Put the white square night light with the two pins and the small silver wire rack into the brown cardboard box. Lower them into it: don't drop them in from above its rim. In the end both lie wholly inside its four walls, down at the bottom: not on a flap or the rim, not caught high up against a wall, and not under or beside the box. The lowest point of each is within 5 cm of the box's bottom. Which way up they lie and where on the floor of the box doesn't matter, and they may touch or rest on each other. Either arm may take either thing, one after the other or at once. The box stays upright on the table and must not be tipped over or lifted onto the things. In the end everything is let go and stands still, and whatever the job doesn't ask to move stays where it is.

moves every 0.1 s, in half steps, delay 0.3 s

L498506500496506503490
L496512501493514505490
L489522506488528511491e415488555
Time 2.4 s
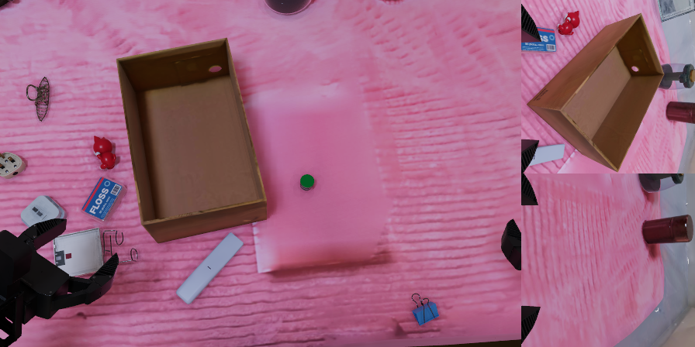C570 R606696304499556583600500501094e562661182 L437698297544557569585500447095e410635173

L485534507483538516500e397484577
L479540508481544520500
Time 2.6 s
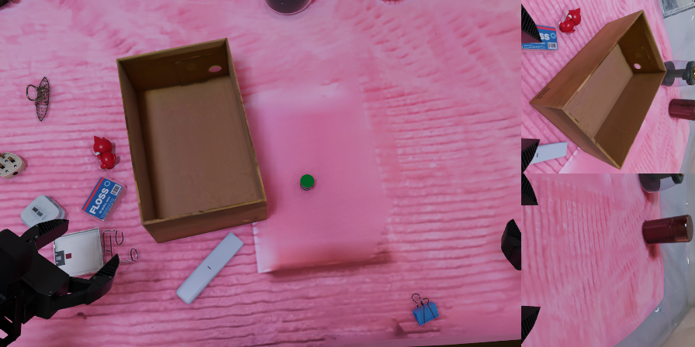C570 R606696304499556583600500501094e562661182 L437699297545558568584500445094e409635174

L481540508482544522500
L481542508484546523500
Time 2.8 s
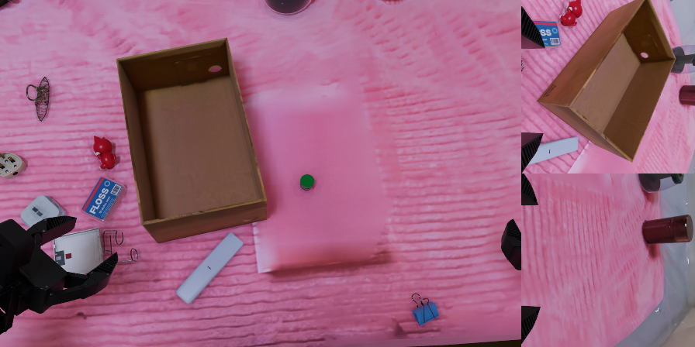C570 R606696304499556583600500501094e562661182 L436702297550564558576500435085e399633181

L485542507486546523500
L483544507489546525500
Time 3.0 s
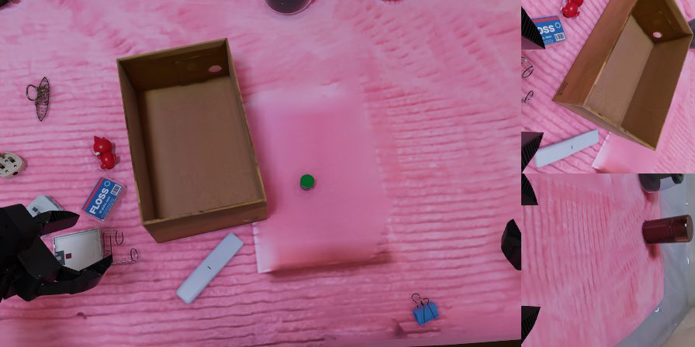C570 R606696304499556583600500501094e562661182 L434706298554572545564500423084e390632190

L485544505489546527500
L485540505491540526500
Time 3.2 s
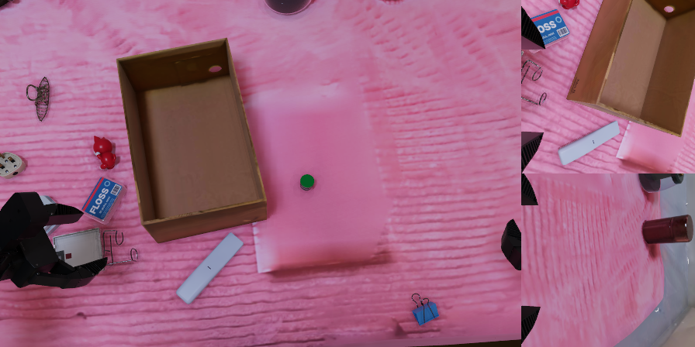C570 R606696304499556583600500501094e562661182 L432710298554578531550500414084e383630200

L487534505494536522500
L493524504497526515500
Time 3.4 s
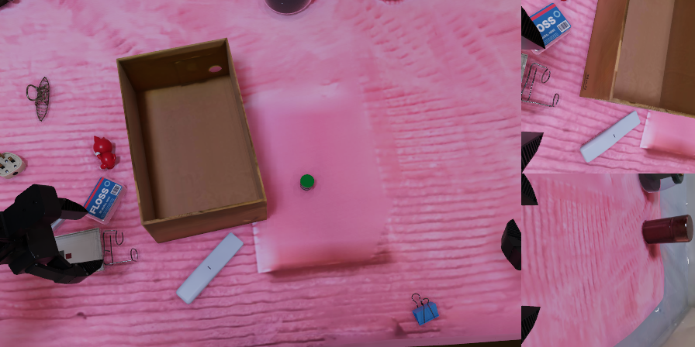C570 R606696304499556583600500501094e562661182 L431714299550584519535500406084e378628211

L494516503498516511500
L498506500499508504500
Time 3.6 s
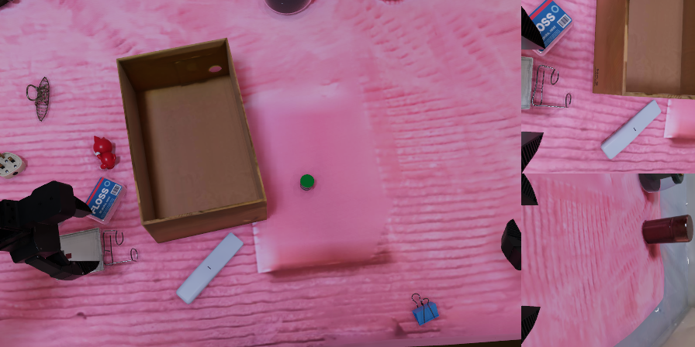C570 R606696304499556583600500501094e562661182 L429718299545589510522500402084e376626219

hold
hold
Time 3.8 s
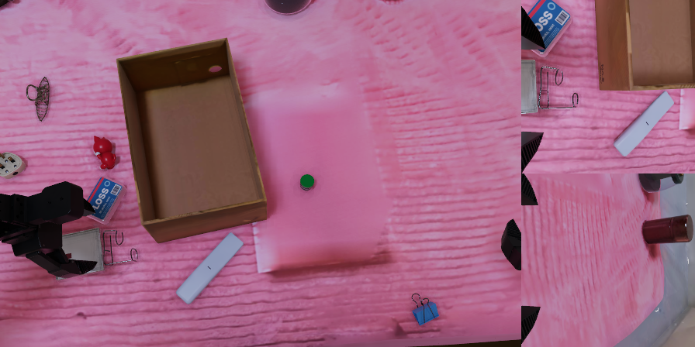C570 R606696304499556583600500501094e562661182 L428720299541591506514500401084e375625224

hold
L502512500500500502500
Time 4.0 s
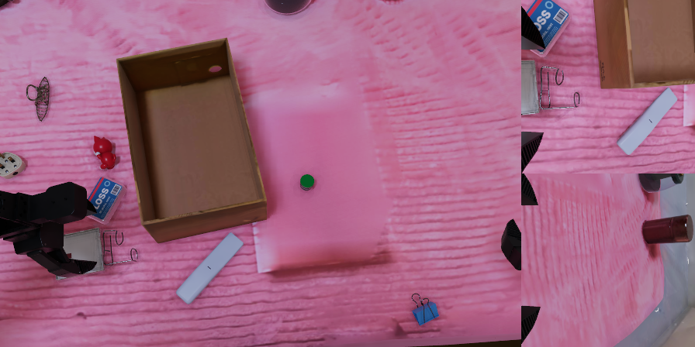C570 R606696304499556583600500501094e562661182 L428721299540591505512500401084e375625226

L504524499499500506500
L510546498498498511500
L516560499499498515500
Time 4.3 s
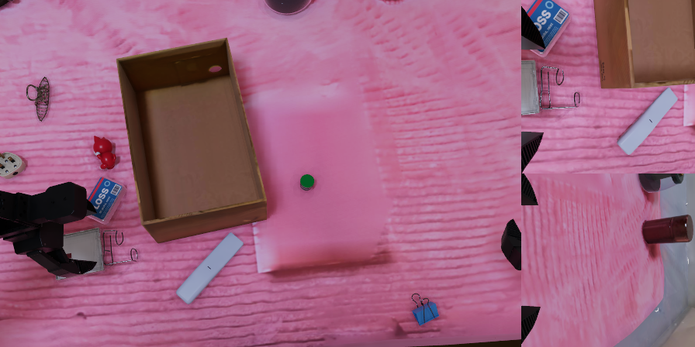C570 R606696304499556583600500501094e562661182 L428721299540592505512500401084e375625226

L520564496497500515500
L518558500498500513500
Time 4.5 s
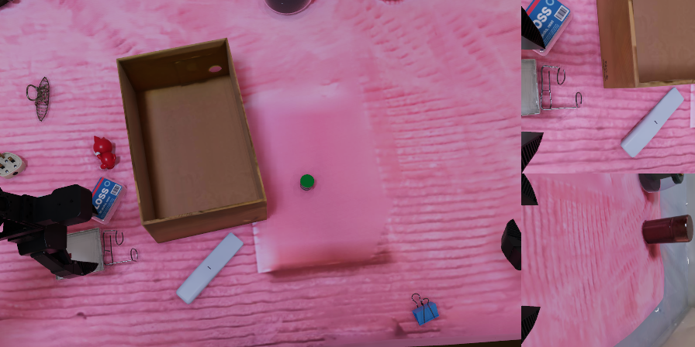C570 R606696304499556583600500501094e562661182 L428723299538592504512500401084e375625227

L515546503498500511500
L513538502498500509500
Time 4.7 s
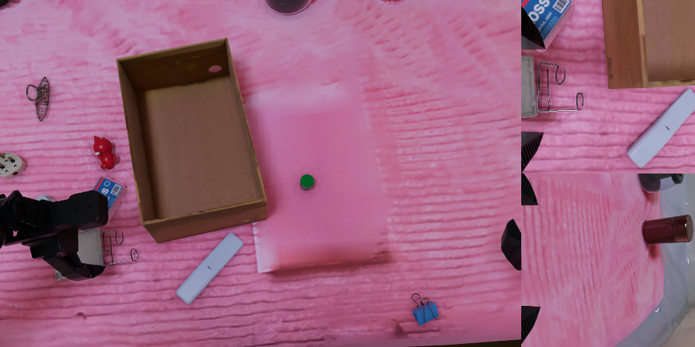C570 R606696304499556583600500501094e562661182 L429729299532595504513500401084e377629229

L509524502
L506516499
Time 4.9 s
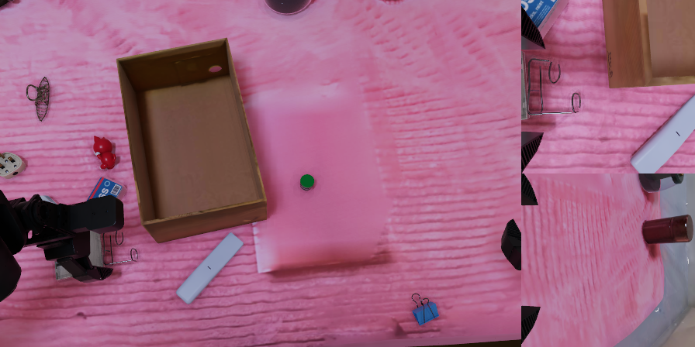C570 R606696304499556583600500501094e562661182 L430737299527596503512500401084e381633231

L502510498
L504504501
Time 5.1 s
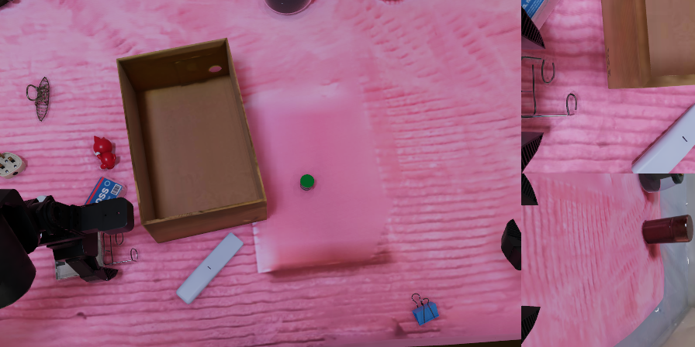C570 R606696304499556583600500501094e562661182 L431740300524597503512500401085e383636232

hold
hold
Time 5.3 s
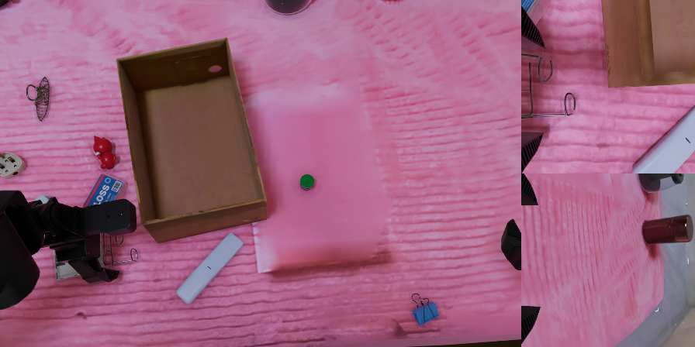C570 R606696304499556583600500501094e562661182 L431741299524597503512500401085e384637233

hold
hold
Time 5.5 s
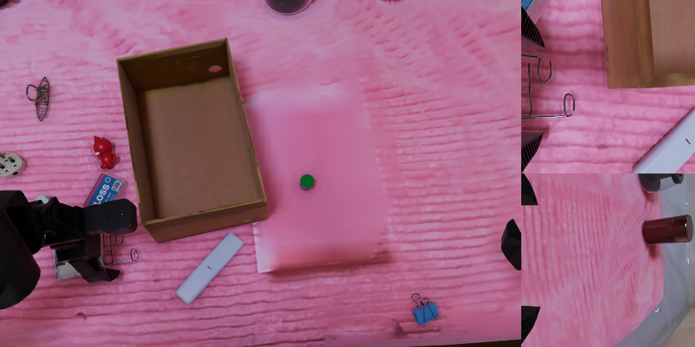C570 R606696304499556583600500501094e562661182 L432741299524597503512500401085e384637233

L500500500500500500460
L500500500500500500460
L500500500500500500460
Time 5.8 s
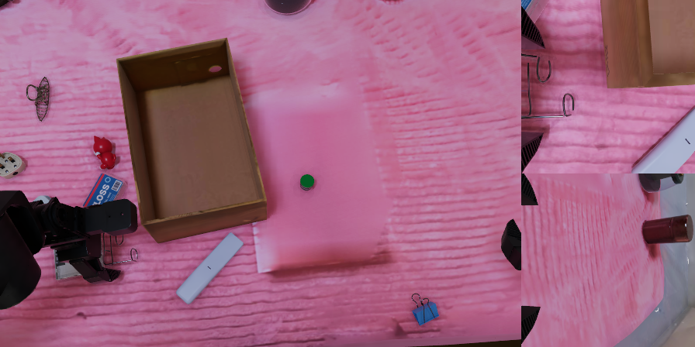C570 R606696304499556583600500501094e562661182 L432741299524597503512500401085e384637233

L500500498500500500460
L500500498500500500460
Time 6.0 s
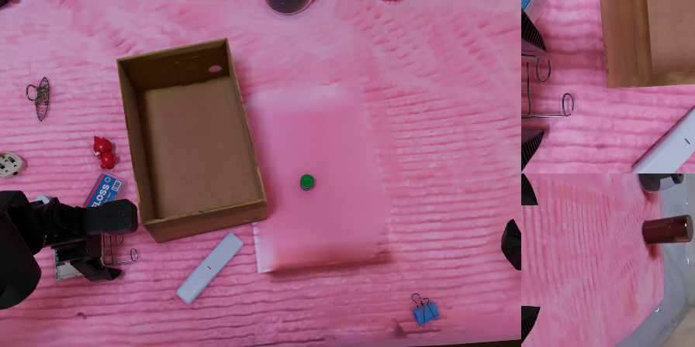C570 R606696304499556583600500501094e562661182 L432741299524597503512500401073e384637233

L500500498500500500460
L500488498
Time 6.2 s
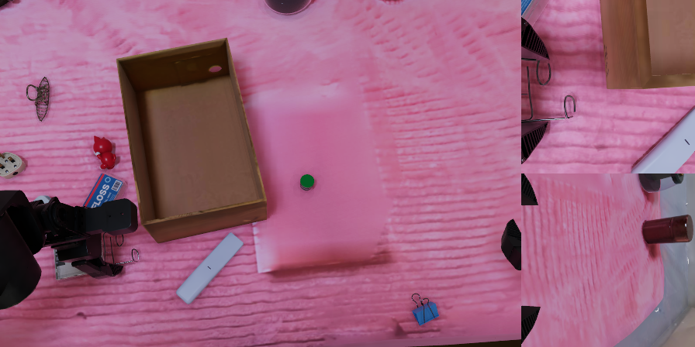C570 R606696304499556583600500501094e562661182 L432741300524597503512500401066e384637233

L500476500502500498490
L501448504502500489490
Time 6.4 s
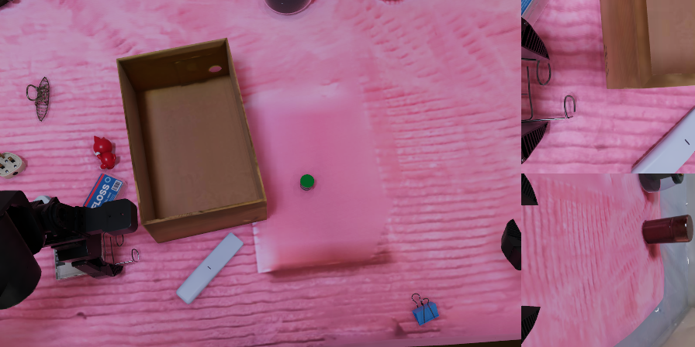C570 R606696304499556583600500501094e562661182 L432741300524597503512500401066e384637233

L499428504502500481490
L497424507504500481490
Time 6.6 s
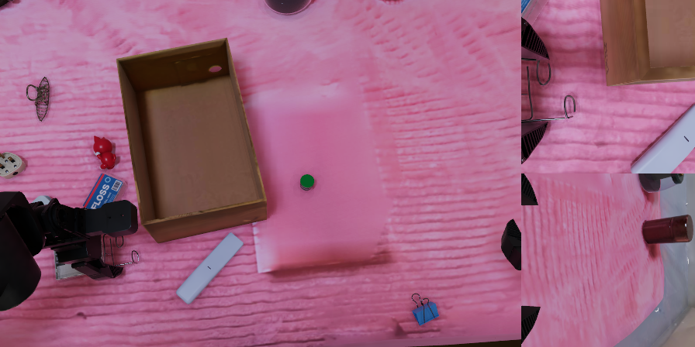C570 R606696304499556583600500501094e562661182 L432740299524597503512500401066e383636232

L494430503503500485490
L496460501502500491490
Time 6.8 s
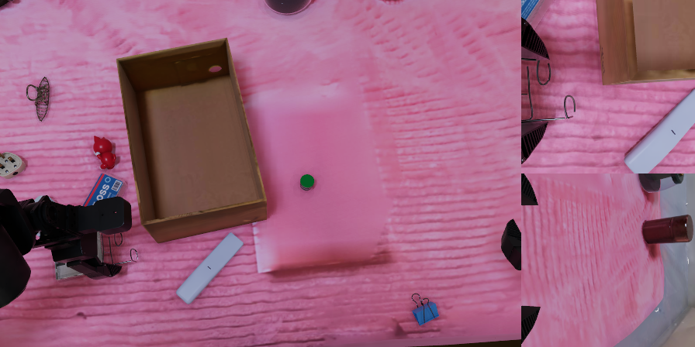C570 R606696304499556583600500501094e562661182 L433735299529596503512499401066e381633231

L496486503
hold
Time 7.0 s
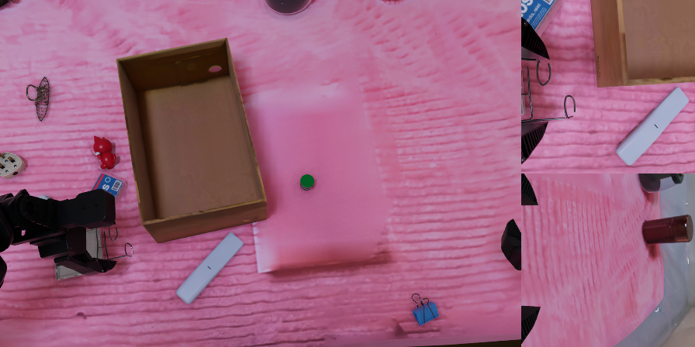C570 R606696304499556583600500501094e562661182 L433727299536593504513500401066e378629229

L503496504
L503496504
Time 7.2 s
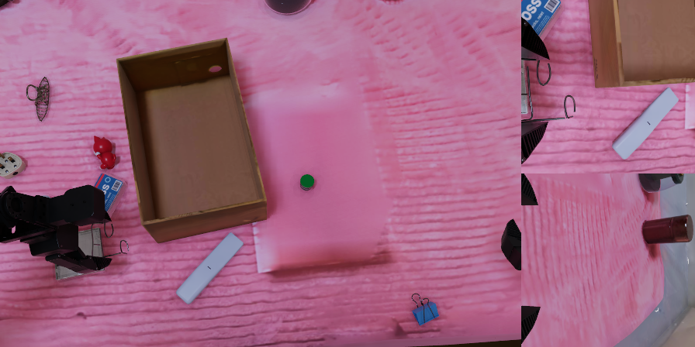C570 R606696304499556583600500501094e562661182 L432724299538593505512500401066e376627227

L503498504
hold
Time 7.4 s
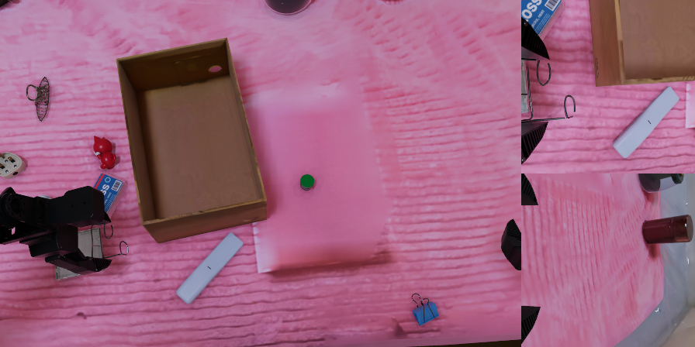C570 R606696304499556583600500501094e562661182 L432724299538592505512500401066e376627227

hold
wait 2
L500484500499500496490
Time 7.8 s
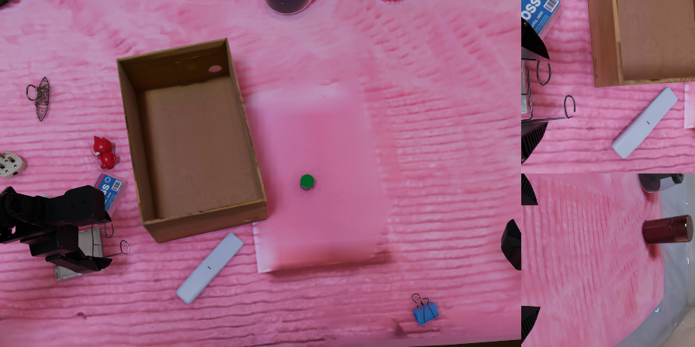C570 R606696304499556583600500501094e562661182 L432724299538592505512500401066e376627227

L502468502500500492490
L511434512503500485490
L520410520504500479490
L537408542506494478490
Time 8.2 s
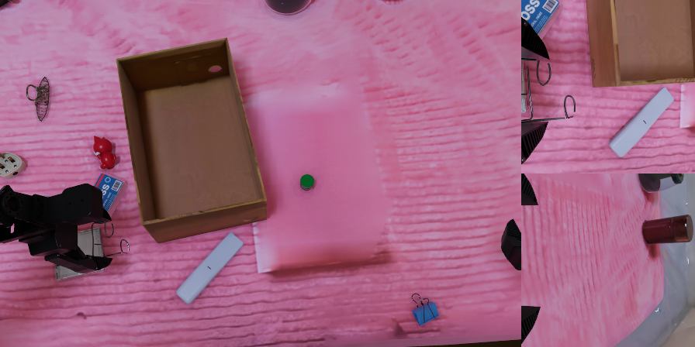C570 R606696304499556583600500501094e562661182 L433722300540591505513500401066e376626227

L554420555504488481490
L571436570505478485490
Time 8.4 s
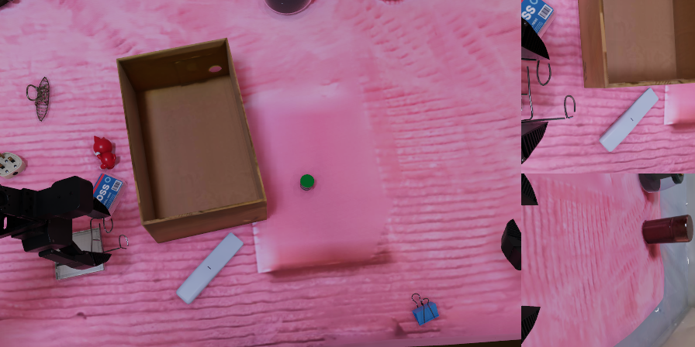C570 R606696304499556583600500501094e562661182 L434714301546589506513499401066e375625225

L579450580504470489490
L588476576501466494490
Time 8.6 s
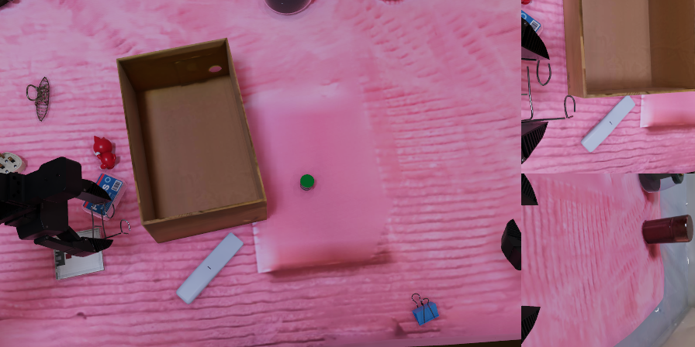C570 R606696304499556583600500501094e562661182 L438706305552585508516500401066e375625225

L591492580502464500490
L588524573497466507490
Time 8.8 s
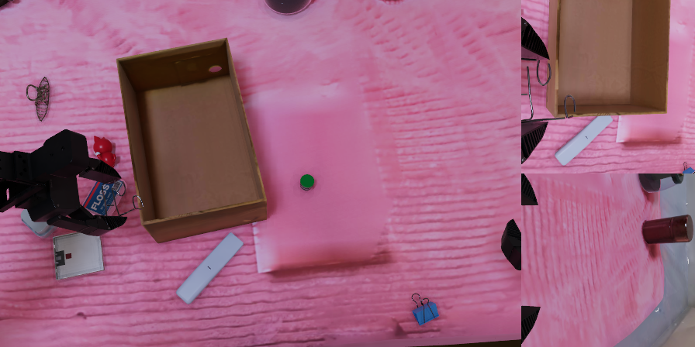C570 R606696304499556583600500501094e562661182 L443701311554583513523500403066e376627227

L580550566494468511490
L563578553489474516490
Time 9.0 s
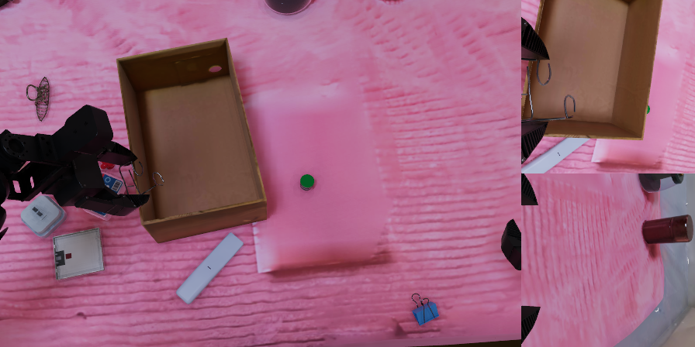C570 R606696304499556583600500501094e562661182 L453699321553582523540500408066e383635234

L553594541486478521490
L534594530486488521490
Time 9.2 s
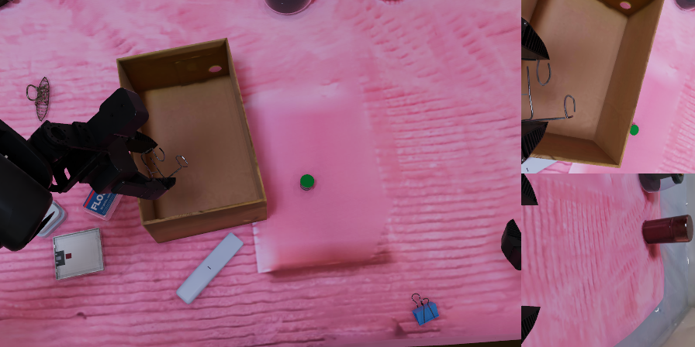C570 R606696304499556583600500501094e562661182 L461703328546584528552500414066e392643241

L529590521485498517490
L512582518487500519490
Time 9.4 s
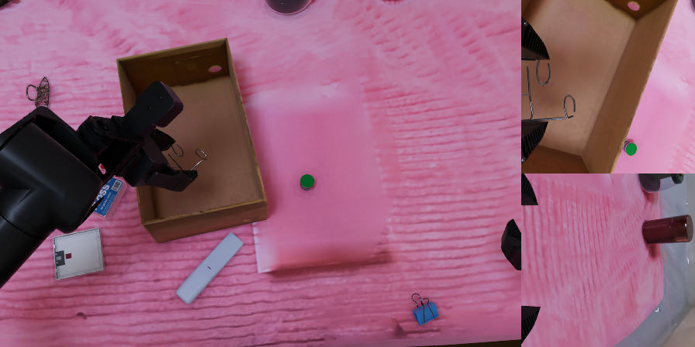C570 R606696304499556583600500501094e562661182 L465709332540587529558500419066e400647247

L511572512487500517490
L506556509490500512490
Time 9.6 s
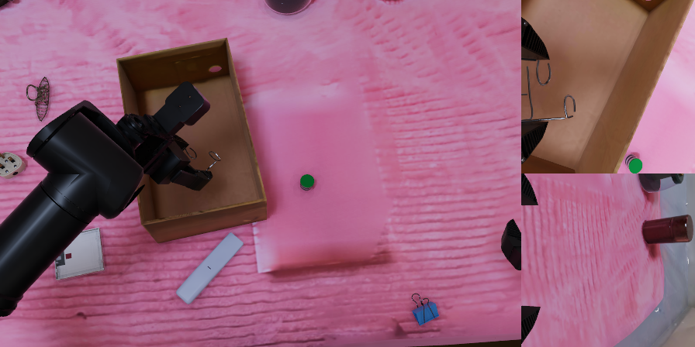C570 R606696304499556583600500501094e562661182 L470721336531592525562500422066e412650254

L504546507492500510490
L501530504495502507490
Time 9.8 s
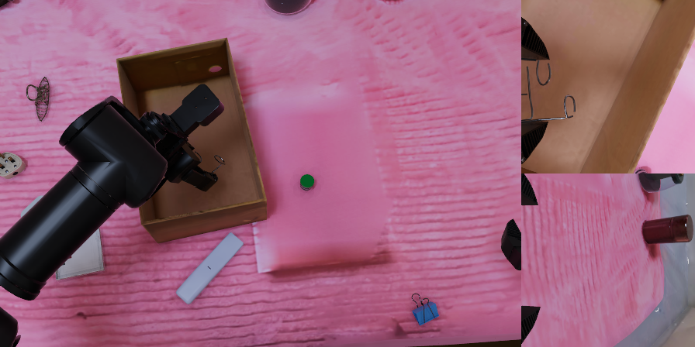C570 R606696304499556583600500501094e562661182 L471729337525595520563500422066e418650259

L500516502497502505490
L496508503499500504521
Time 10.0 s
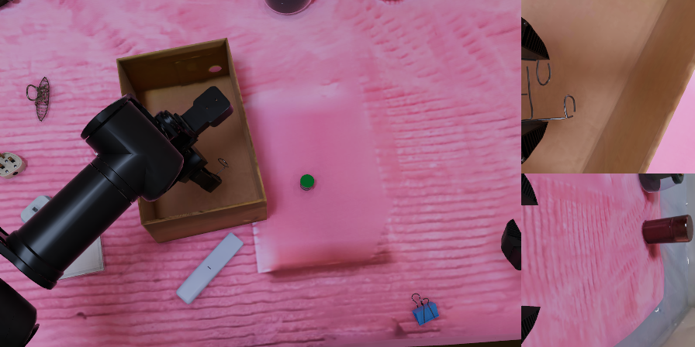C570 R606696304499556583600500501094e562661182 L472735338522596517563500422066e422650263

L500506500500500502521
L500504500500500500518
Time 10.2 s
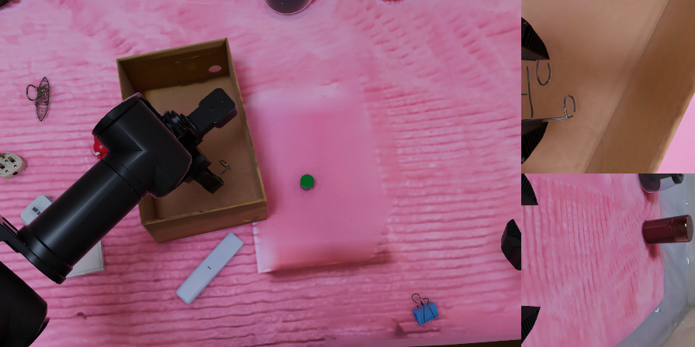C570 R606696304499556583600500501094e562661182 L472737338520597516562500422066e424650264

L498504498500500500509
hold
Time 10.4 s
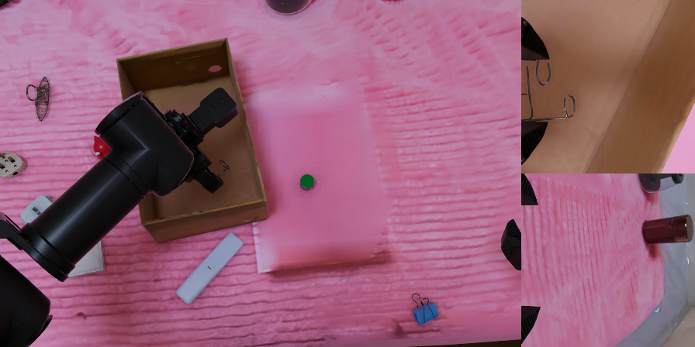C570 R606696304499556583600500501094e562661182 L472738339519597515562500422072e425649265

hold
hold
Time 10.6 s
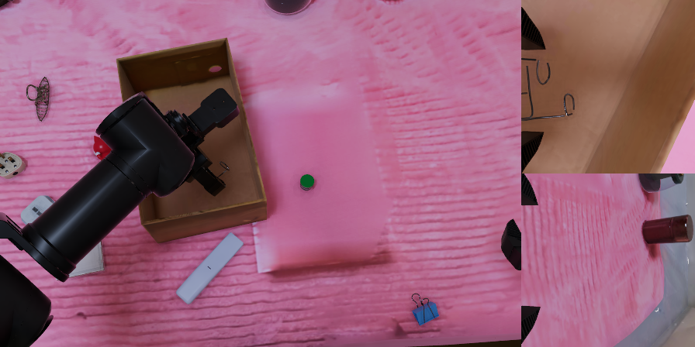C570 R606696304499556583600500501094e562661182 L472738339519597515562500422084e425649265

hold
L498484500502494498500
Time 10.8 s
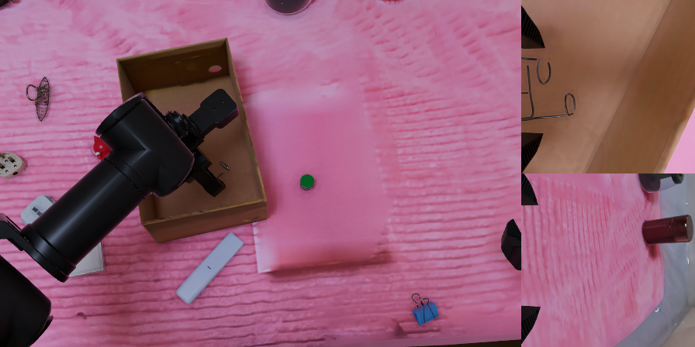C570 R606696304499556583600500501094e562661182 L472738338519597515562500422086e425650265

L500468500505488495500
L500438502514474487500
L500416498519464482500
L497404494523460481500
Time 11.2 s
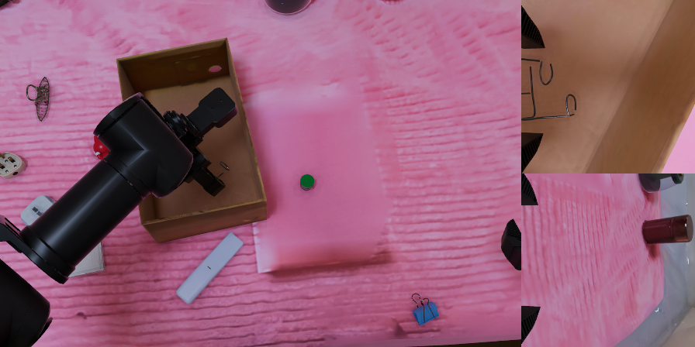C570 R606696304499556583600500501094e562661182 L472736339519597517565501424086e425650263

L495402495525458483500
L489402494528456486500
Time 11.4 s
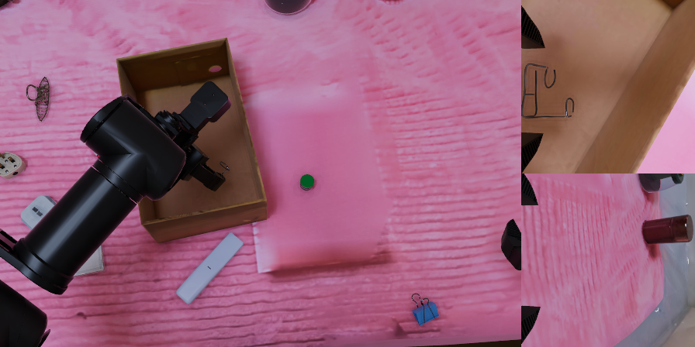C570 R606696304499556583600500501094e562661182 L472729339521595525572502431086e424653258

L482402493529456490500
L473404487529456492500
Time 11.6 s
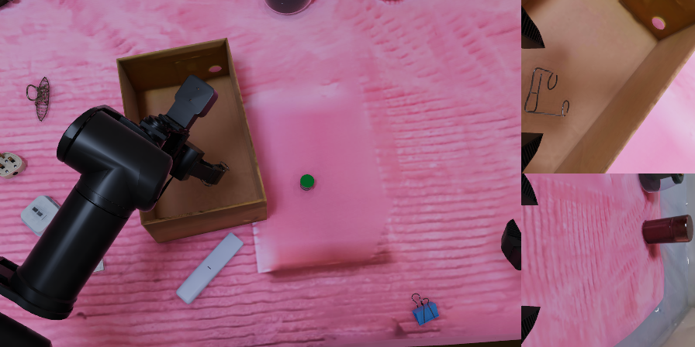C570 R606696304499556583600500501094e562661182 L471719339522591536582503443086e426657249

L467404486527456495500
L440420475522452498500
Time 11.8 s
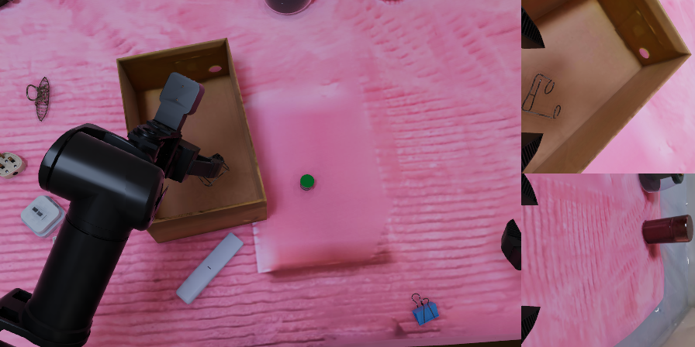C570 R606696304499556583600500501094e562661182 L469709339518585549590506457086e432661240

L417430469518450499500
L378474459508444500500
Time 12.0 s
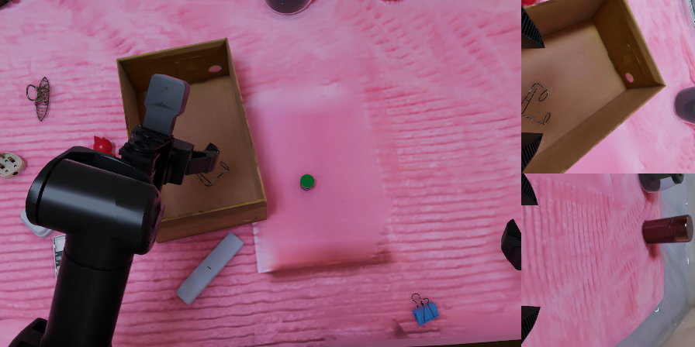C570 R606696304499556583600500501094e562661182 L467701339513580558595507469086e438663233

L360510450500438500500
L359550446489442498500
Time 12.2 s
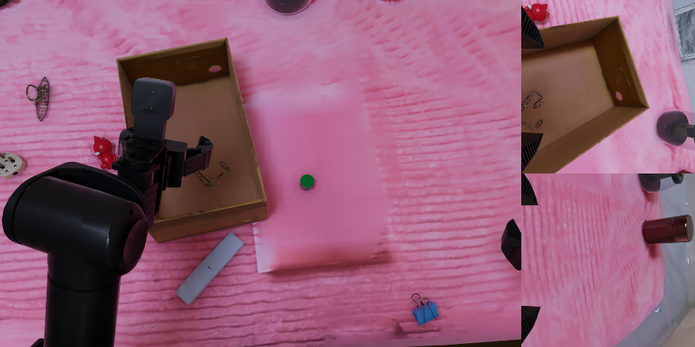C570 R606696304499556583600500501094e562661182 L462692336502575567599508487086e441663226

L376570451482450493500
L385572455481452487500
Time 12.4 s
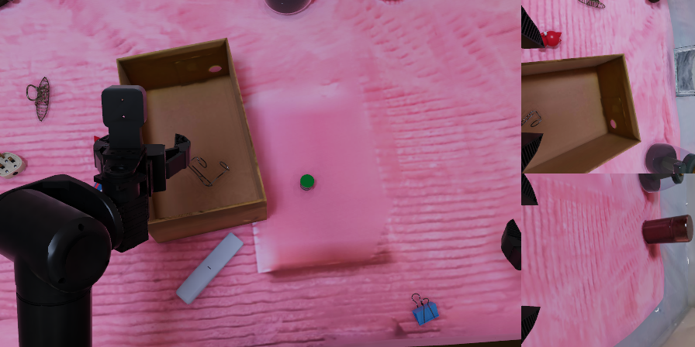C570 R606696304499556583600500501094e562661182 L450689333489573568599508508086e438663221

L388574457480454483500
L390578458480454481500
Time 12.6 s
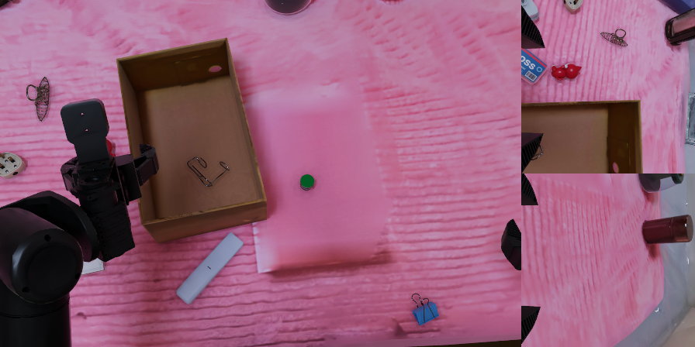C570 R606696304499556583600500501094e562661182 L439692329479574564597508523086e436663217

L392578460482452481500
L408570465484456483500e480498510
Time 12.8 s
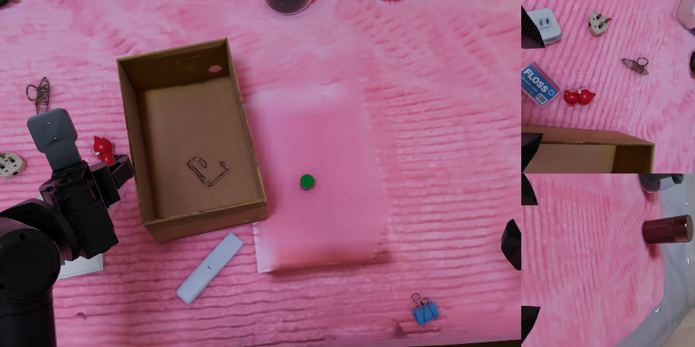C570 R606696304499556583600500501094e562661182 L425701323472581552590504543086e434662215

L420564469487462486500e474498511
L443544481492474491500
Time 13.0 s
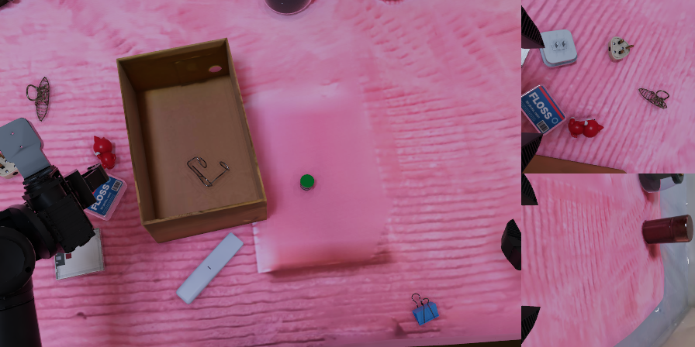C570 R606696304499556583600500501094e562661182 L414709319469586541582502557086e433662216

L467528488495484495500
L487512498499492496500e480496500
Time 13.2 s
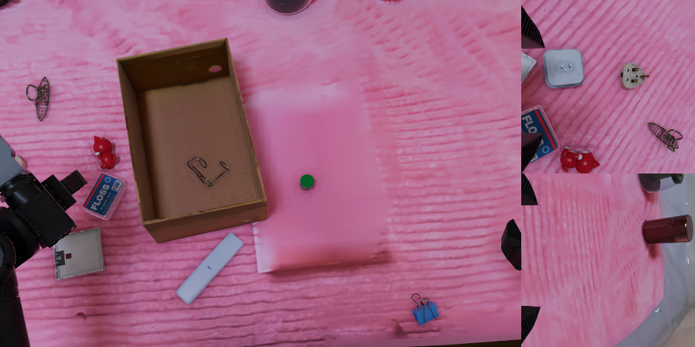C570 R606696304499556583600500501094e562661182 L405716315469590532573500569086e431662217

L498504500e481496496
hold
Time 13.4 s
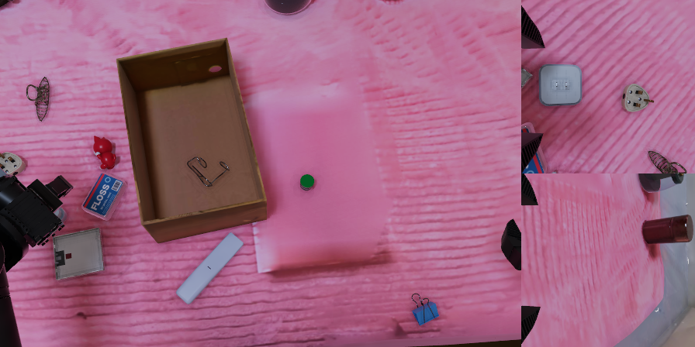C570 R606696304499556583600500501094e562661182 L400720313469591528567501574086e430662217

L504502499
L504502501
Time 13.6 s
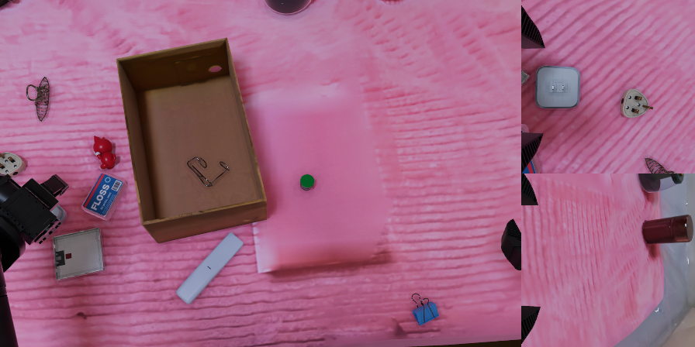C570 R606696304499556583600500501094e562661182 L399721314469591526564499577086e429662218

L504502501
hold
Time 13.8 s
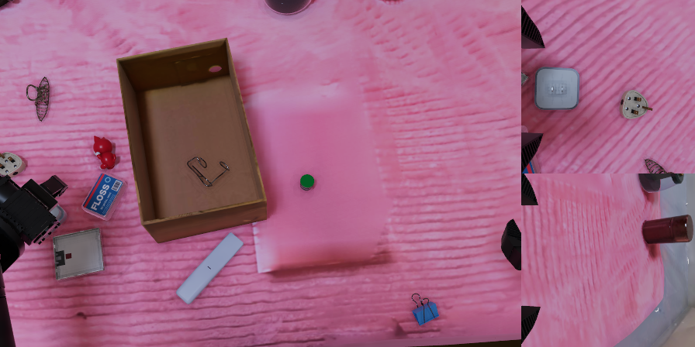C570 R606696304499556583600500501094e562661182 L398721313469591526564500576086e427662217

hold
hold
L496510503
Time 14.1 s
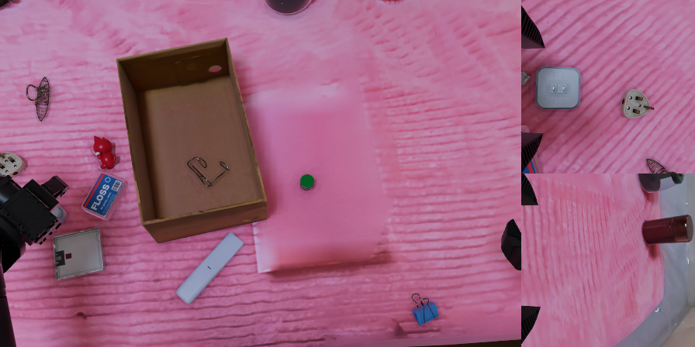C570 R606696304499556583600500501094e562661182 L399721313469592526565500576086e427662217

L494522503
L487542507e461492499
L483556509e452488503
L480562504
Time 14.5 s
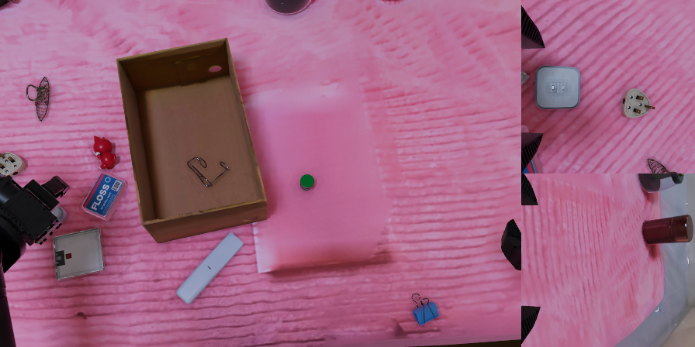C570 R606696304499556583600500501094e562661182 L398723314470592526565500576086e426662217

L487560505
L489546506
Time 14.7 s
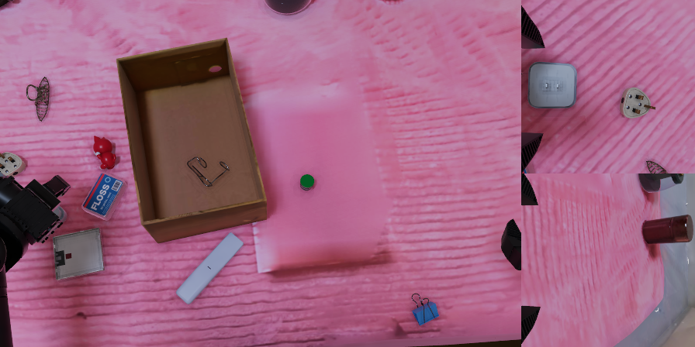C570 R606696304499556583600500501094e562661182 L398725315470591527564499577086e424661217

L491536508e468490512
L493524505e465490509
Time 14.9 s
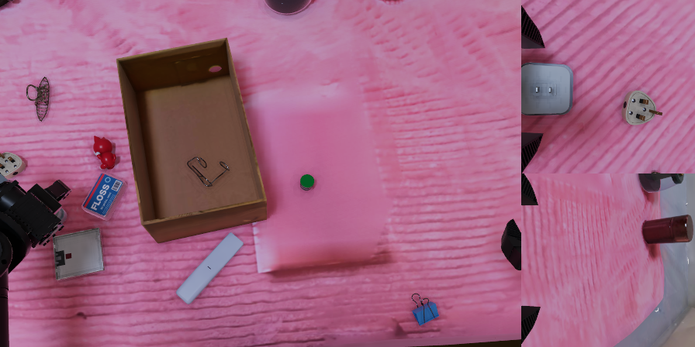C570 R606696304499556583600500501094e562661182 L396732315470591526565500576086e421660218

L494516499
L502510498
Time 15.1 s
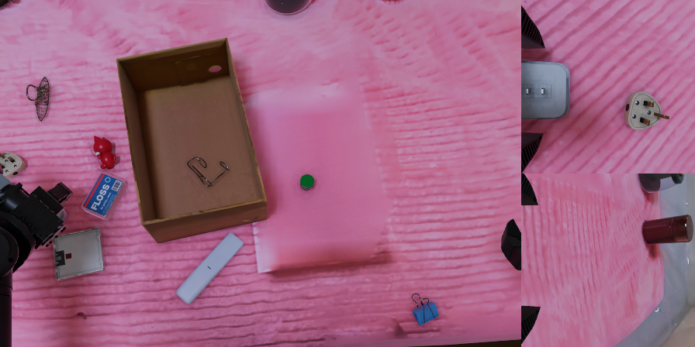C570 R606696304499556583600500501094e562661182 L394738317470592526565499576086e419660220

hold
hold
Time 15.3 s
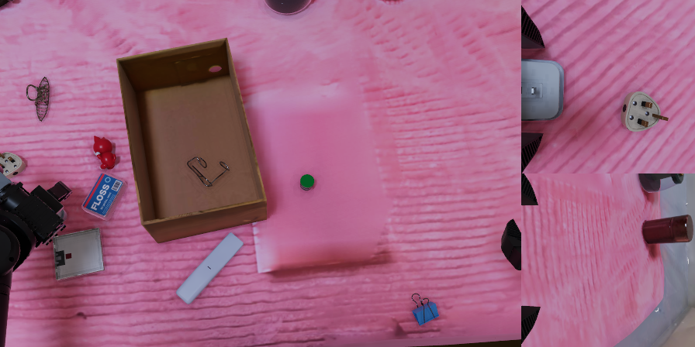C570 R606696304499556583600500501094e562661182 L393740317469591526565500576086e416659221

hold
L498498502500500502460
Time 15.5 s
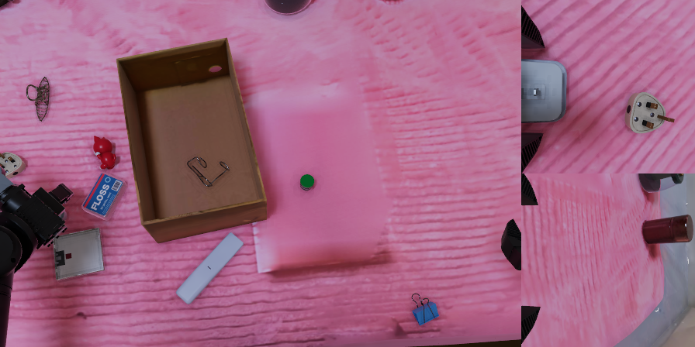C570 R606696304499556583600500501094e562661182 L394741317470592526565500576086e416659221

L498500502500500502460
L500500500500500500460
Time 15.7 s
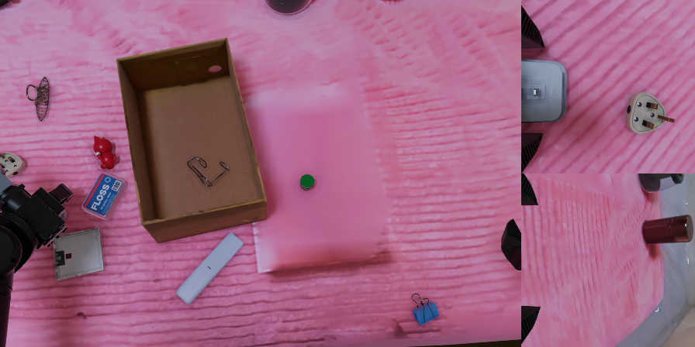C570 R606696304499556583600500501094e562661182 L394741317470592526565500576086e416659221

L500500500500500500460
L500500500500500500460
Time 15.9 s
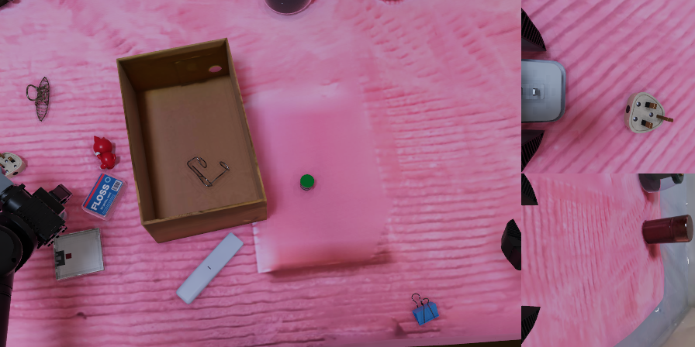C570 R606696304499556583600500501094e562661182 L394740317469591526565500576072e416659221

L500500500500500500460
L500500498500500500460
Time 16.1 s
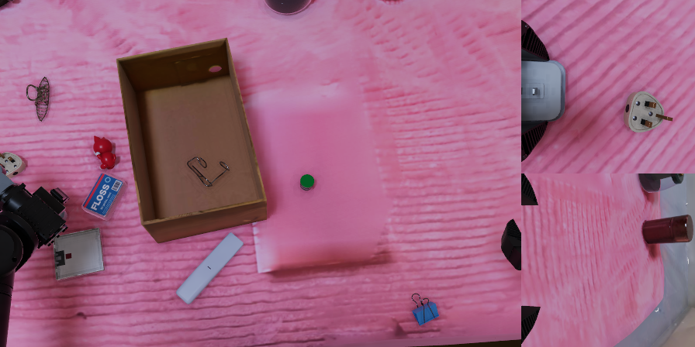C570 R606696304499556583600500501094e562661182 L394740317469591526565500576062e416659221

L500488500
L500476500
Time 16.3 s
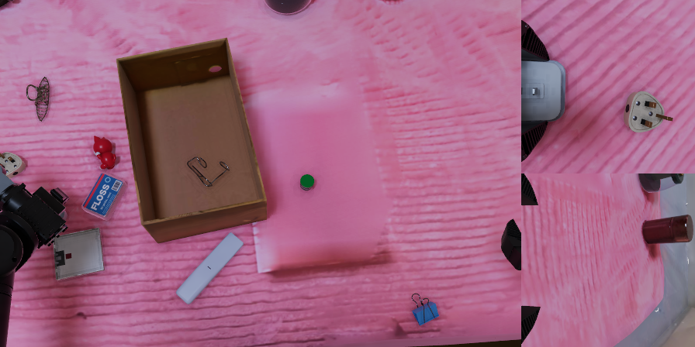C570 R606696304499556583600500501094e562661182 L394740317469591526565500576062e416659221

L498448502
L498428500e473490489
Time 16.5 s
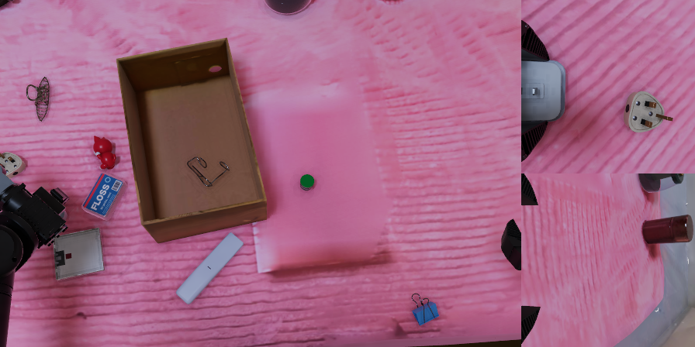C570 R606696304499556583600500501094e562661182 L394740317469591526565500576062e416659221

L497424505e469488490
L494432503
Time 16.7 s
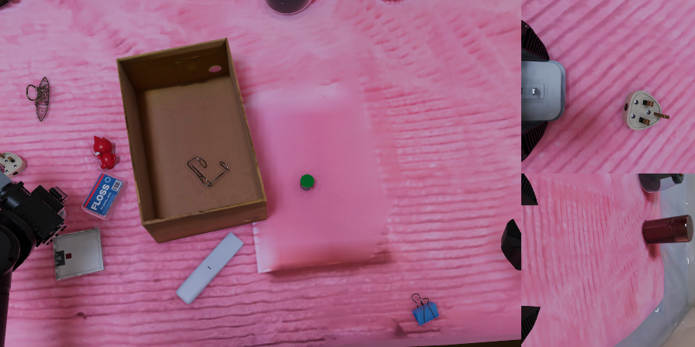C570 R606696304499556583600500501094e562661182 L394737317469592526565501576062e415659220

L500462500
L496486503
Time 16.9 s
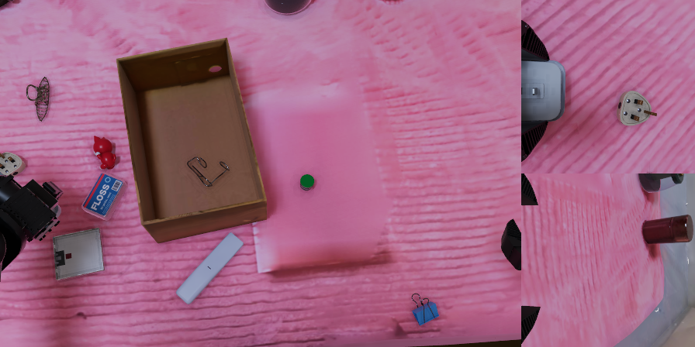C570 R606696304499556583600500501094e562661182 L394730317469592526564500576062e413658219

hold
hold
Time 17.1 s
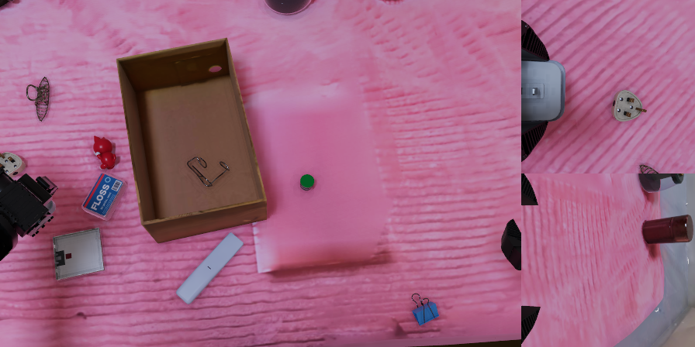C570 R606696304499556583600500501094e562661182 L394724317469592526565500576062e411657219

hold
L509488506500502502490
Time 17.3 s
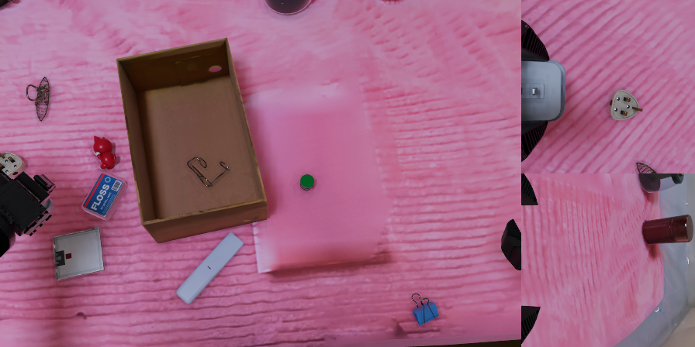C570 R606696304499556583600500501094e562661182 L394723317469591526565500576062e411657218

L521476514503504504490
L554452536507508507490
L577436550510510510490
L596428563514512509490e517508533
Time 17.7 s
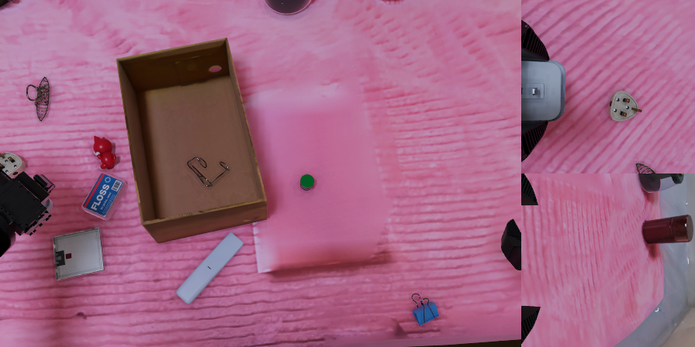C570 R606696304499556583600500501094e562661182 L394722317468591526565501576062e412657219

L598428564514512511490e516506542
L601432566514514511490
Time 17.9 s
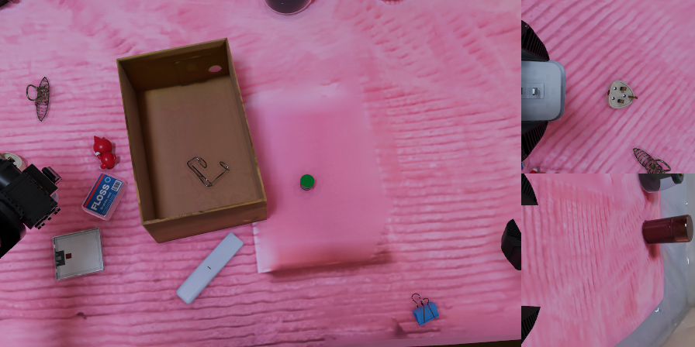C570 R606696304499556583600500501094e562661182 L399717321466589529567502574062e413658220

L605436569514514509490
L610444570513512506490
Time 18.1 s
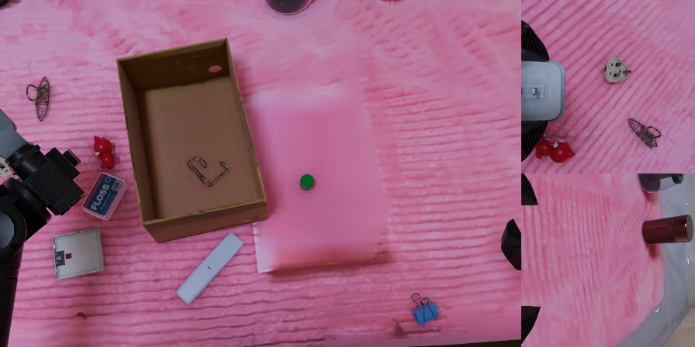C570 R606696304499556583600500501094e562661182 L406711325464587533569501573062e415659223

L612450570513512502490
L612464570510512498490
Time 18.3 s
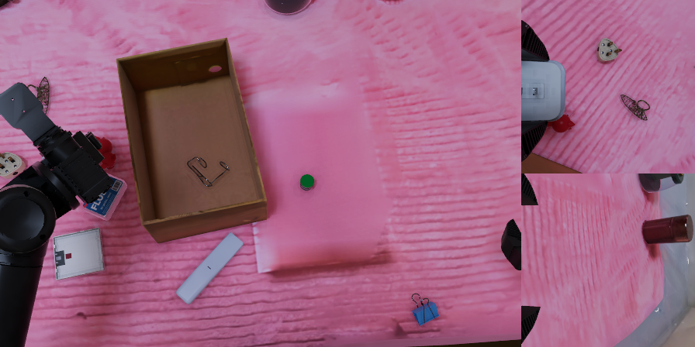C570 R606696304499556583600500501094e562661182 L416705332461584538572501569062e417659227

L612476572507512496490
L605518567498512492490
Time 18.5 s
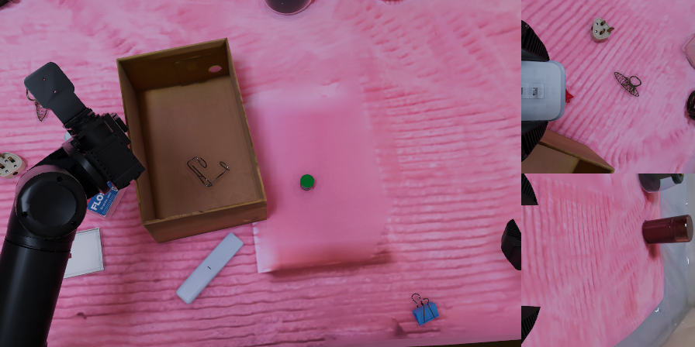C570 R606696304499556583600500501094e562661182 L426699338461581544575500566062e422660233

L597552560492512489490
L569590541482512489490e523478563
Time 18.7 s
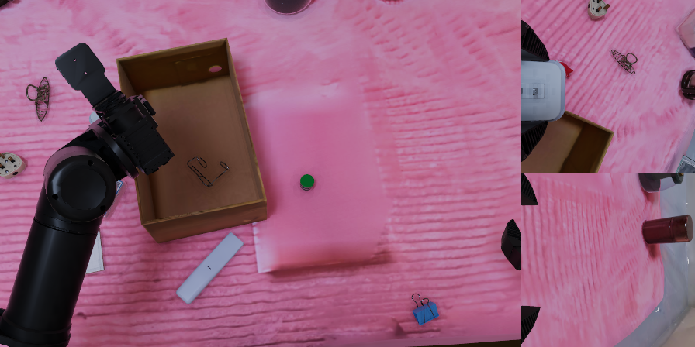C570 R606696304499556583600500501094e562661182 L439695347463579549578498563062e428660241

L552608528475514489490e511472565
L524612518476510492490
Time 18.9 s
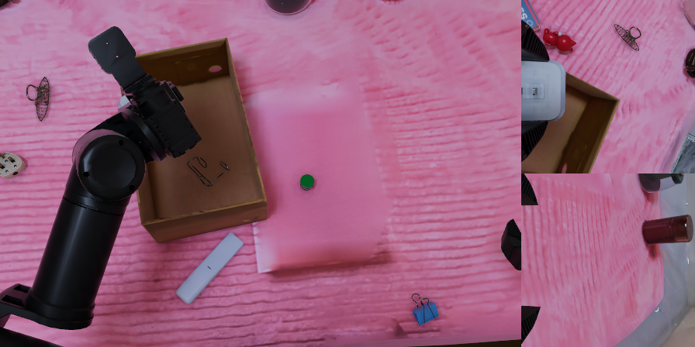C570 R606696304499556583600500501094e562661182 L450698354468581550581495559062e433659248

L516604511481510496490
L509592506487508498490
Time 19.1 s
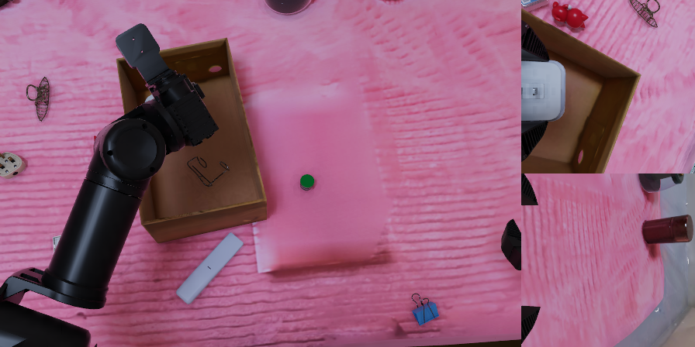C570 R606696304499556583600500501094e562661182 L457708357475586545583495555062e436657254

L507580503492506502490
L504562499496506503490
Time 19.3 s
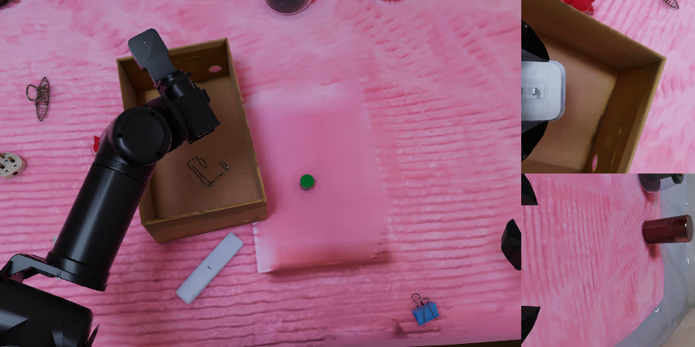C570 R606696304499556583600500501094e562661182 L459716359478589540585497553062e437655258

L506550499e498486521
L502530500e493488518
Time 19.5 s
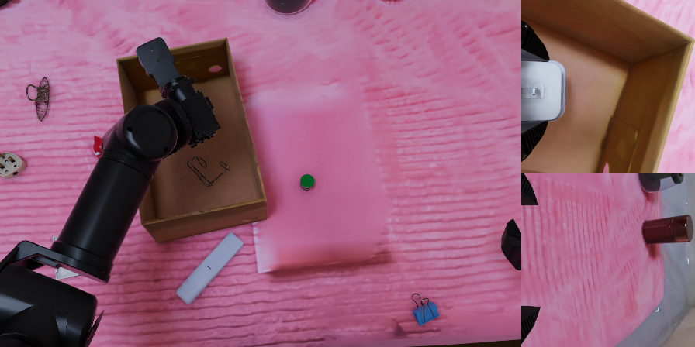C570 R606696304499556583600500501094e562661182 L460728360480591536586499550062e439653262

L496516501499504504490
L500506502500502500521
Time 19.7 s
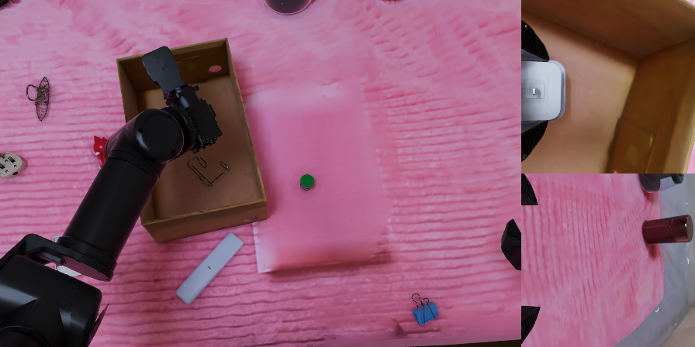C570 R606696304499556583600500501094e562661182 L461734360481591536587499549062e439652264

L500504502500502500521
L500502502500500500519
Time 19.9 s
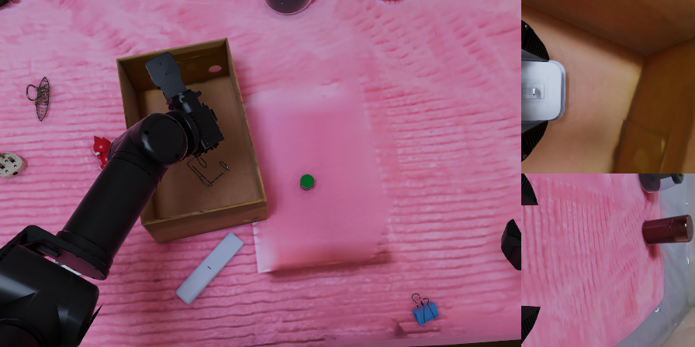C570 R606696304499556583600500501094e562661182 L461737359480591535588500548062e439651266

L498500500500500500509
hold
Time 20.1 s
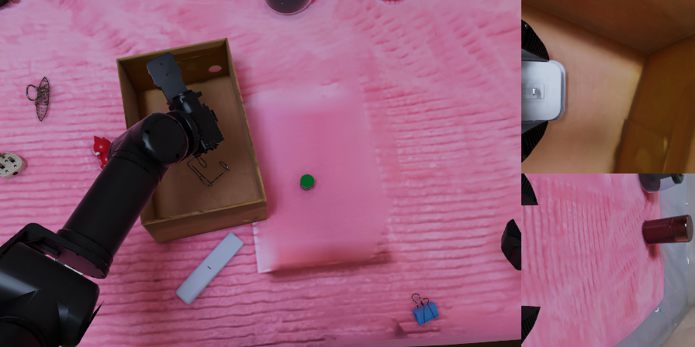C570 R606696304499556583600500501094e562661182 L461738360481591535588500548068e439650266

hold
hold
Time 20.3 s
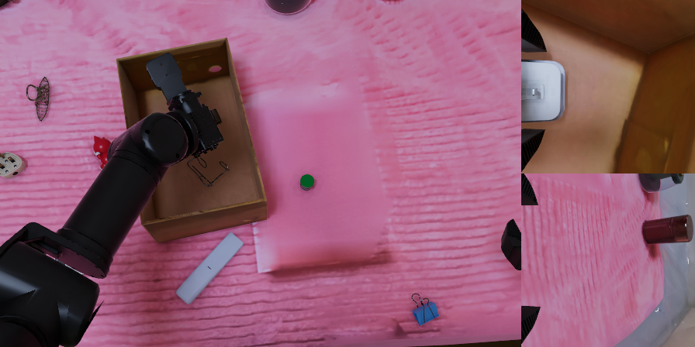C570 R606696304499556583600500501094e562661182 L461738360481592535588500548080e439650266

hold
L500484500502500502500
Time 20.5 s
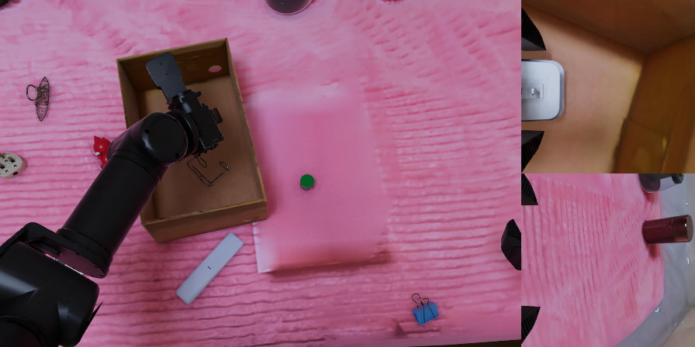C570 R606696304499556583600500501094e562661182 L461738360481591536588500548082e439650266

L500466500505500503500
L502426502515500505500
L500396500522500508500
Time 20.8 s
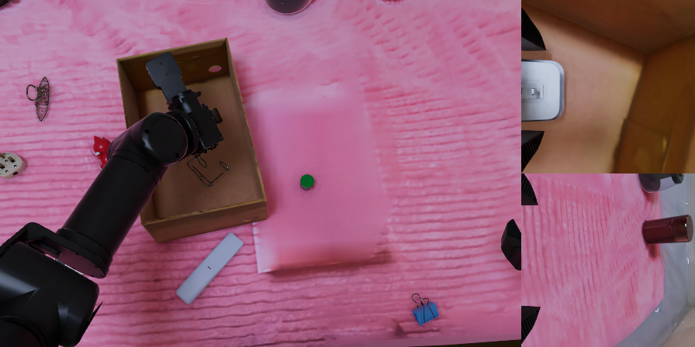C570 R606696304499556583600500501094e562661182 L461737360480591536588500548082e439650266

L501378496526500509500
L500374492526500509500
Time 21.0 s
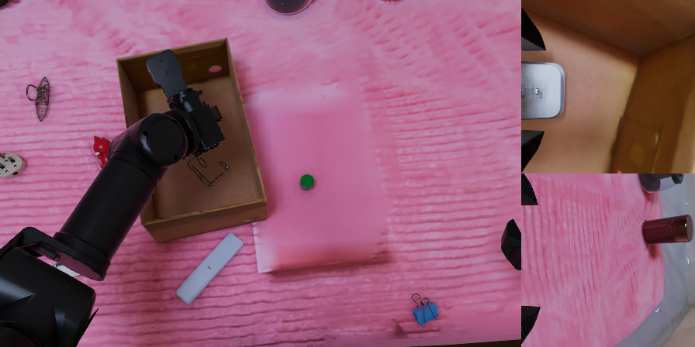C570 R606696304499556583600500501094e562661182 L460732360479590538588501548082e437652264

L500388482515500505500e464506474
L497402474e469502486
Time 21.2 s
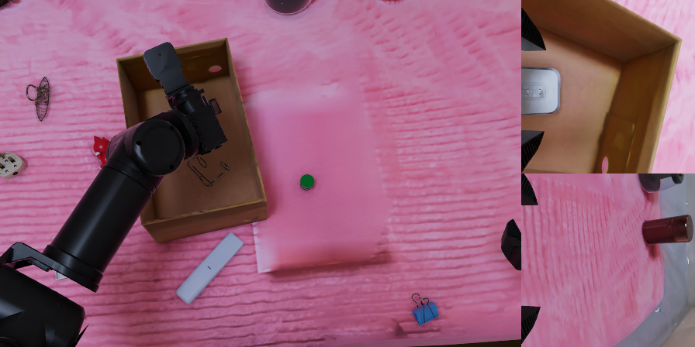C570 R606696304499556583600500501094e562661182 L460721359475586545588500548082e433654259

L497438476
L498468478
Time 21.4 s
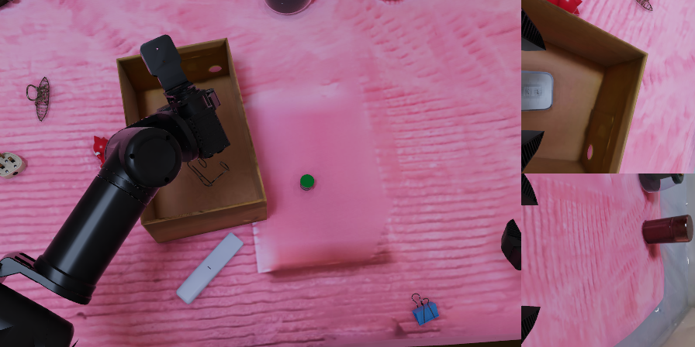C570 R606696304499556583600500501094e562661182 L460709358472581551588499548082e430655256

L497492482
L499496496
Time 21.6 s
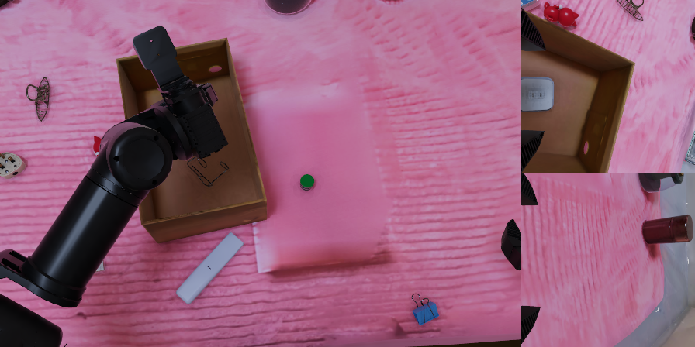C570 R606696304499556583600500501094e562661182 L460701356472581552588500548082e428655255

hold
hold
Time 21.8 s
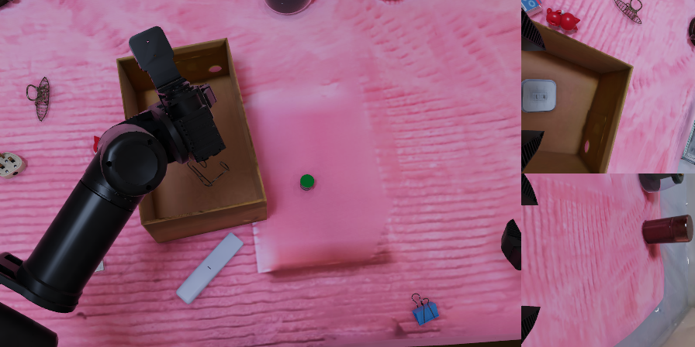C570 R606696304499556583600500501094e562661182 L460698353472580553588499548082e426656253

hold
hold
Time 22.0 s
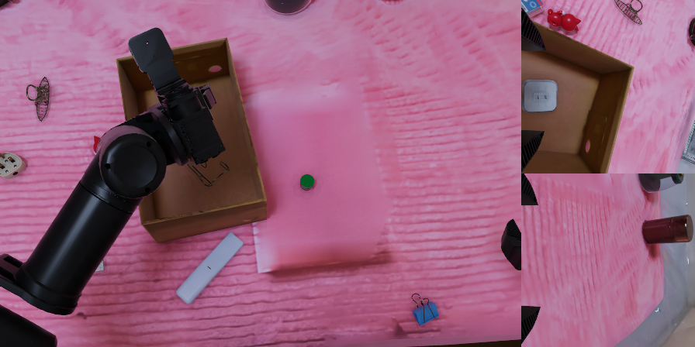C570 R606696304499556583600500501094e562661182 L460698353472580553588499548082e426656253

hold
hold
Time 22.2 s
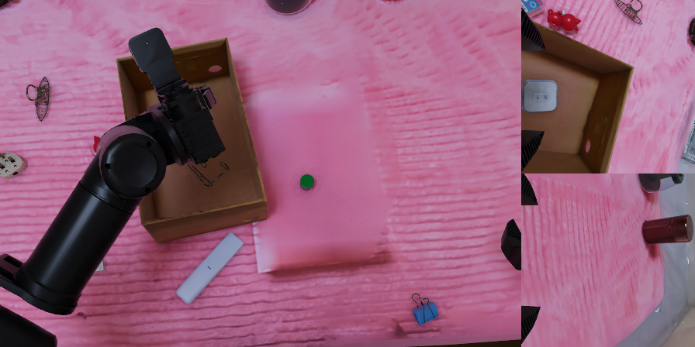C570 R606696304499556583600500501094e562661182 L460698353472580553588499548082e426656253

hold
hold
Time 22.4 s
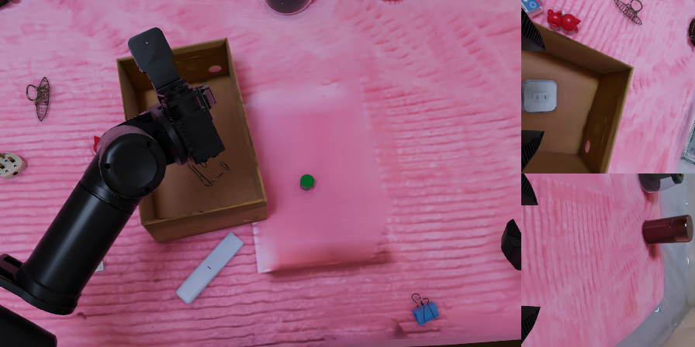C570 R606696304499556583600500501094e562661182 L460698353472580553588499548082e426656253

hold
hold
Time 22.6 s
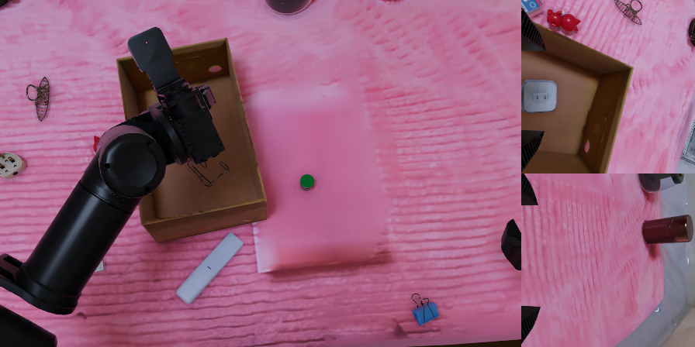C570 R606696304499556583600500501094e562661182 L460698353472580553588499548082e426656253

hold
hold
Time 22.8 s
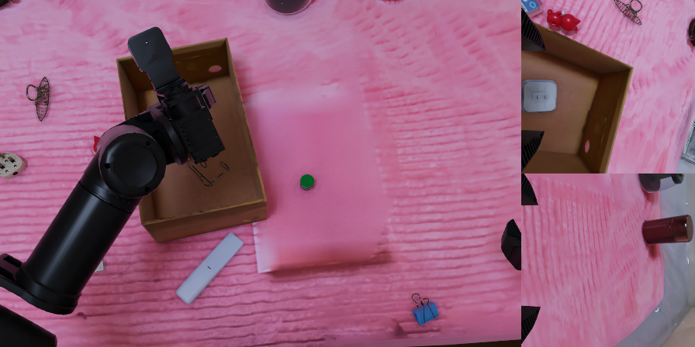C570 R606696304499556583600500501094e562661182 L460697353472580553588499548082e426656253

hold
hold
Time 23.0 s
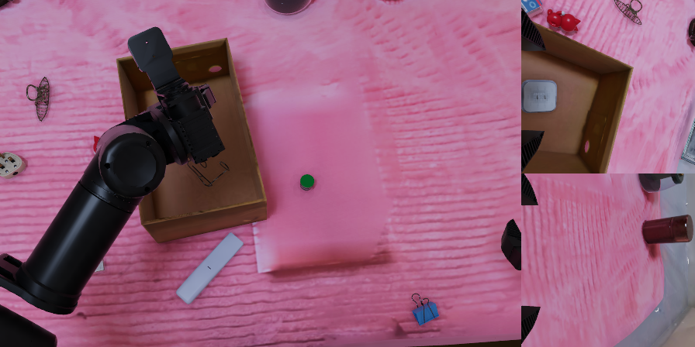C570 R606696304499556583600500501094e562661182 L460697353472580553588499548082e426656253

done
